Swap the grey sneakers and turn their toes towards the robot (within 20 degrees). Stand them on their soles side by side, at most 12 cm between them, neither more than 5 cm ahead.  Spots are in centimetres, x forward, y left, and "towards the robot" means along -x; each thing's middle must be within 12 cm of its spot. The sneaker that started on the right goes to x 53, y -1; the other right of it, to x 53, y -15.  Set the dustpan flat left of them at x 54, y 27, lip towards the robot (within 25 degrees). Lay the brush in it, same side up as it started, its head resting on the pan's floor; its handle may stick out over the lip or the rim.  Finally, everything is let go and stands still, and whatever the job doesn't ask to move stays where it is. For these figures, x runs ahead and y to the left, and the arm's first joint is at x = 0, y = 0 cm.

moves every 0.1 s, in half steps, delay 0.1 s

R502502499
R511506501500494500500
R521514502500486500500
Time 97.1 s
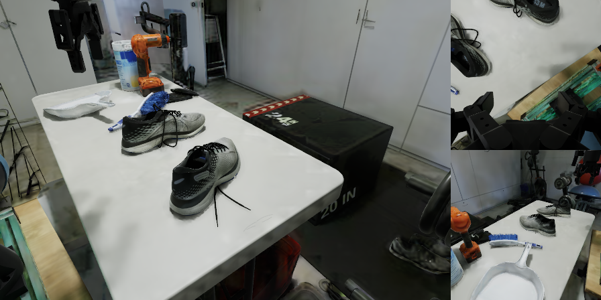C532 R433535387498600500501500400085

R536524501501476502500
R549536501501464502500
R563546501501454502500
R573558500501446502500
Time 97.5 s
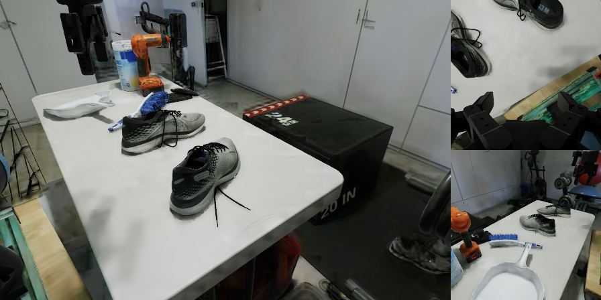C532 R437537387498600501510501400085

R584568499501438504500
R591576496501432504500
R594584493503428503500
R598590490503424503500
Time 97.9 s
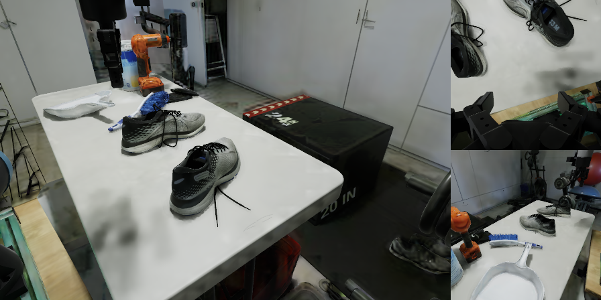C532 R446544388498600501534501406085

R596594486503422503500
R595598483503420503500
R593600481503420503500
R588600479503422503500
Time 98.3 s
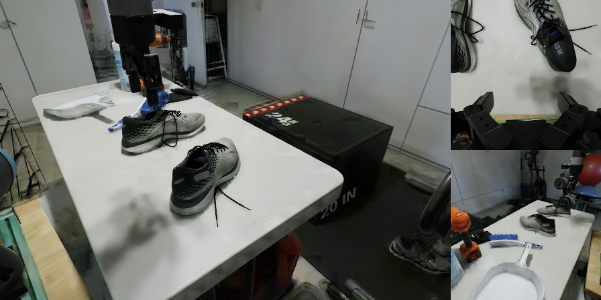C532 R458554386497600501562503422085

R581598477503424503500
R572594477503428503500
R564588476503434503500
R554580479503442503500
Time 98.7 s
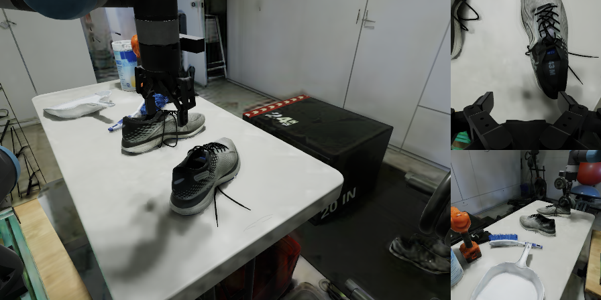C532 R469565384496600501584504446085

R544570480503450503500
R534558483503460503500
R523544486503472503500
R514532491503482501500
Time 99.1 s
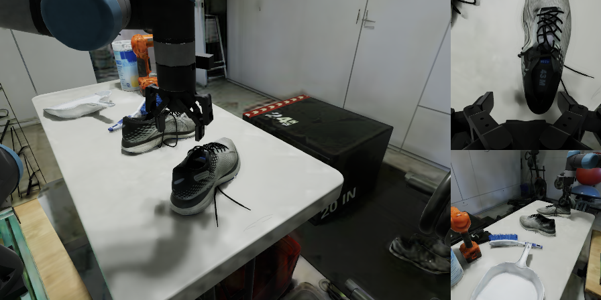C532 R475573382495600501594505466085

R506522494501490502500
R501514496
R499510498
R497508499
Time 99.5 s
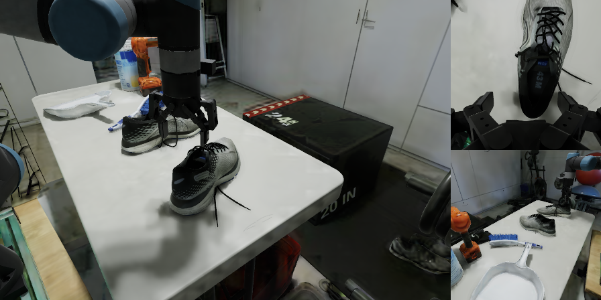C532 R477575381495600502596505471085

R497508499
R497508499
R497506499
R497504499
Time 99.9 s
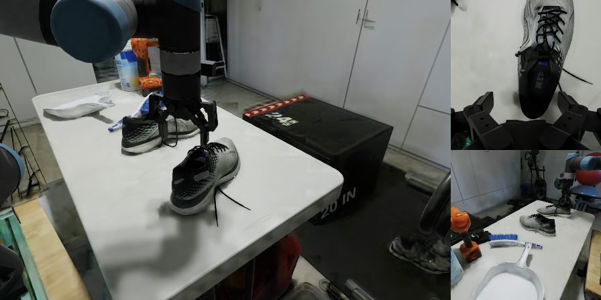C532 R476576381494600501596506471085

hold
hold
hold
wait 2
R499504503500502500488
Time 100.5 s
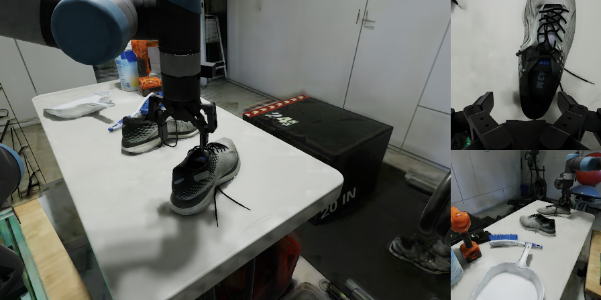C532 R476576381494600501596506471085

R497510505500504500488
R495522510500506500460
R492532513500506500460
R490538516500508500465
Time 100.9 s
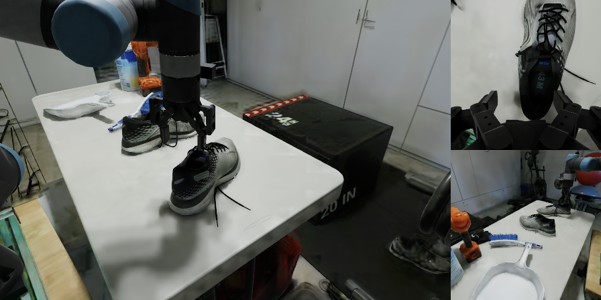C532 R476577381494600501595506470074

R488540516502508499467
R490544514502506499475
R493546511500504500489
R494548508500502500495
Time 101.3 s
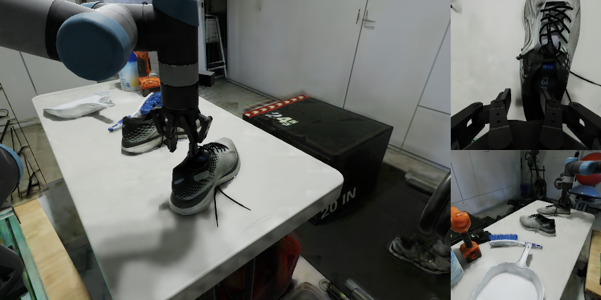C532 R475582382495600502594506467040

R496548508500502500495
R497548505
R497546505
R497544505
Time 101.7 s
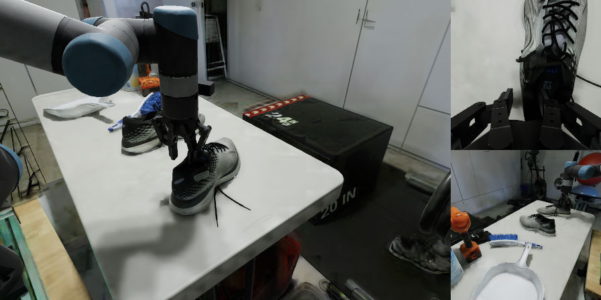C532 R475588383495600502594506466035

R499540503
R499538503
R499528503
R499526503
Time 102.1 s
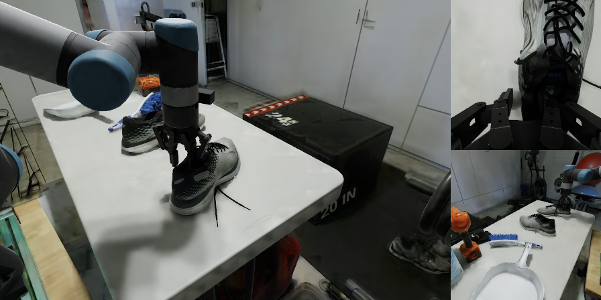C532 R474592383495600502594505466035

R499524503
R499522503
R499516503501500502465
R499510503501500502465
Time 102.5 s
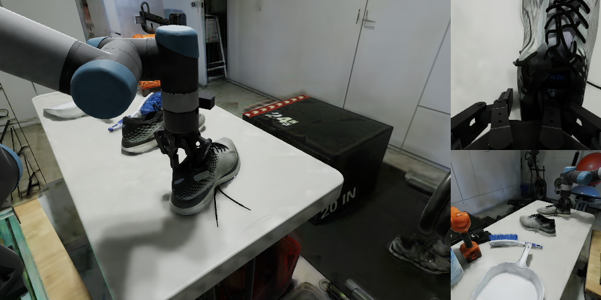C532 R474595383495600502594505466035

R499506503501500502465
R499504503
R499502503500500500478
R499502503500500500484
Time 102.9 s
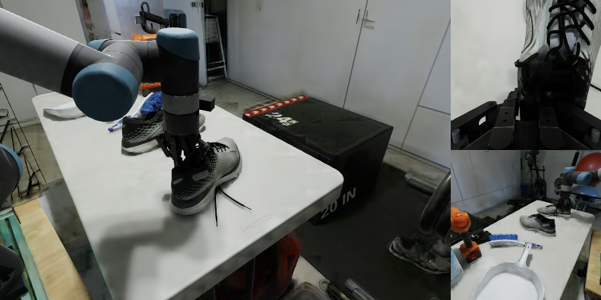C532 R474596383494600502594506466016

R499502503500500500484
R499502503500500500484
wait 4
R499488503
R499476503
R499464503
R499454503
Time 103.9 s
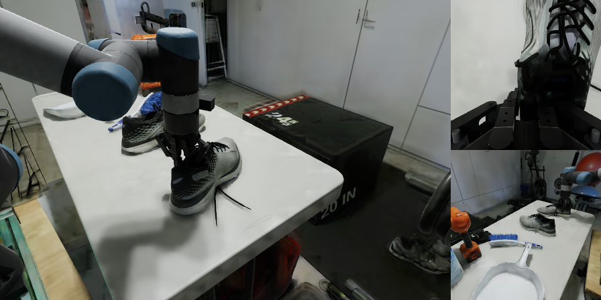C532 R474595383494600502594506466016

R501460502
R501468502
R503478501
R503484501
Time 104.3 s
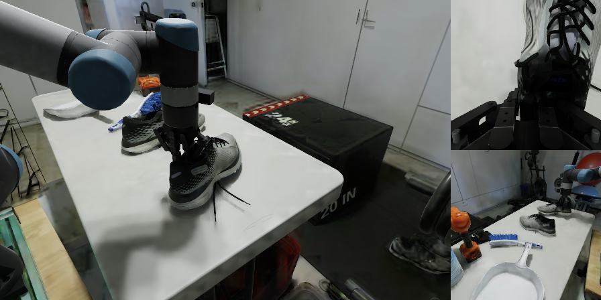C532 R474592383494600502594507466016

R503488503
R503490503
R503492501
R503494501
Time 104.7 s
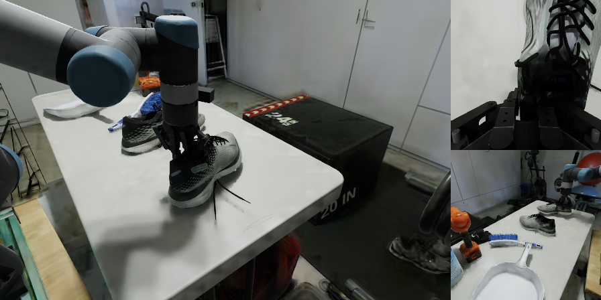C532 R474591383494600502594506466016

hold
hold
hold
hold
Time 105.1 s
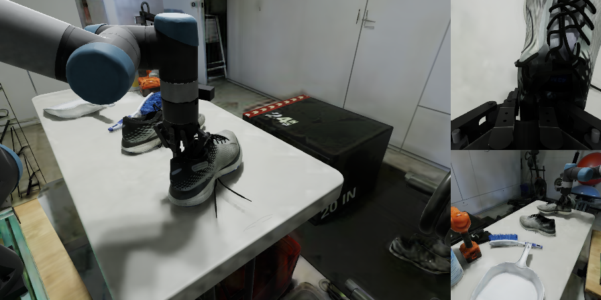C532 R474590383494600502594506466016

hold
R501502504500510500490
R503502510500522500490
R505502515500538500490
R507502521500550500490
R508502525500560500490
R510502526500564500490
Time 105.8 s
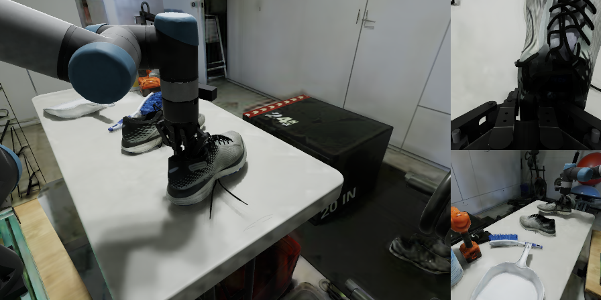C532 R475590385495600503588506454016

R511502528500568500490
R511502528500568500490
R511502528500570500490
R511502528500570500490
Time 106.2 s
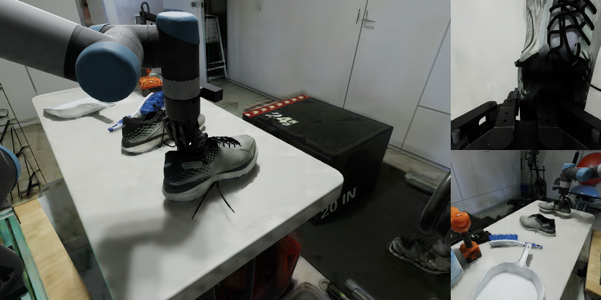C532 R476590388496600504572506431016

R511502528500570500490
R511502528500570500490
R512504530500570500490
R512504530500570500490
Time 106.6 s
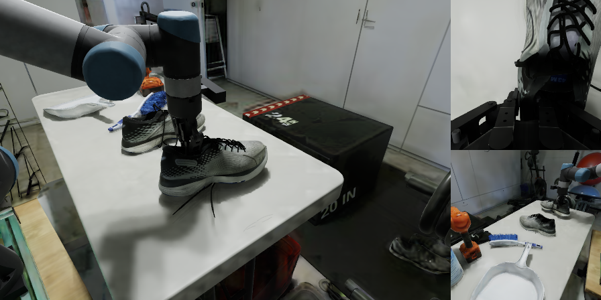C532 R477590392497600505549506413016

R513504529500570500490
R513502527500570500490
R513502527500570500490
R511502528500570500490
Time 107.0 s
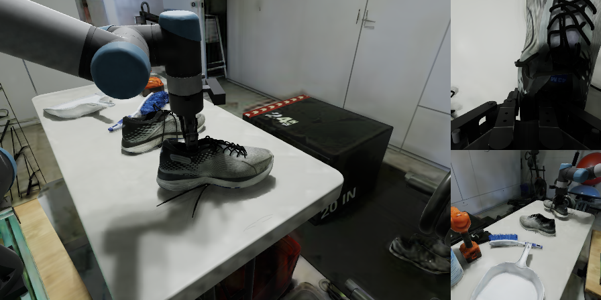C532 R478590395499600506522506403016

R511502528500570500490
R511502528500570500490
R511502528500570500490
R513504527500570500490
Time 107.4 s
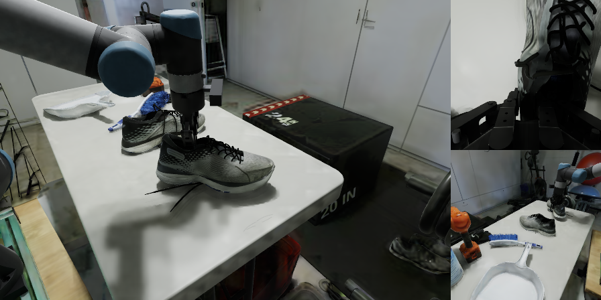C532 R479590398500600506493506400016

R513504527500570500490
R513504527500570500490
R513502527500570500490
R511502528500570500490
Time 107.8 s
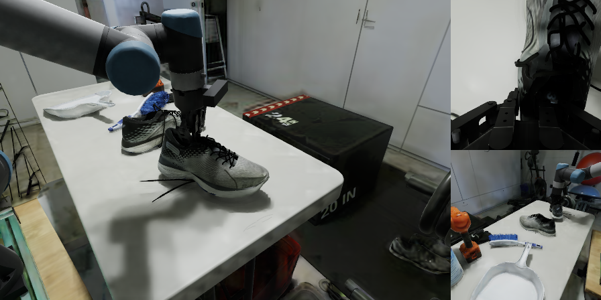C532 R480590402502600506464506407016

R511502528500570500490
R511502528500570500490
R510504526500570500490
R512504526500570500490
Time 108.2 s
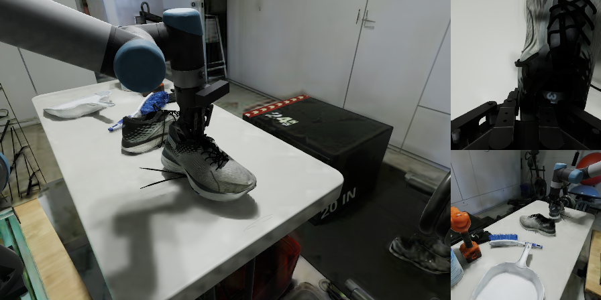C532 R481589405504600505439506421016

R512504526498570501490
R513504527498570501490
R513504527498570501490
R511504528500570500490
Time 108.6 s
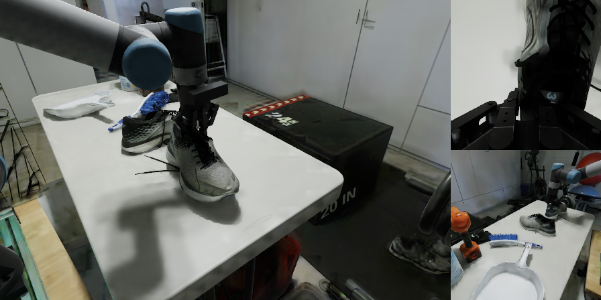C532 R482589409505600504419506442016

R510504526500570500490
R510504526500570500490
R510504526500570500490
R510504526500570500490
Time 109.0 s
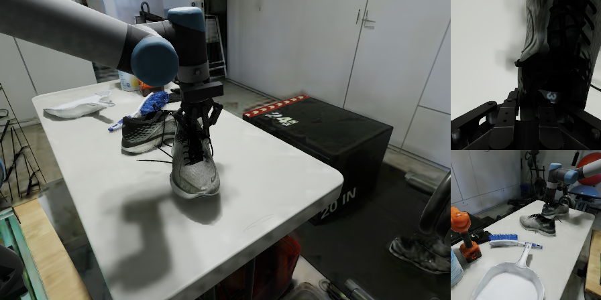C532 R484589412506600502405506468016

R510506526498570501490
R510508526498570501490
R510512526498570501490
R508514527500570500490
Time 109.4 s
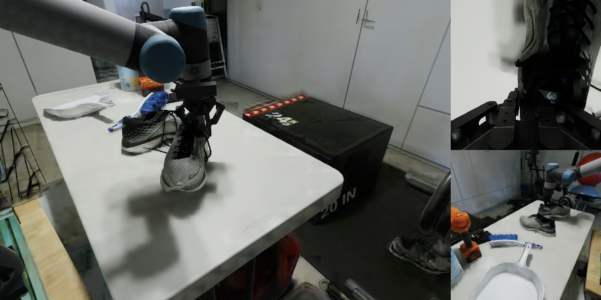C532 R485590415506600500400506497016

R507512521500554500490
R506514519501550502490
R507514517501546502490
R507514517499544503490
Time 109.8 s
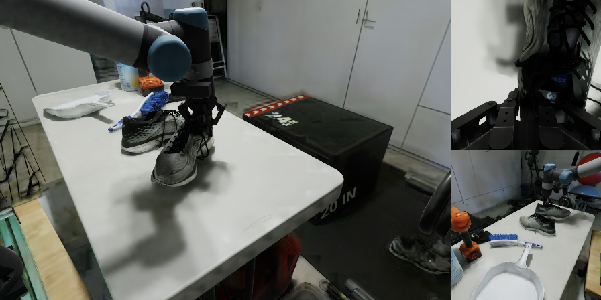C532 R486591418506600499403506522016

R507514515498542501490
R505514515498540501490
R504512513498538501490
R504512513498536501490
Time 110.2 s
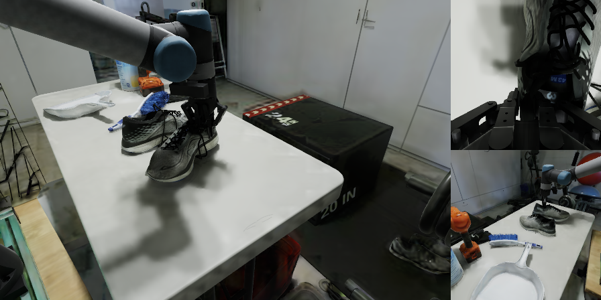C532 R486592420506600498408506539016

R504512511500532500490
R504512511500530500490
R503512510500528500490
R505510509500524500490
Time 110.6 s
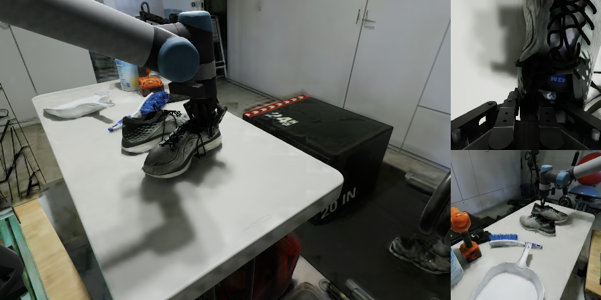C532 R487593422505600497414506551016

R504510507498522501490
R504508507498520501490
R504508505498518501490
R503510503499514503490
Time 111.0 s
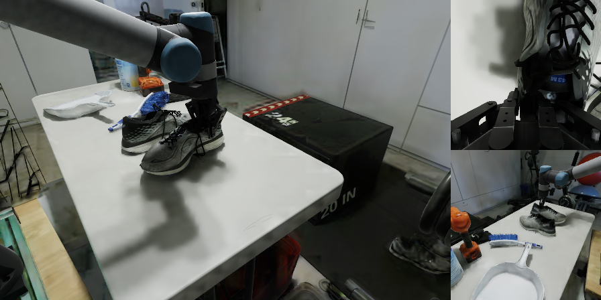C532 R487593423505600497420506559016

R501510504501512502490
R501512502501508502490
R501512502500508500490
R501512502500506500490
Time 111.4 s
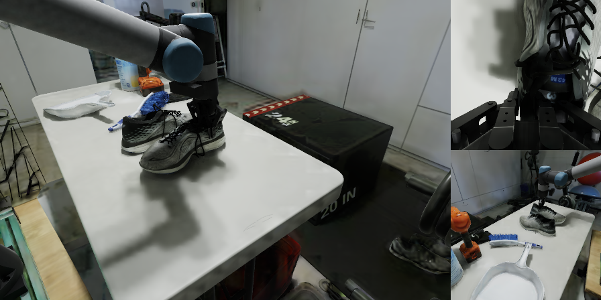C532 R487594423505600497423506563016

R501514502498506501490
R501514502498506501490
R500514500498506501490
R500512500
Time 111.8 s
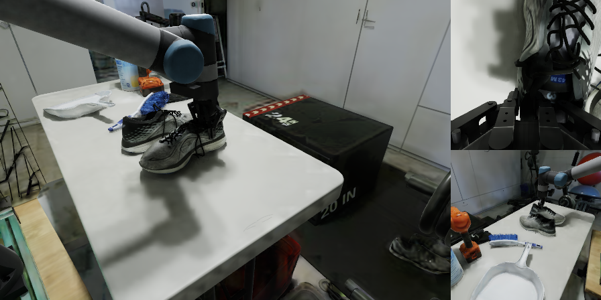C532 R488595424505600496425506565016

R502510499
R502508499
R500508500
R500506500
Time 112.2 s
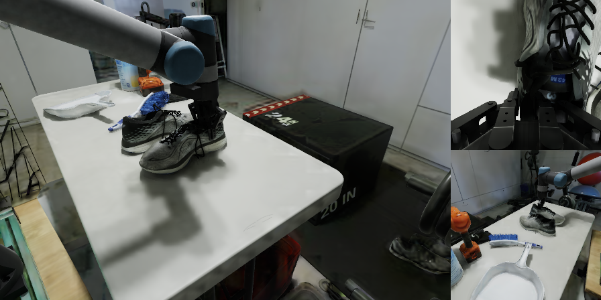C532 R488595424505600496426506566016

R500504500
hold
hold
hold
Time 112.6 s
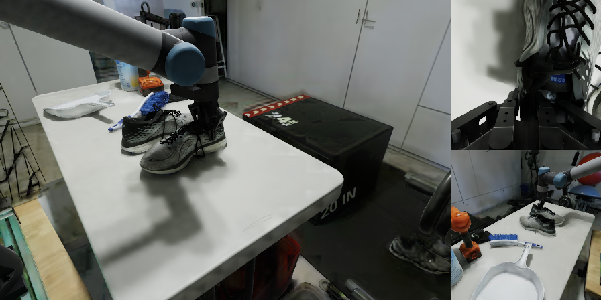C532 R488596424505600496426506567016

R499500498500500500519
R499500498500500500519
R499500498500500500519
R499500498500500500519
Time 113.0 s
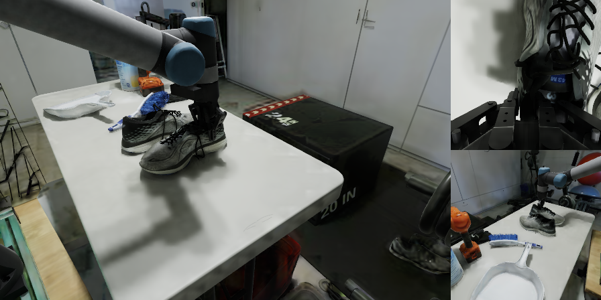C532 R488596424505600496426506567019

R499500498500500500513
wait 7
R501478502
R501460502
R501426502
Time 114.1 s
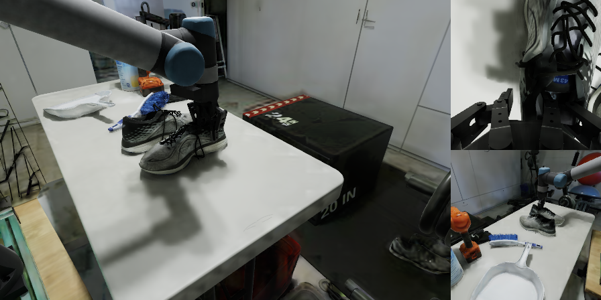C532 R488595424505600496426506567035

R501400502
R501392502
R501394502
R501420502
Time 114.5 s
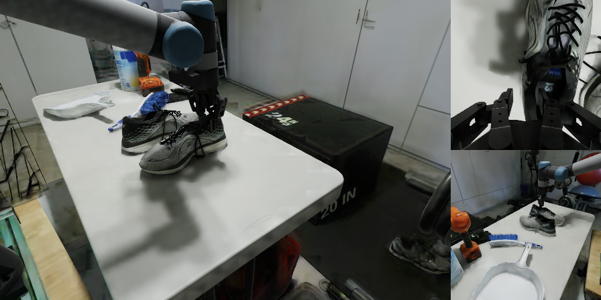C532 R488586424505600496426506567035

R501446502
R501468502
R501482502
R501492502
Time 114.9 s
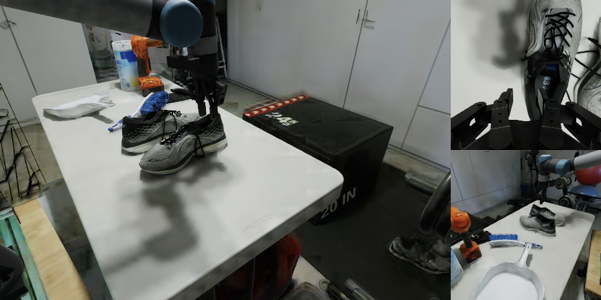C532 R488578424505600496426506567035

hold
hold
R498506501
R498506501
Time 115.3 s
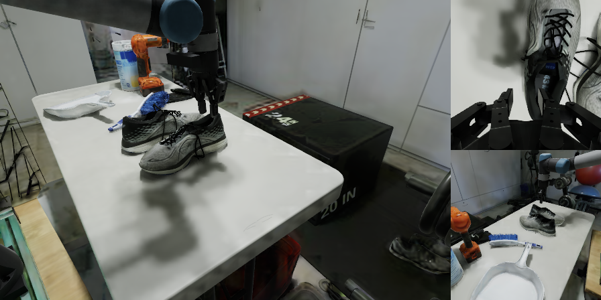C532 R488577424505600496426506567035

R498506501
R498506501
R500504500
R499504498
hold
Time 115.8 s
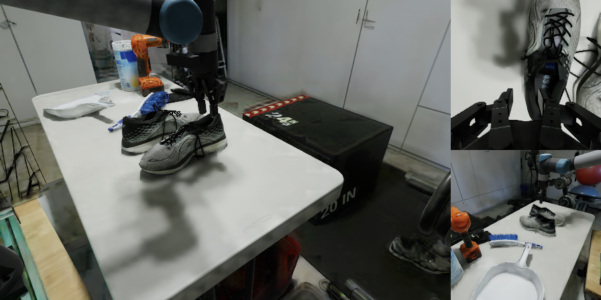C532 R488577424505600496426506567035

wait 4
R482498508501504502500
R431494526503512503500
R361492546506522505500
R293488561508532504500
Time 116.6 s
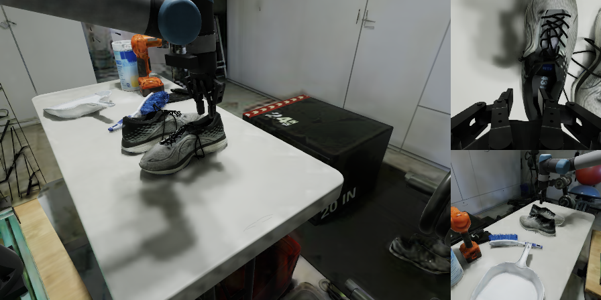C532 R485577425504600496427506568035

R247490563508538506500
R292492546506532505500
R299494534506530505500
R341496521504524505500
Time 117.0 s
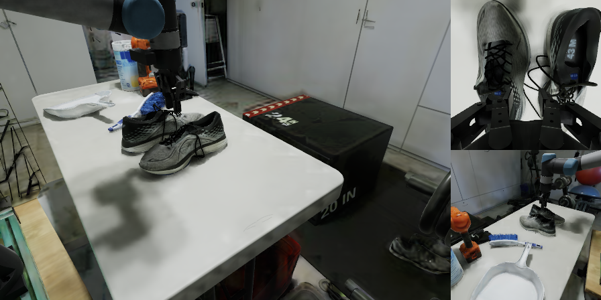C532 R460576432502600499437502577035

R387498513503516503500
R427498506503510501500
R459498502501506502500
R480498502
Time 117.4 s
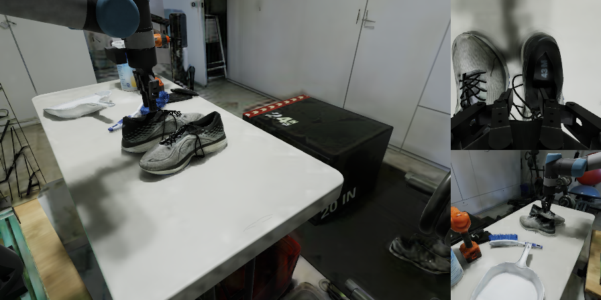C532 R445576434500600500443500582035

R490498501
R494498502
R496498501
hold
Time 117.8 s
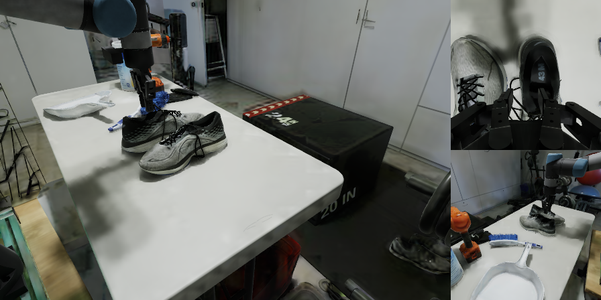C532 R443576434500600500444500583035

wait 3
R502506499
R501512497
R501524497
R501534496
R501542496
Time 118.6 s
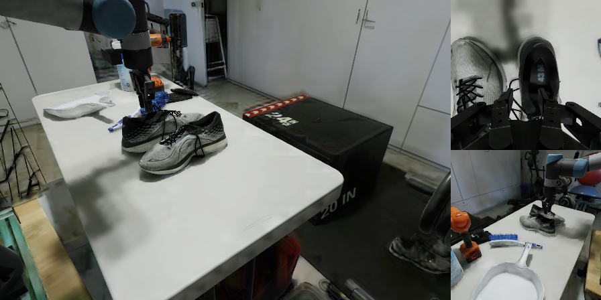C532 R443577434500600500444500583035

R501548496
R501552496
R501546496500498500500
R501548496
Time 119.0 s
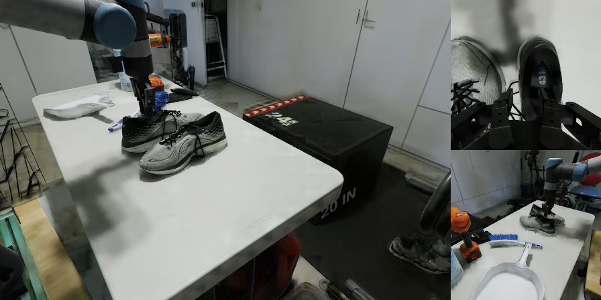C532 R442582433500600500444500583035

R501548497
R501550497
R503552497
R504554499
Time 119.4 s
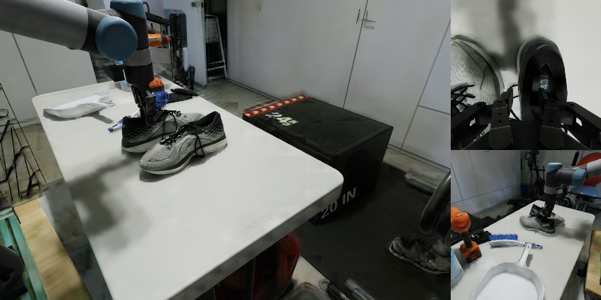C532 R442587433500600500443500582035

R504556499
R502556499
R502546499
R502540499
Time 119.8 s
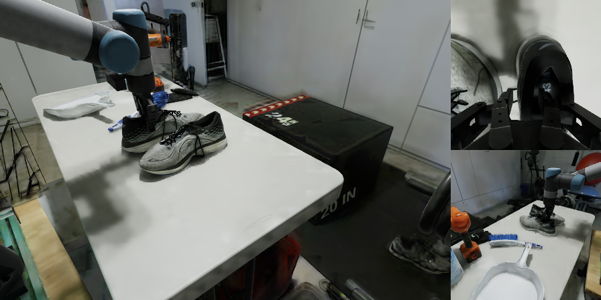C532 R442593433500600500443500582035

R502536499
R502528499500500500465
R502520499500500500465
R501514497500500500465
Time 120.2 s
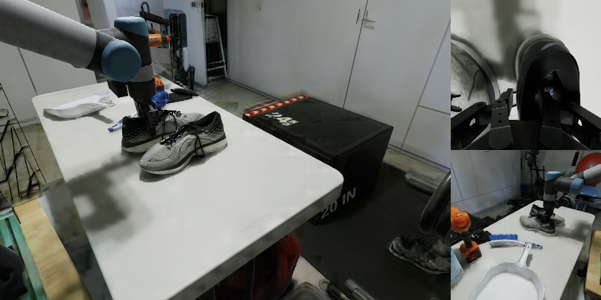C532 R442597433500600500443500582035

R501508497
R501506497500500500478
R502506499500500500482
R502506499500500500482
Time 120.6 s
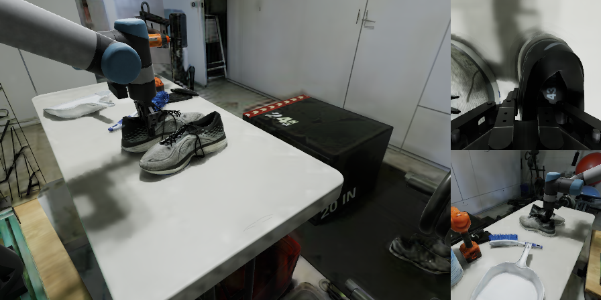C532 R442598433500600500443500582018

R502506499500500500482
R502504499
R502504499
R502504499
R502504499
R502490499
R502476499
R502450499
R502426499
R504420501
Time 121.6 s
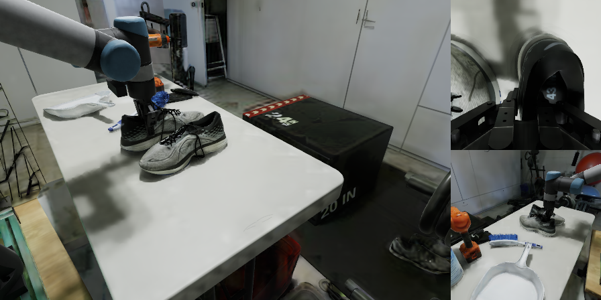C532 R442595433500600500443500582018

R504420501
R504440501
R504460501
R504476501
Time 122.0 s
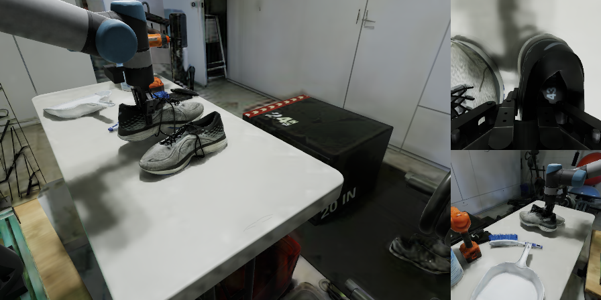C532 R442587433500600500443500582018

R504486501
R504490501
R505492503
R505494503
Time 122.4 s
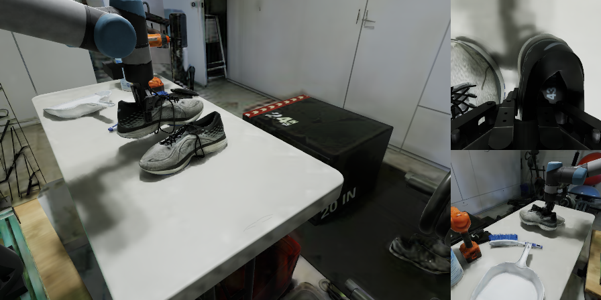C532 R442585433500600500443500582018

R504496501
hold
hold
hold
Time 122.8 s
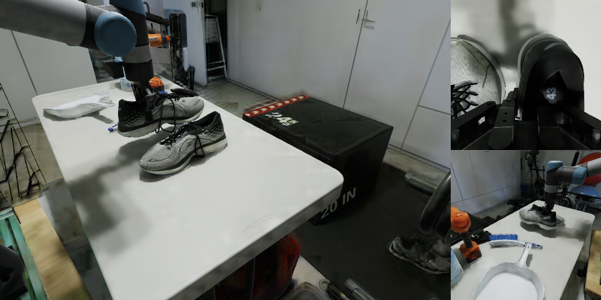C532 R442584433500600500443500582018

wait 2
R498476501
R498450501
R506418498500488500490
R515394495500478500490
R524402490500462500490
R532416488500450500490
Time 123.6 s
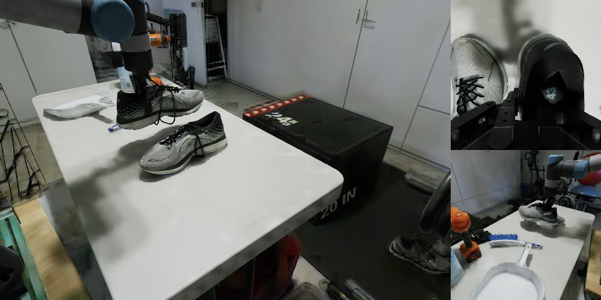C532 R443576433500600500440500580018

R536438487500442500490
R538456486498438501490
R539470485498436501490
R541480485498434501490
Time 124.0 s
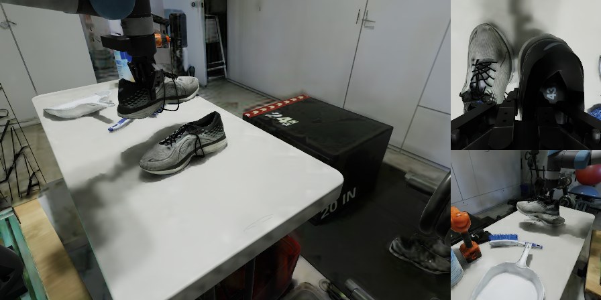C532 R447567431500600500423500564018

R543488482498432501490
R545494482500430500490
R545498482500430500490
R545502484501430502490
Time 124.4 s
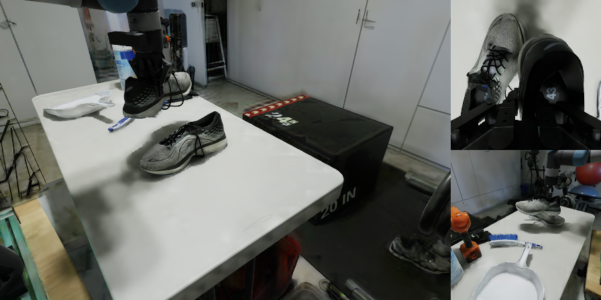C532 R452565429501600500409500540018

R545502484499430503490
R545504484499430503490
R545504484498430501490
R545504484498430501490
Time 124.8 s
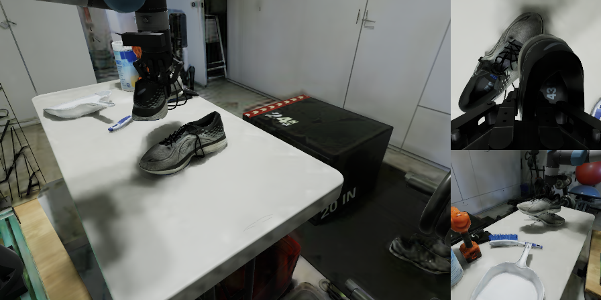C532 R458565427500600500401500512018

R545504484500430500490
R545504484500430500490
R545504484500430500490
R547504483500430500490
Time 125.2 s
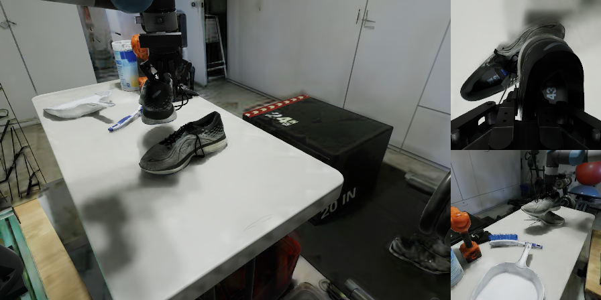C532 R463565425500600500402500483018

R548504485498430501490
R548504485498432501490
R546504486498432501490
R545504484498432501490
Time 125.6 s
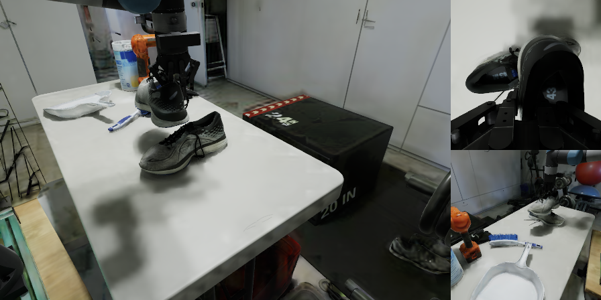C532 R469565423501600500411501455018

R545504484499430503490
R545504484499430503490
R545504484501430502490
R545504484501430502490
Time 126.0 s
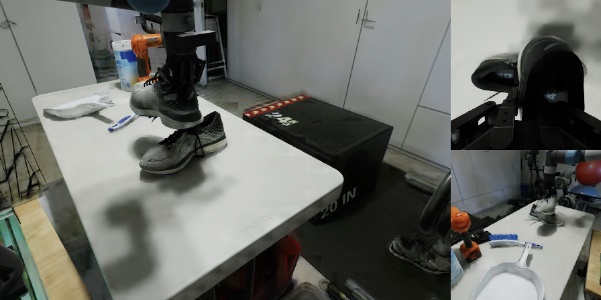C532 R474565421500600500427500431018

R545504484500430500490
R545506484500430500490
R545506484498430501490
R545506484498430501490
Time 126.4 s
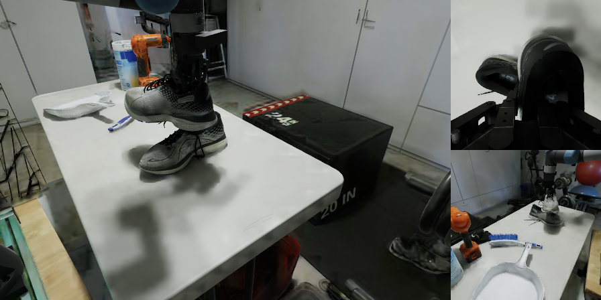C532 R479565419500600500450501413018

R545504484498430501490
R545504484498430501490
R545504484498430501490
R545506484499430503490
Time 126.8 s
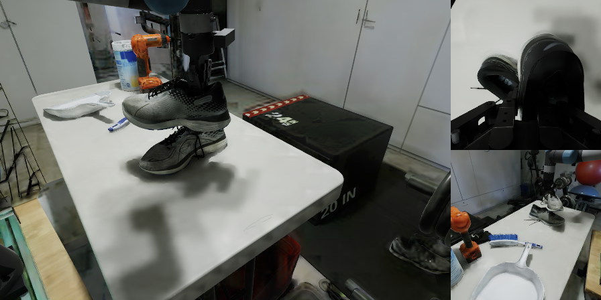C532 R485565418501600500478500402018

R545506482499430503490
R545508482499430503490
R545510482501430502490
R545514484500432500490
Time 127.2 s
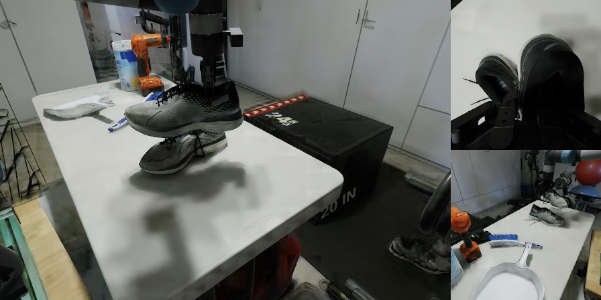C532 R490565416500600500507500400018

R543518484500434500490
R543522484500434500490
R539528485498440501490
R538532488498442501490
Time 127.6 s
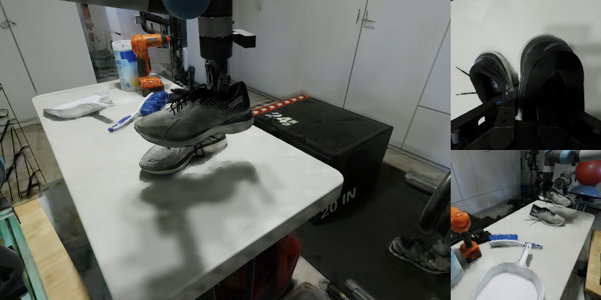C532 R495566414500600500535500406018

R534538489498450501490
R531542490500456500490
R525546492501466502490
R518550492501472502490
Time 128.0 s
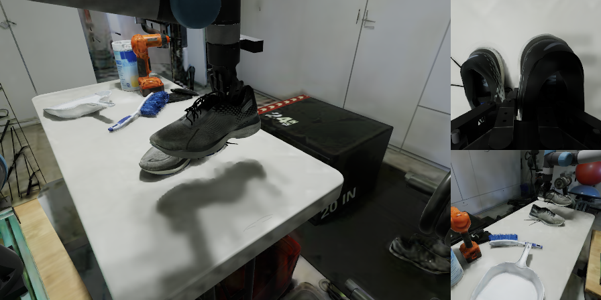C532 R500570412501600500554500416018

R513554494499480503490
R507556496499486503490
R503558497499492503490
R501558497499494503490
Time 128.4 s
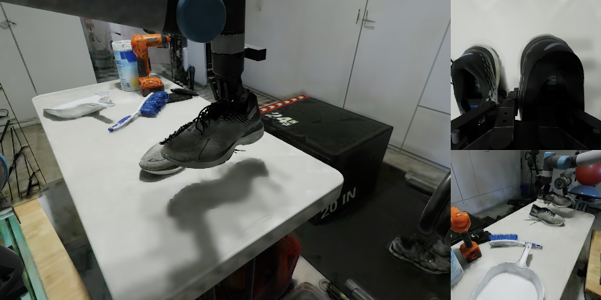C532 R502575412500600500562500422018

R499558498
R499558498
R499558498
R497556499
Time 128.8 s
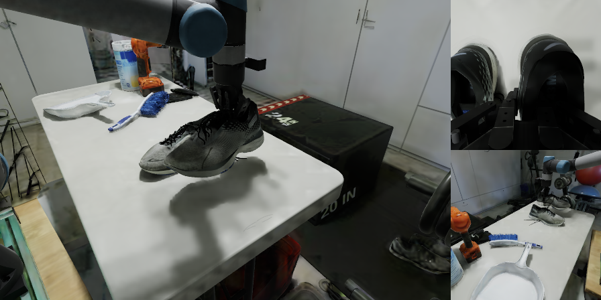C532 R502581412500600500564500423018

R497554499
R497550499
R497546499
R497544499
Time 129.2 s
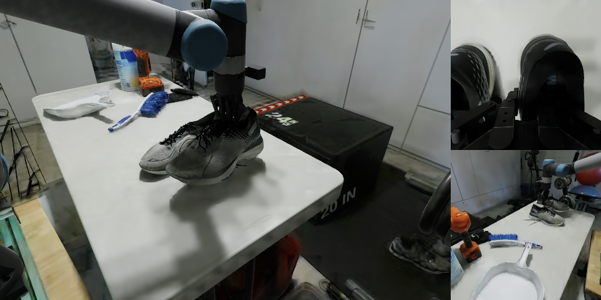C532 R502586412500600500564500423018

R497540499
R497538499
R497534499
R497530499
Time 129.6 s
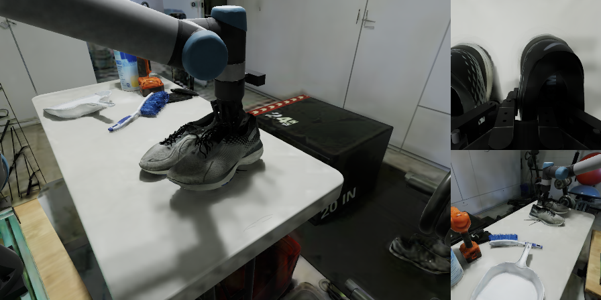C532 R502590412500600500564500423018

R496528499
R496528499
R495526497
R496524499
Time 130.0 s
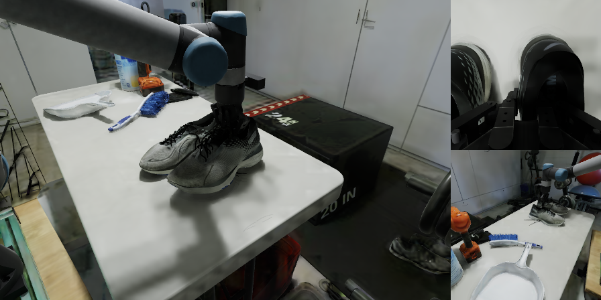C532 R502592412500600500564500423018

R496524499
R497522499
R497522499
R497520499
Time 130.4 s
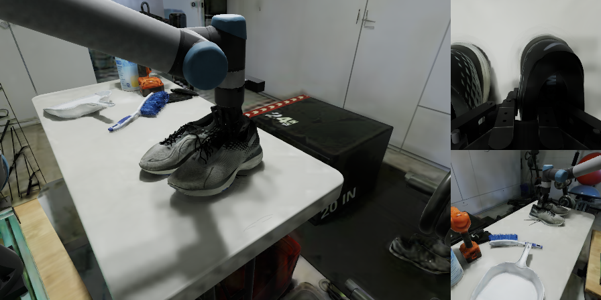C532 R502594412500600500564500423018

R496518499
R496518499
R495518497
R496518499
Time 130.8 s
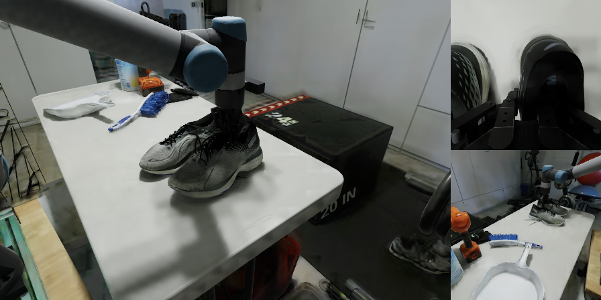C532 R502595412500600500564500423018

R496518499
R497518499
R497518499
R496518499
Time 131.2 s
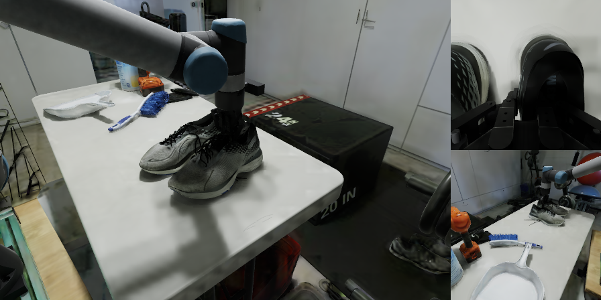C532 R502596412500600500564500423018

R496518499
R495516497
R495514497
R496512499
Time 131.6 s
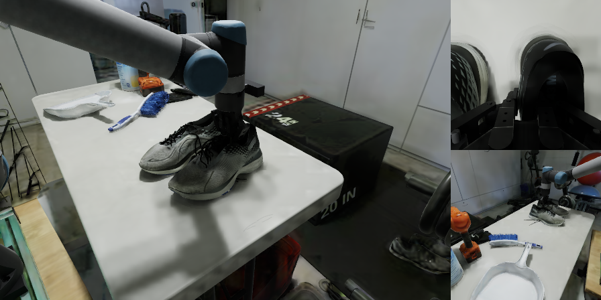C532 R502596412500600500564500423018

R497512499
R497510499
R497510499
R497508499
R497504499
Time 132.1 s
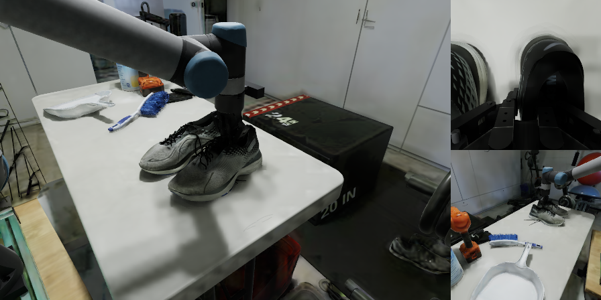C532 R502597411500600500564500423018

R497504499
R497504499500500500519
R497502499500500500519
R497502499500500500519
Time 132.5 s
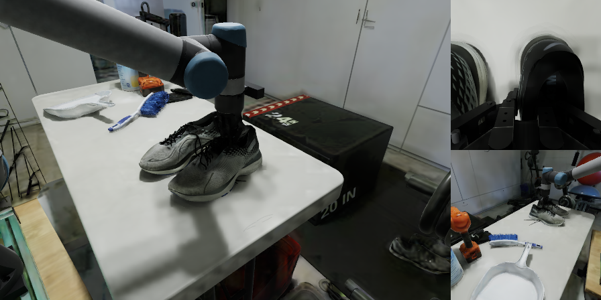C532 R502598411500600500564500423018

R497502499500500500519
R497502499500500500513
hold
hold
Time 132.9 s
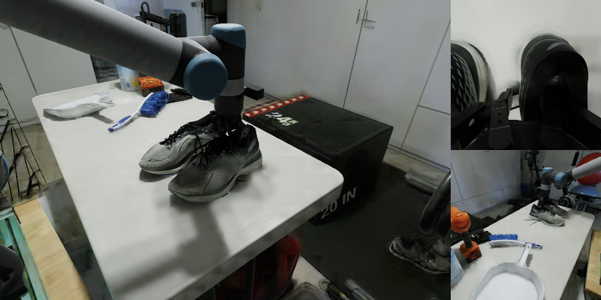C532 R502598411500600500564500423037

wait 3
R502496499
R503496501
R503474501
R501450502
R501416502
R500388500
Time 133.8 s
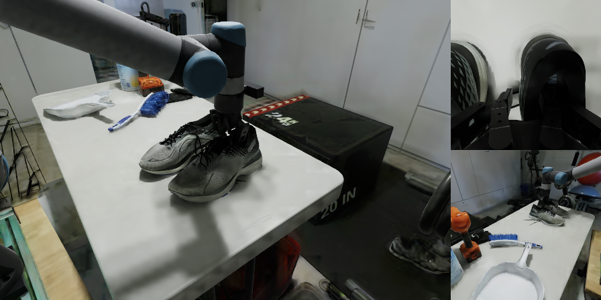C532 R502596411500600500564500423037

R500382500
R500382500
R500412500
R501440502
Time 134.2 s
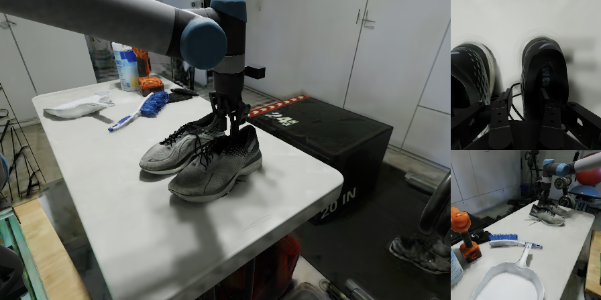C532 R502583411500600500564500423037

R501466502
R501482502
R501490502
R501494502
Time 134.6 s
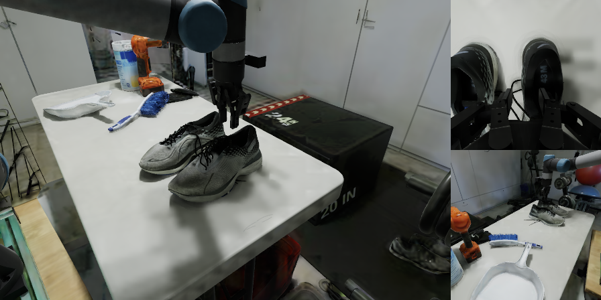C532 R502578411500600500564500423037

R501496502
hold
hold
hold
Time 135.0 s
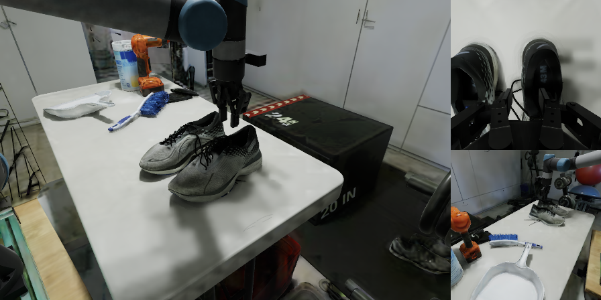C532 R502577411500600500564500423037

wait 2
R492502515
R468504558500492500500
R428506623500484500500
R376510692500474500500
R388510670500478500500
R340512712500472500500
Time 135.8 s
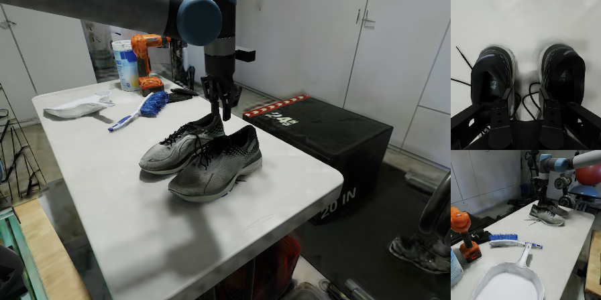C532 R494577424500600500568500427037

R376512659500478500500
R323514696500472500500
R358512649500478500500
R300514683498472501500
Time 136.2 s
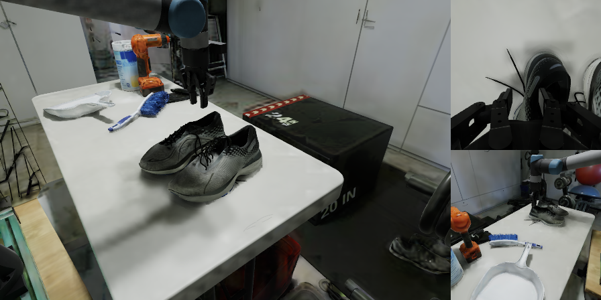C532 R477578446500600500575500434037

R342512638498478501500
R287516661498472501500
R332514620500478500500
R288516634500474500500
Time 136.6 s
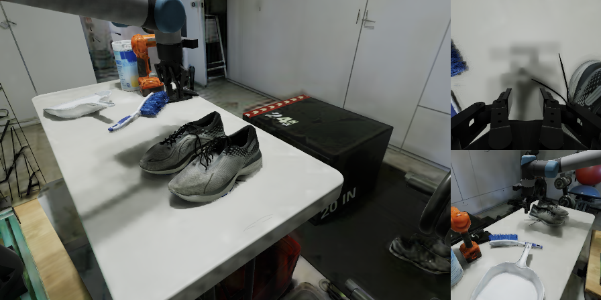C532 R455579465500600500582500442037

R264516631500472500500
R308514602500478500500
R310514589500478500500
R350512564500484500500
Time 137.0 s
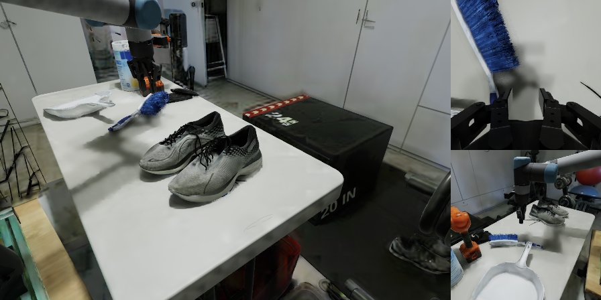C532 R430580480500600500587500451037

R396510543500488500500
R435508527498494501500
R467508515
R484506509
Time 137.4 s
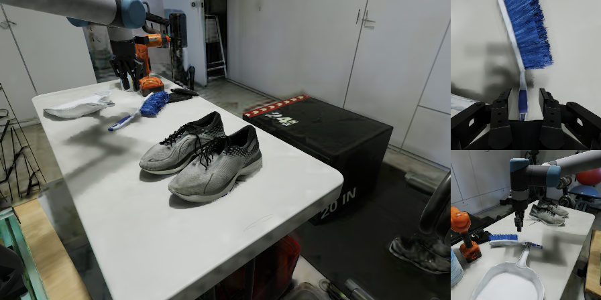C532 R416581486500600500590500456037

R493506504
R499506503
R500506500
R502504499
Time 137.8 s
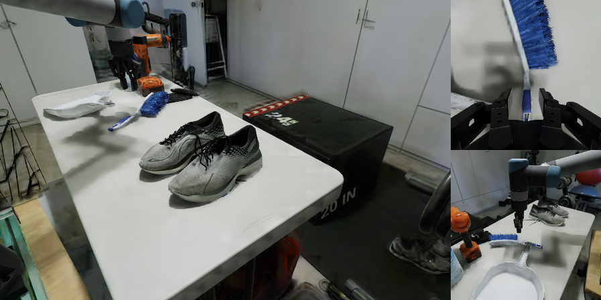C532 R414581487500600500590500456037

hold
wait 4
R499506498502498499500
R499512498
R499524496502496499500
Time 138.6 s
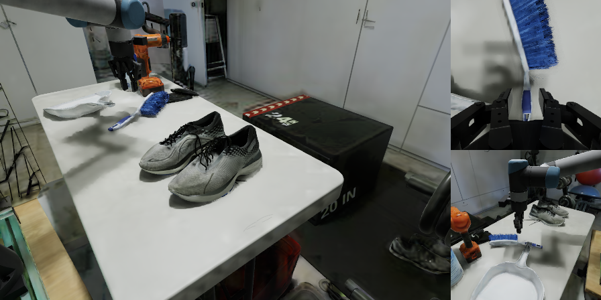C532 R414582487500600499590500457037

R498534494500494500500
R498540492500494500500
R498546492500494500500
R497550490500494500500
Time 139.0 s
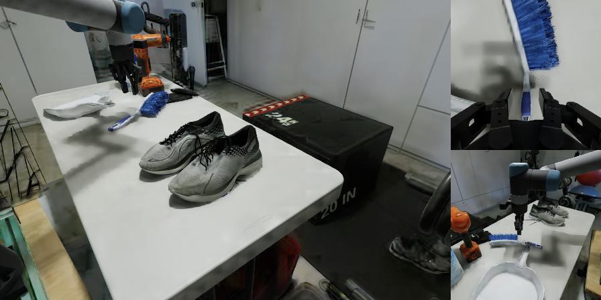C532 R414585487500600500591500458037

R497552490500494500500
R497552490500494500500
R498542492
R498544494
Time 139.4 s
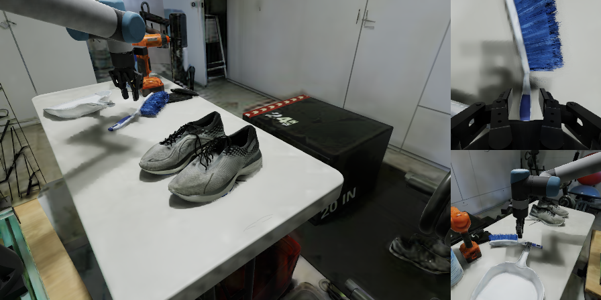C532 R414591486500600500592500461037

R499544496
R499548496
R499550498
R499552498
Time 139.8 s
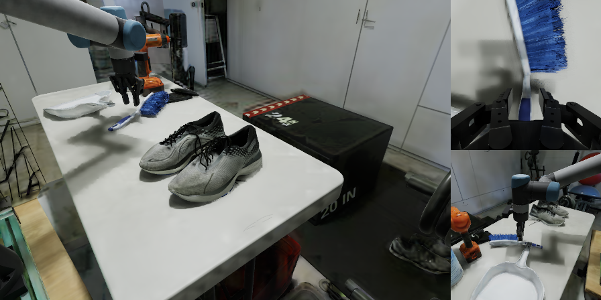C532 R414595485500600500592500462037

R499554498
R499554498
R499544496
R499538496
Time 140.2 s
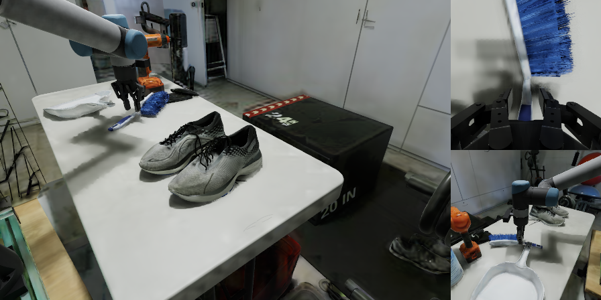C532 R414601485500600500592500462037

R499534496
R499526498500498500463
R499518498500498500463
R499512498500498500463
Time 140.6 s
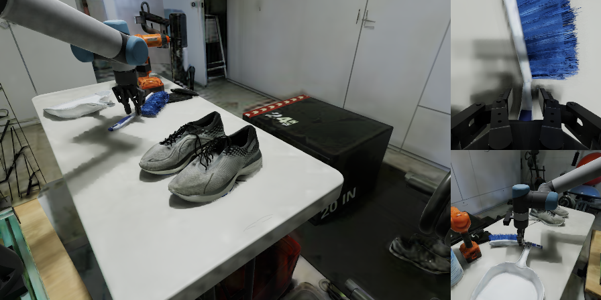C532 R414605485500600500592500462037

R499508498
R499506498500500500476
R499506498498500501488
R499506496498500501489
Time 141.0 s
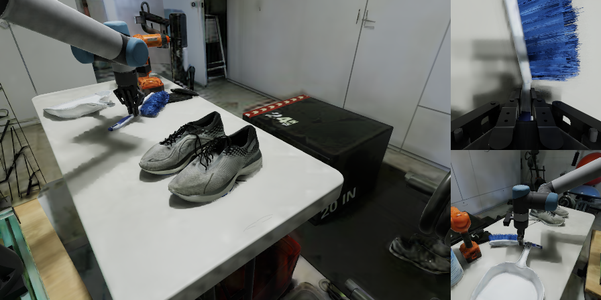C532 R414605485500600500593500462011

R499506496498500501489
R499506496498500501489
R499506496
R499506496
R499506496
R499506496
R499480496
R499454496
R499416496
R499380498
R491370490
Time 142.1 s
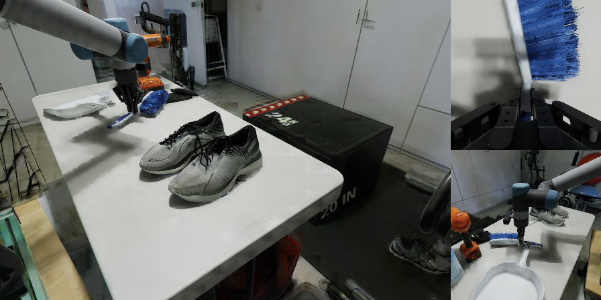C532 R414602485500600499593500462011

R479368481
R468380472
R459390465
R458406465
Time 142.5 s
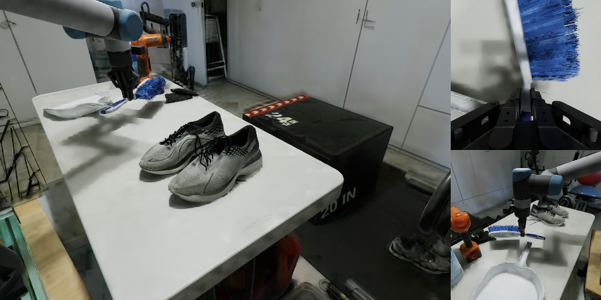C532 R412587483500600499593500462011

R460418466
R469440476
R480460483
R487474492
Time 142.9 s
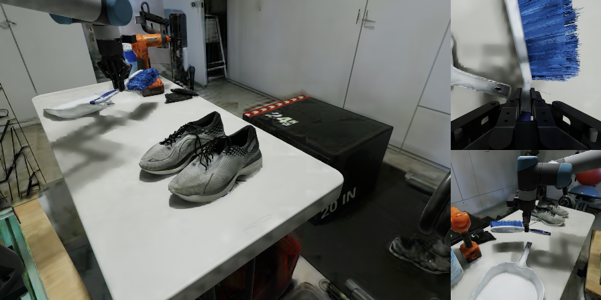C532 R408578479500600499593500462011

R492484496
R495490497
R496492499
R497492499
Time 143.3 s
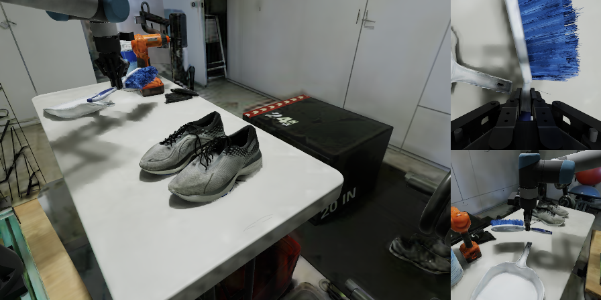C532 R407576478500600499593500462011

R497494499
hold
hold
hold
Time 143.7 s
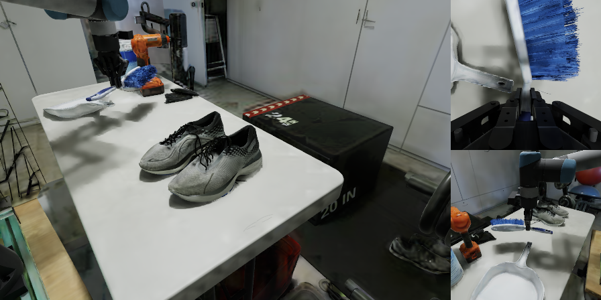C532 R406575478500600500593500462011

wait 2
R499502503500502500490
R493502511500506500490
R483502520500510500490
R471504534500518500490
R456504547500524500490
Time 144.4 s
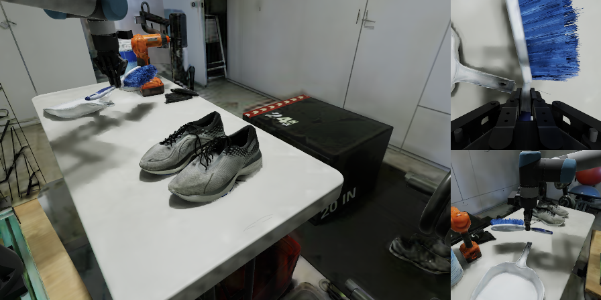C532 R405575479500600500592500460011

R441506560500532500490
R427506573500538500490
R413508582500544500490
R399512591500550500490
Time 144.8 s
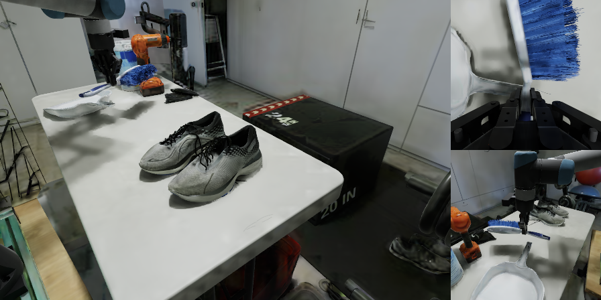C532 R399575486500600500586500449011

R385514595500554500490
R371516597500558500490
R359520597500560500490
R349522594500562500490
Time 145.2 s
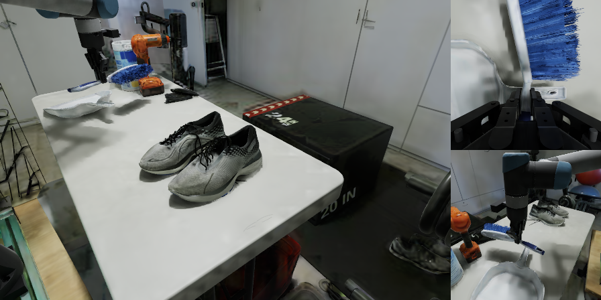C532 R386577497500600500573500432011

R340526590501564502490
R336528585501564502490
R332530578499564503490
R330532572498562501490
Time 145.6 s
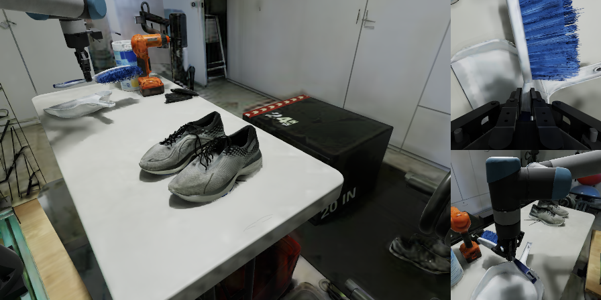C532 R367579508500600500553500415011

R331532564498560501490
R335532554498556501490
R344532545500552500490
R356532537500548500490
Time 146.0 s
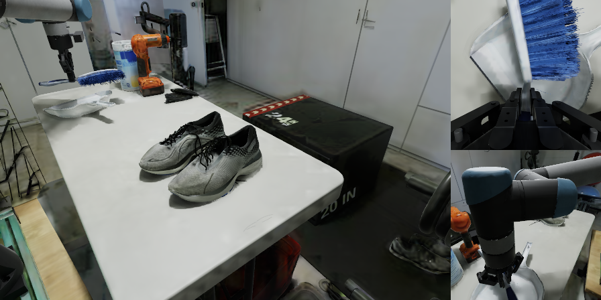C532 R347582516500600500530500404011

R371530530500542500490
R390526522500536500490
R411522516500528500490
R435518512500520500490
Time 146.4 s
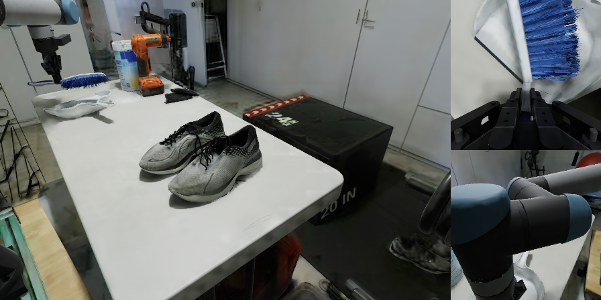C532 R331585519500600500512500401011

R458514507498514501490
R477510505498508501490
R488508502
R494508502
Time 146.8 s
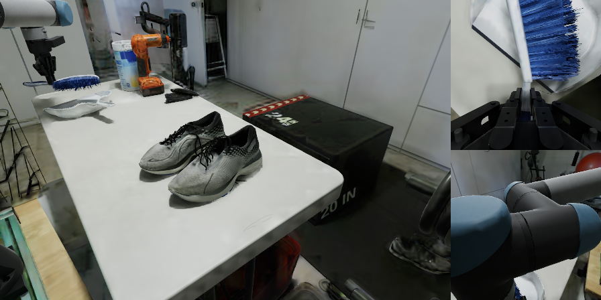C532 R325586520500600500505500400011

R496506501
R498506501
R498506501
R498504501
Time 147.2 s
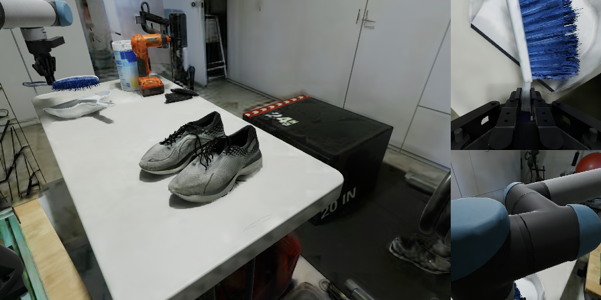C532 R324587520500600500504500400011

hold
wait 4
R501504496
R500510494
R496522489500498500490
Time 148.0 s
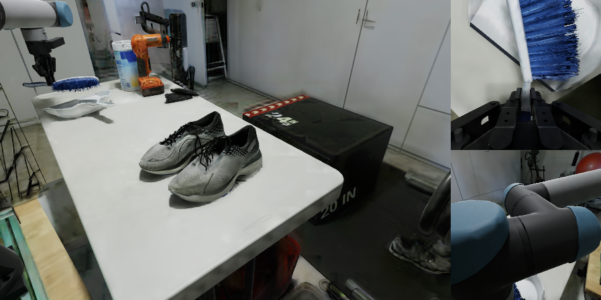C532 R324587520500600500504500400011

R495528485
R494532481
R494532481502496499490
R495524483
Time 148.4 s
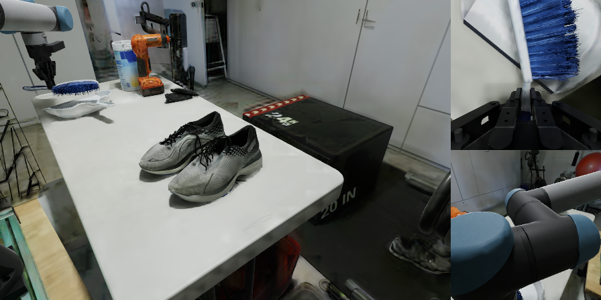C532 R324591519500600499505499400011

R496522487
R497522490
R498520492
R500516494
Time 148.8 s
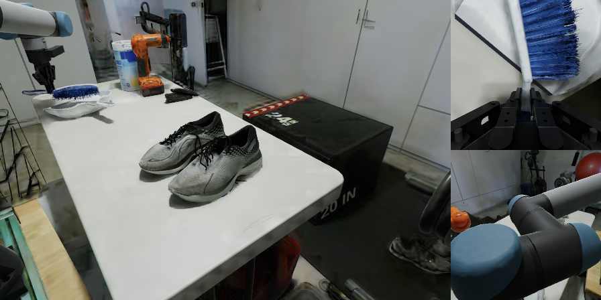C532 R323595517500600499506499400011

R501514496
R501514496
R501514497
R501516497
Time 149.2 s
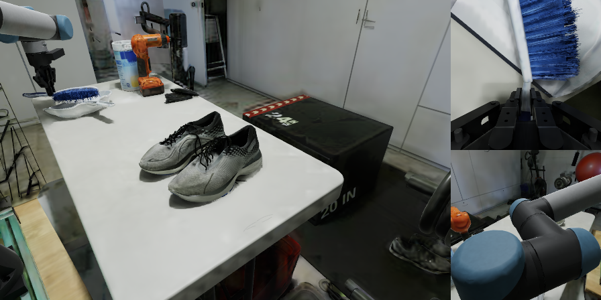C532 R323597517500600500506500400011

R501516497
R501516497
R501516497
R501516497
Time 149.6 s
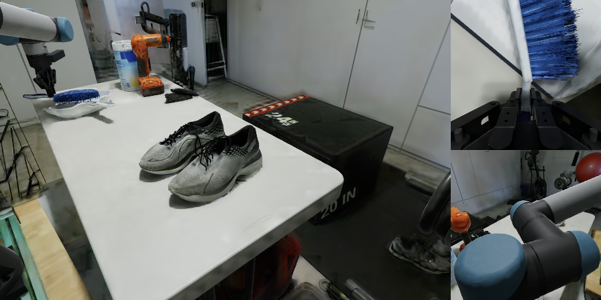C532 R323598517500600500506500400011

R501516497
R500516500
R500516500
R502514499
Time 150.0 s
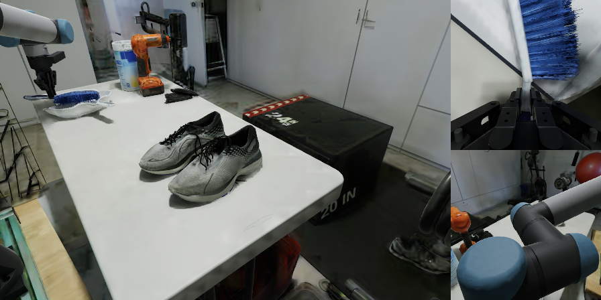C532 R323600517500600500506500400011

R501514497
R501512497
R501512497
R501512497
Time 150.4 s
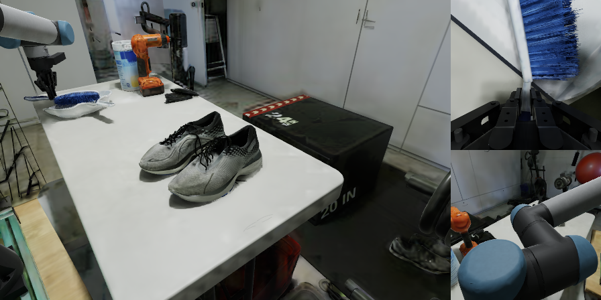C532 R323601517500600500506500400011

R501512497
R501514497
R501514497
R501514497
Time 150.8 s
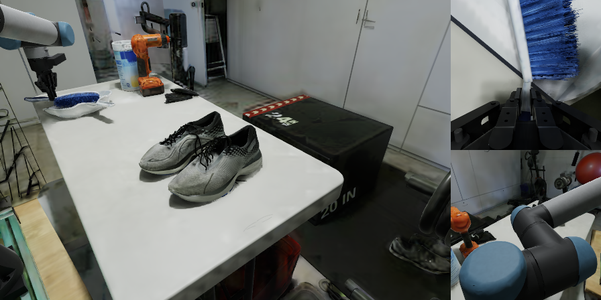C532 R323602517500600500506500400011

R501514497
R501510497
R502508499
R502506499
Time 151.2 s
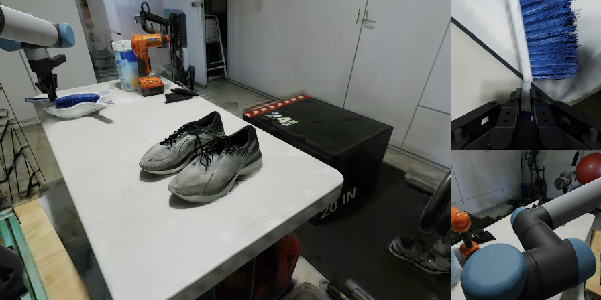C532 R323603517500600500506500400011

R502506499
R502506499
R501504497
hold
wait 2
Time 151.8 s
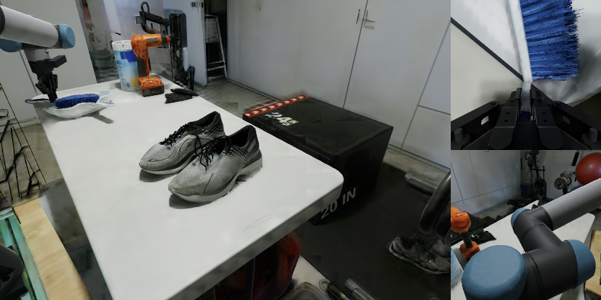C532 R323603517500600500506500400011

hold
R500498500500500500521
R500498500500500500521
R500498500500500500521
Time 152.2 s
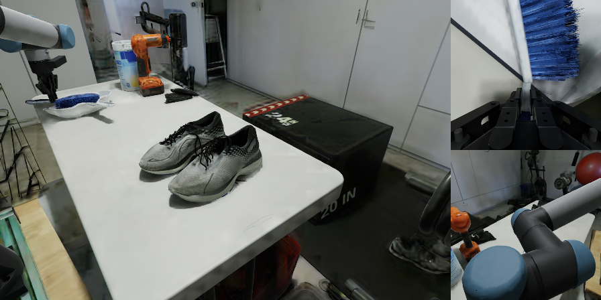C532 R323604517500600500506500400011

R500498500500500500521
R500498500500500500514
hold
hold
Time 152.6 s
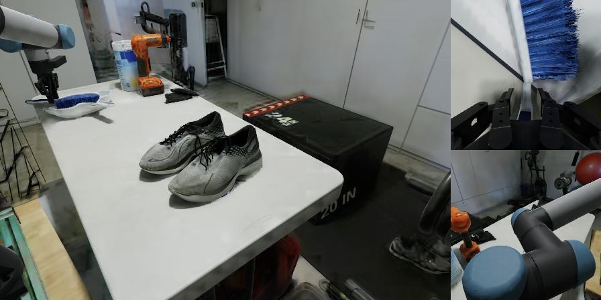C532 R323604517500600500506500400032

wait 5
R501482502500500500506
R501466502500500500506
R501436502500500500517
R501412502500500500517
R500406500500500500518
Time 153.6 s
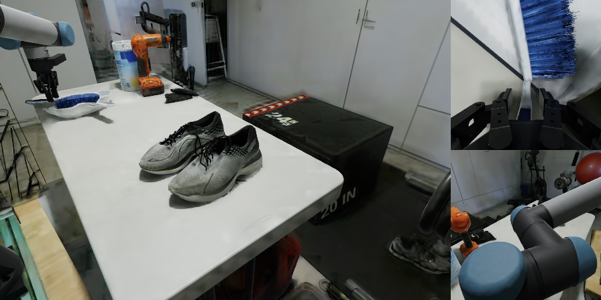C532 R323601517500600499506499400038

R500408500500500500517
R500430500502500499507
R500452500502500499506
R500472500
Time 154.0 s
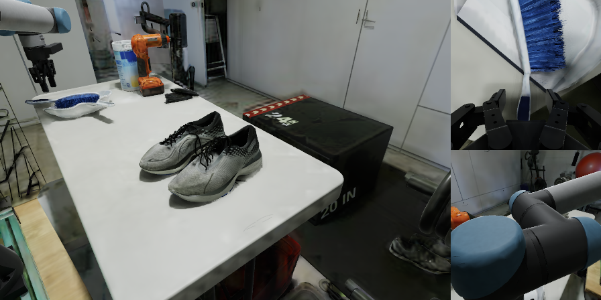C532 R323591517500600499506499400055

R498484501
R498490501
R498492501
R498494501
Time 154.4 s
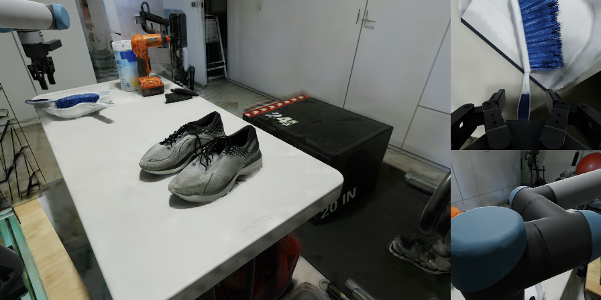C532 R323589517500600500506500400055

R498496501
hold
hold
hold
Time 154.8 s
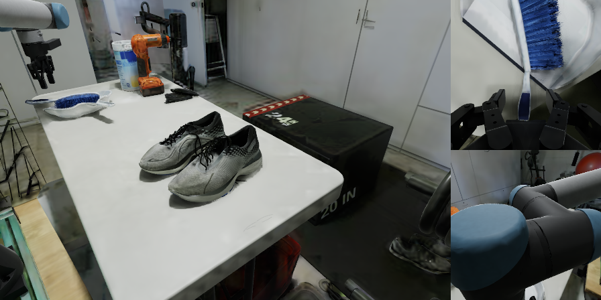C532 R323588517500600500506500400055

hold
R534498494500508500500
R614488475500532500500
R718480440500564500500
R704482442500560500500
R769482403500582500500
R705488419498564501500
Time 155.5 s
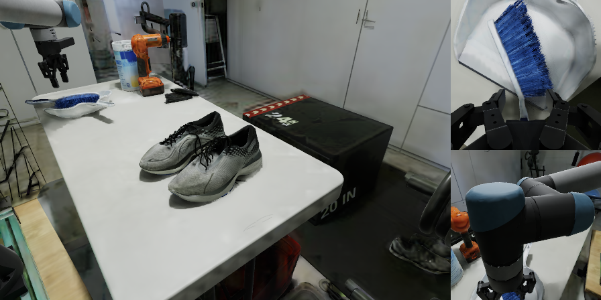C532 R341585512500600500487500401055

R741492380498578501500
R679496402498560501500
R689500380500566500500
R658504389500558500500
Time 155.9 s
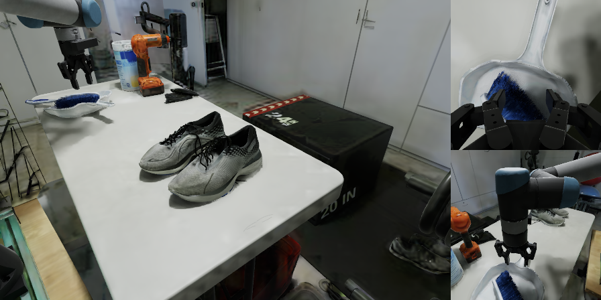C532 R368584501500600500459500409055

R615506413500544500500
R576506441501530502500
R542506466501516502500
R522506483500508500500
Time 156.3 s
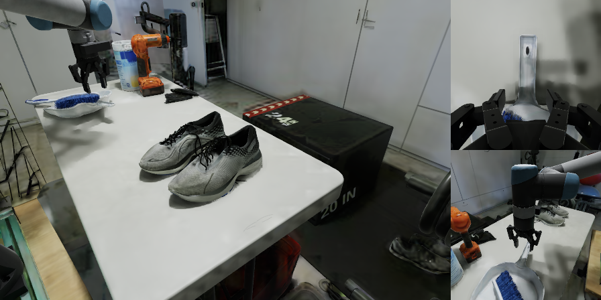C532 R383583490500600500442500418055

R510506491
R505506494
R503506497
R501504497
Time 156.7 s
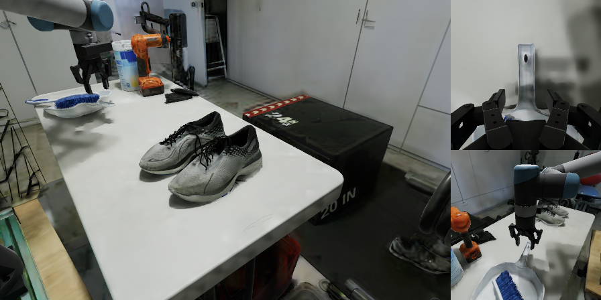C532 R385584488500600500440500420055

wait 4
R499506503
R499512503
R499522503
R498532501
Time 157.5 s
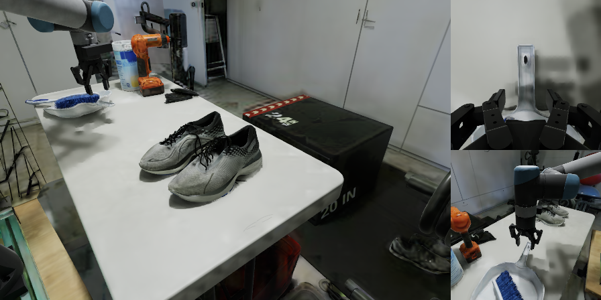C532 R385584488500600500440500420055

R496538501
R496540501
R496540501
R496538501
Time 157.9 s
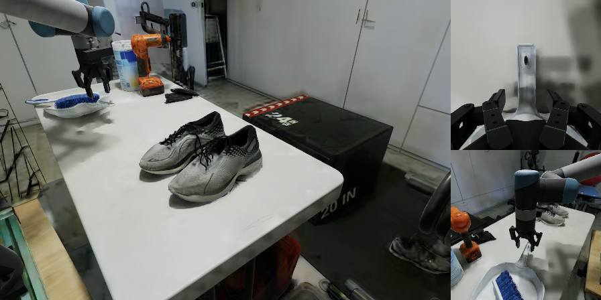C532 R385588488501600500440501420055

R497536499
R497534499
R497530499
R498528501
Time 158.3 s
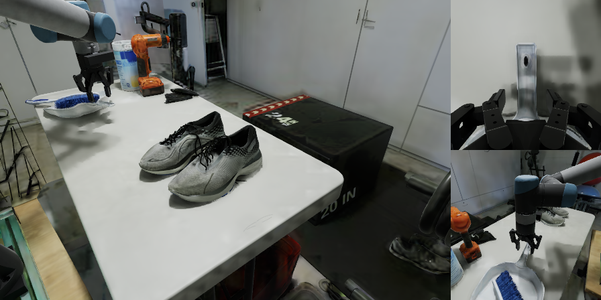C532 R385591488501600500440501420055

R498526501
R498524501
R498524501
R497522499
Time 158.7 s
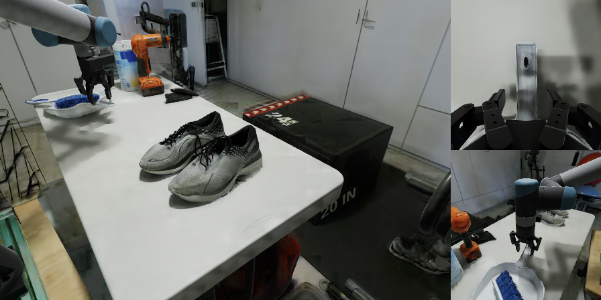C532 R385594488501600500440501420055

R497518499
R497516499
R497516499
R498516501
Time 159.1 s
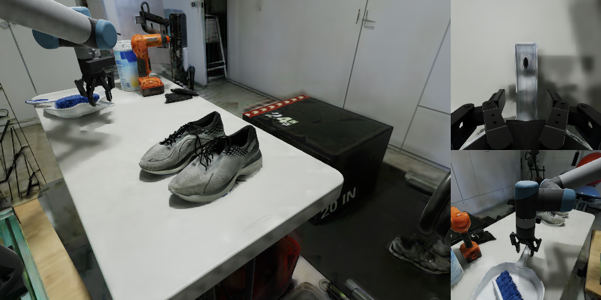C532 R385595488501600500440501420055

R498516501
R498514501
R498514501
R497512499
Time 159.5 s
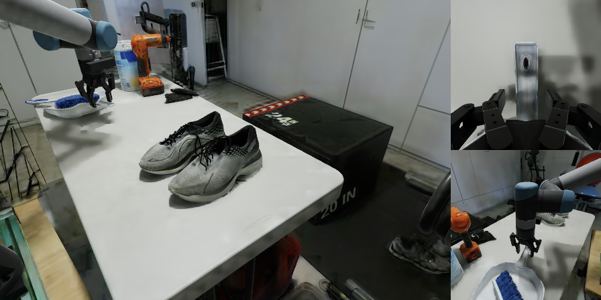C532 R385596488501600500440501420055

R497512499498500501460
R497510499498500501460
R498508501498500501460
R498508501
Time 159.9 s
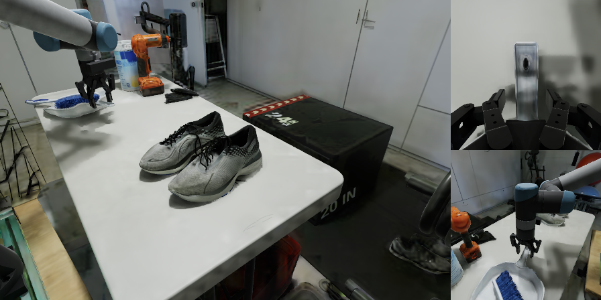C532 R385597488500600500440501420048

R496506501498500501460
R498506501500500500472
R496504501501500502472
R498504501501500502472
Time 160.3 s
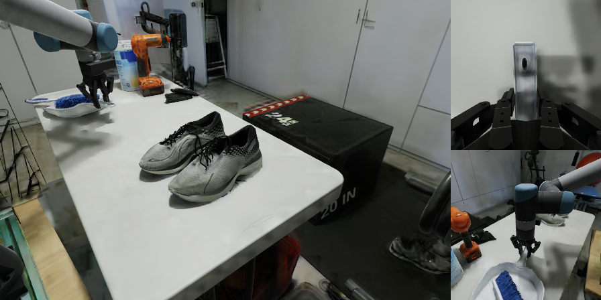C532 R385597488500600500440500420028

R497504499
hold
hold
hold
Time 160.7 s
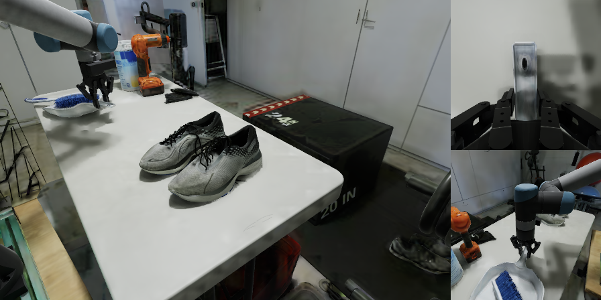C532 R385598488500600500440500420028

R499496498
R499490498
R499490498
R500490500
R500490500
R501490502
R501490502
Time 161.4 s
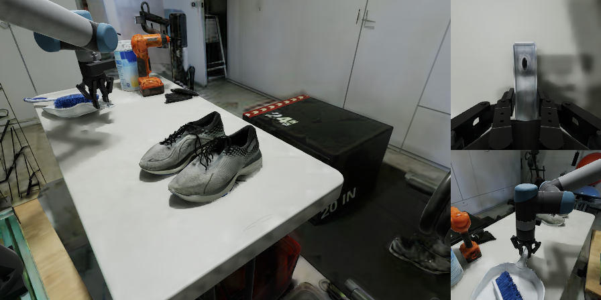C532 R385598488500600500440500420028

R501490502
R501490502
R501492502
R501494502
hold
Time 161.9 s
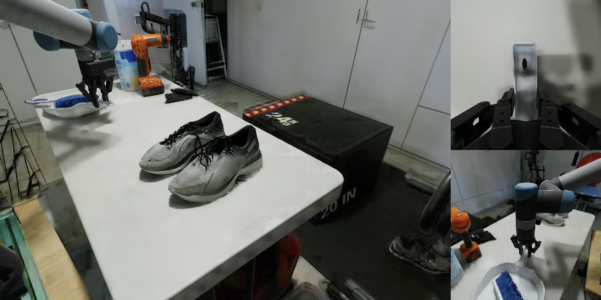C532 R384597488500600500440500420028

hold
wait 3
R508502500
R515502500500498500490
R527502498500496500490
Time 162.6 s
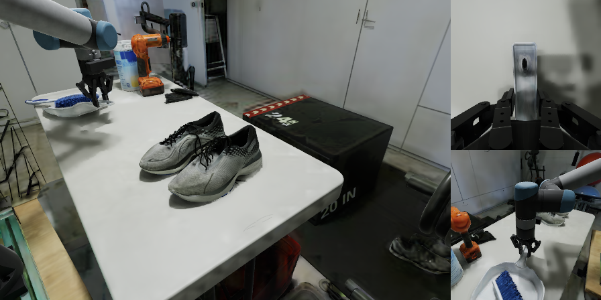C532 R385596488500600500440500420028

R537502497500494500490
R542502495500492500490
R547502496499490498490
R549502495499490498490
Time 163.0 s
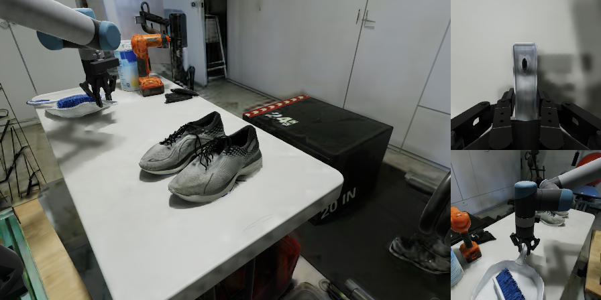C532 R388596488500600500442500419028

R547502496500490500490
R549502495500488500490
R549502497500486500490
R549502497500484500490
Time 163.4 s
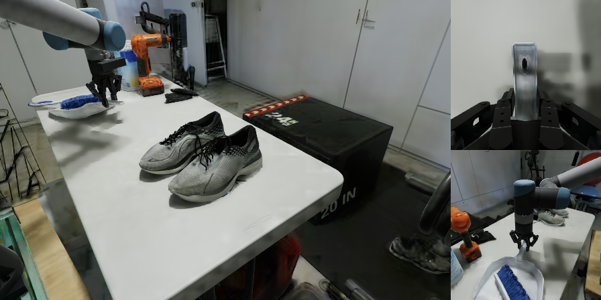C532 R394596487500600500446500416028

R550502499500484500490
R552504498498482501490
R548506500498484501490
R548506500498482501490
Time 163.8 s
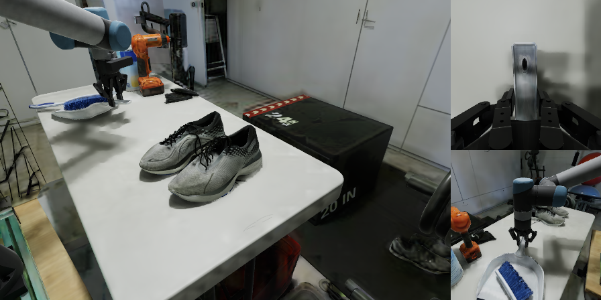C532 R400595487500600501451501413028

R548508500498480501490
R550508499498478501490
R550508499498476501490
R550508499498476501490
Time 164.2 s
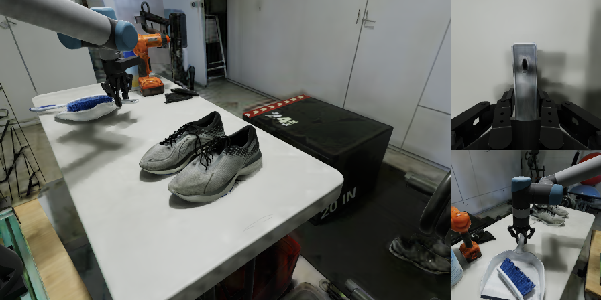C532 R405595487500600501459501409028

R548508500498478501490
R548508500498476501490
R548508500498476501490
R549508501498474501490
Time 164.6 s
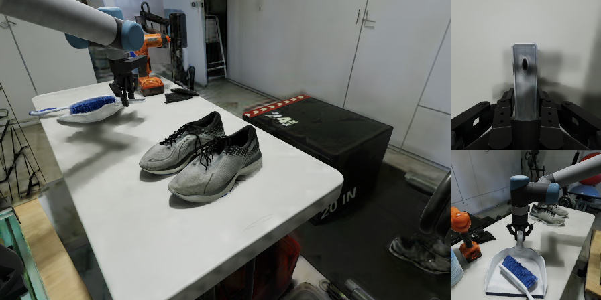C532 R411595488500600501468500405028

R547508502498474501490
R547508502498472501490
R549508501498470501490
R549508503498468501490
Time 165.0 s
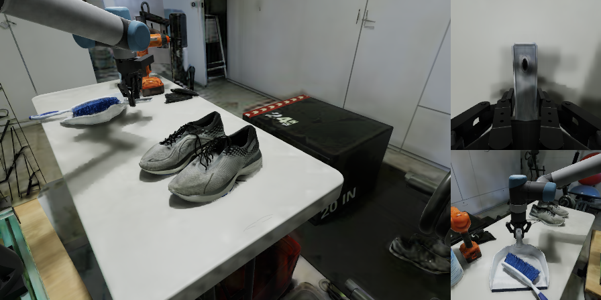C532 R417595488500600500479500402028

R547508502498468501490
R547508504498468501490
R547508504498468501490
R547508504500466500490
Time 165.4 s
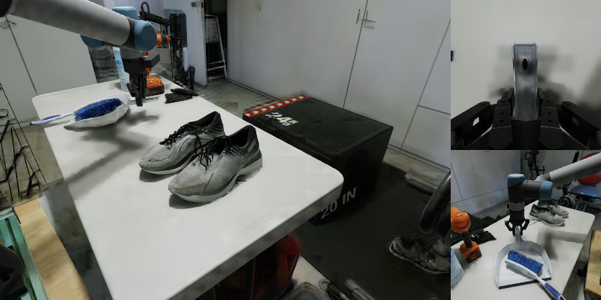C532 R422595489500600500492500400028

R547508504500464500490
R549508503498464501490
R550508505498462501490
R548508506498462501490
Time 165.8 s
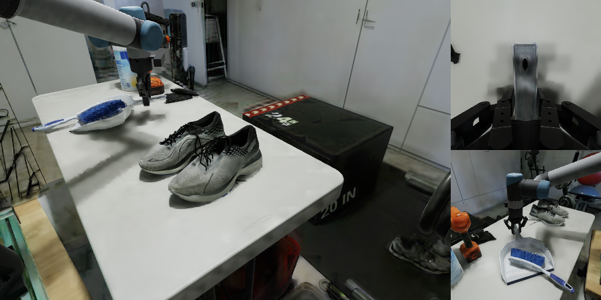C532 R428595489500600501507501400028

R545508505498462501490
R537510503498468501490
R535510504498470501490
R532510502498470501490
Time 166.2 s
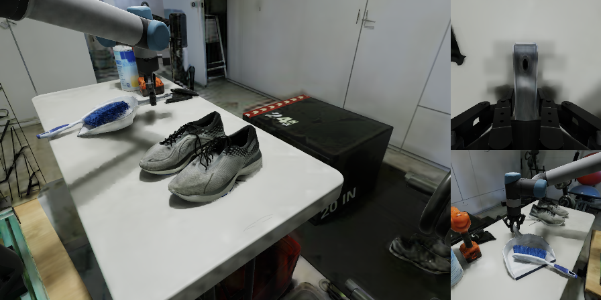C532 R433595490500600501522501402028

R530508503498472501490
R524508503498478501490
R521508502498478501490
R521508502498478501490
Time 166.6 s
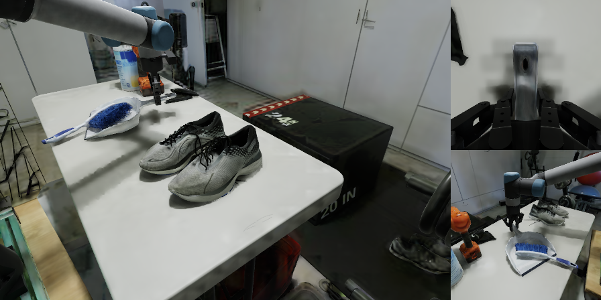C532 R437595491500600500533500406028

R521510502498478501490
R521510502498478501490
R519510500498482501490
R517510501498484501490
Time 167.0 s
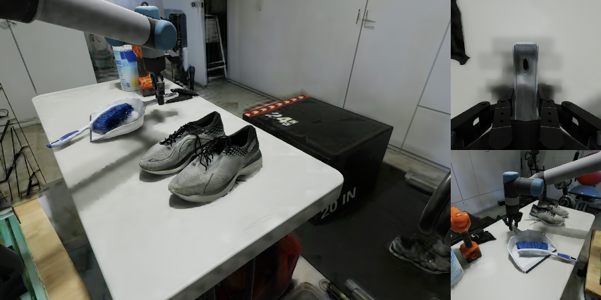C532 R439595491500600500541500409028

R516510499498484501490
R515512500498484501490
R515512500498486501490
R513512500498486501490
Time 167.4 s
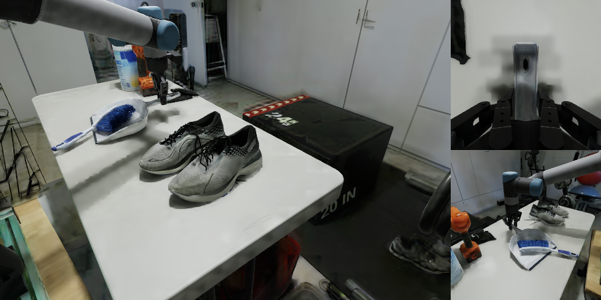C532 R441595491500600500548500412028

R513512500498488501490
R511512501498488501490
R510512499498490501490
R510510499498490501490
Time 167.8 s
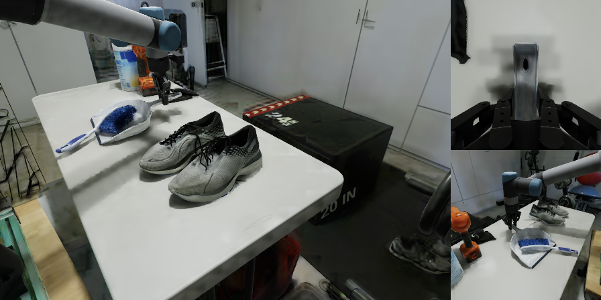C532 R442596492500600500552500415028

R510510499498492501490
R510512499498492501490
R508512500498492501490
R508512500498490501490
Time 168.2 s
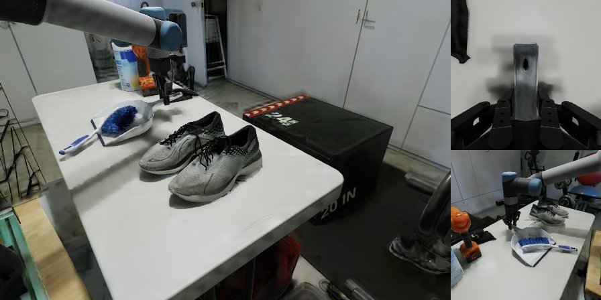C532 R443596492500600500555500417028

R508512500498490501490
R508512500500490500490
R510512499498490501490
R508512498500492500490
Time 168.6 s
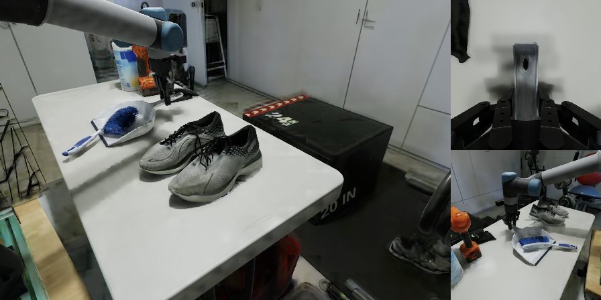C532 R444596492500600500559500419028

R506512498
R504510499
R504512499
R501512497
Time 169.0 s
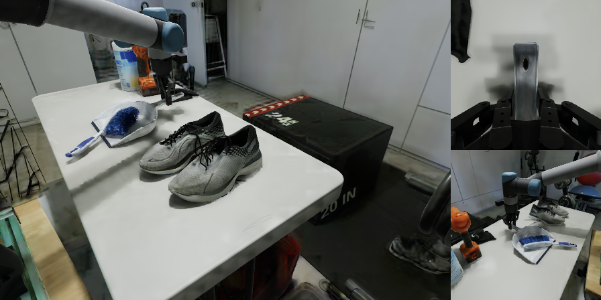C532 R445596492500600501561500421028

R501512497
R499510498
R499508498
R499506496
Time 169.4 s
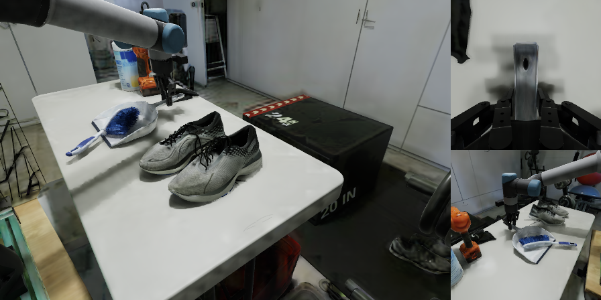C532 R445597492500600501561501421028

R499506496
R499506496498500501527
R499506496498502501527
R499504496498502501527
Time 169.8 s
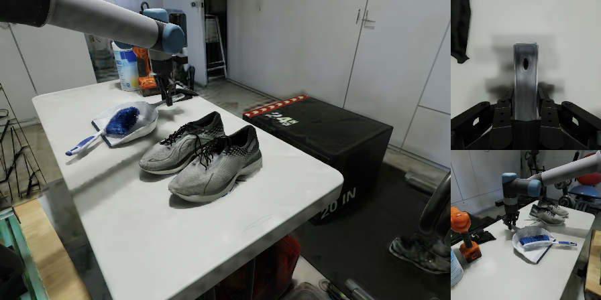C532 R445597492500600501561501421028

R499504496498502501527
R497504497498500501522
R497504497498500501507
hold
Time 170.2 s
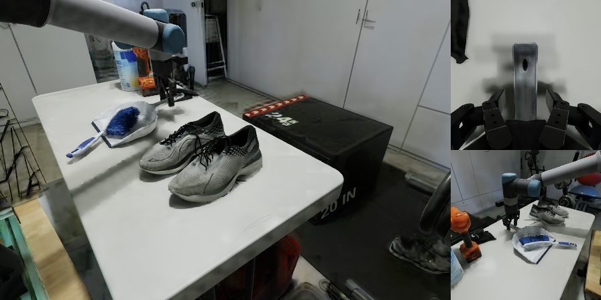C532 R445598492500600500561500421055

hold
hold
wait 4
R501472502500500500509
R501448502500500500509
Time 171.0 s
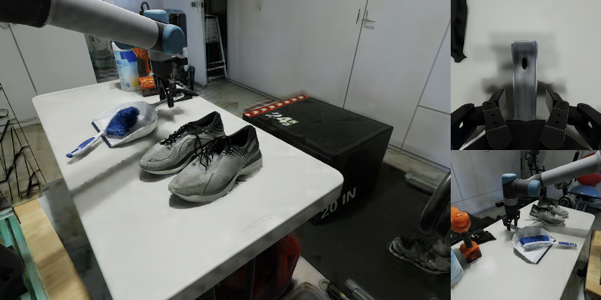C532 R445598492500600500561500421055

R501408502500500500522
R503376501502500499522
R503366501502500499523
R503366501502500499521
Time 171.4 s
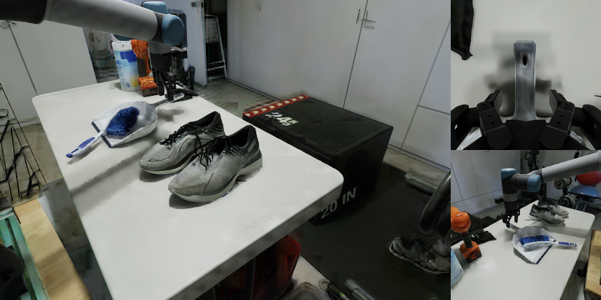C532 R445590492499600499561500421069

R503396501502500499510
R503426501502500499508
R503452501
R503470501
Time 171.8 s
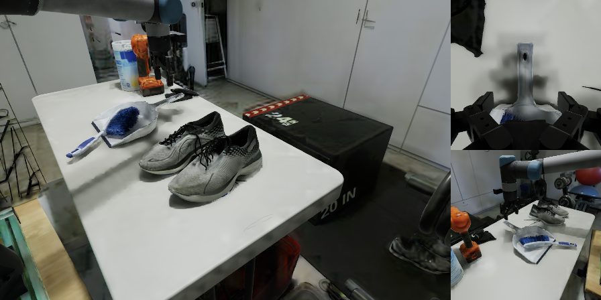C532 R445578492499600499561500421085

R503482501
R503492501
hold
R502504499
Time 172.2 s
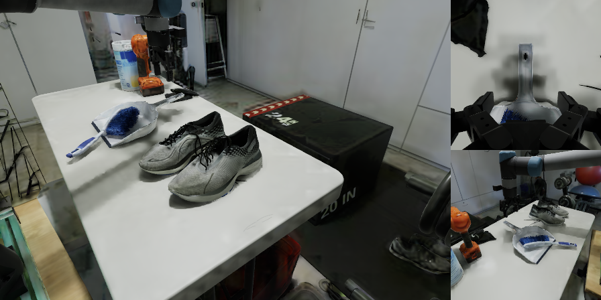C532 R445575492500600500561500421085

R500506500
R500508500
R500508500
R500508500
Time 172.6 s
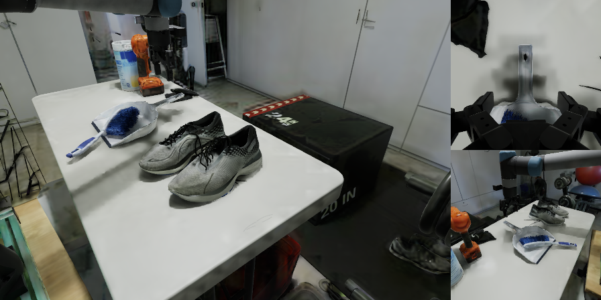C532 R445575492500600500561500421085

R500506500
R500504500
R500504500
hold
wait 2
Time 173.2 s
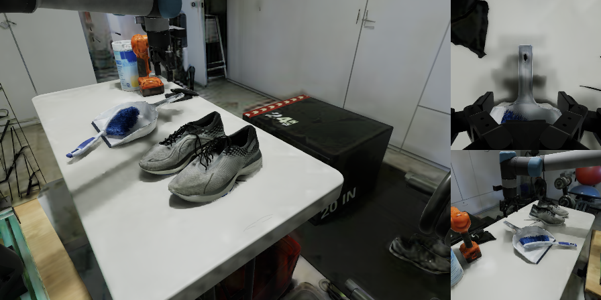C532 R445575492500600500561500421085

hold
hold
hold
hold
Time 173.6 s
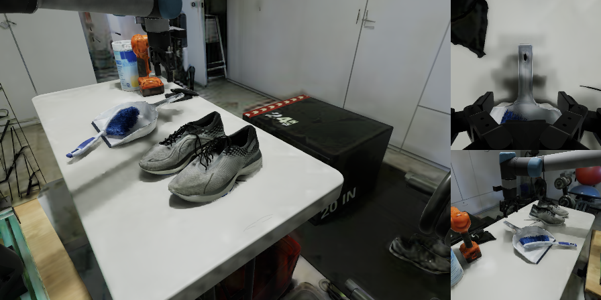C532 R445576492500600500561500421085

hold
hold
hold
hold
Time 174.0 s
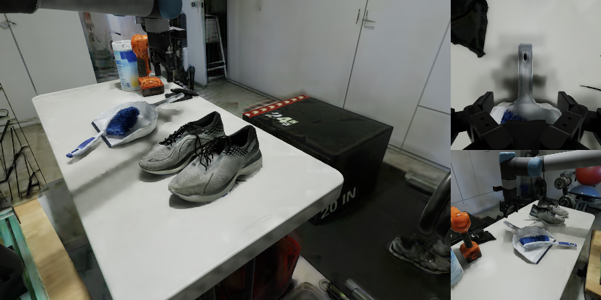C532 R445576492499600500561500421085

hold
hold
hold
hold
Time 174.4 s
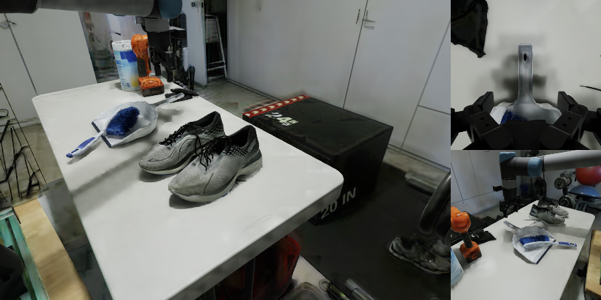C532 R445575492500600500561500421085

hold
hold
hold
hold
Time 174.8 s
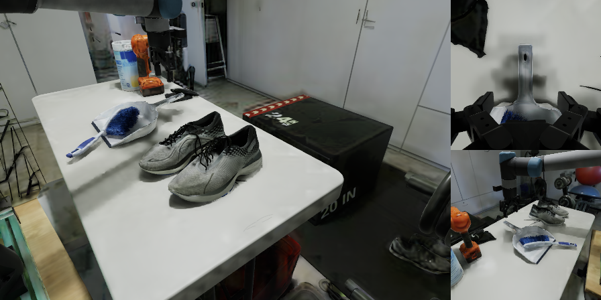C532 R445575492500600500561500421085

done
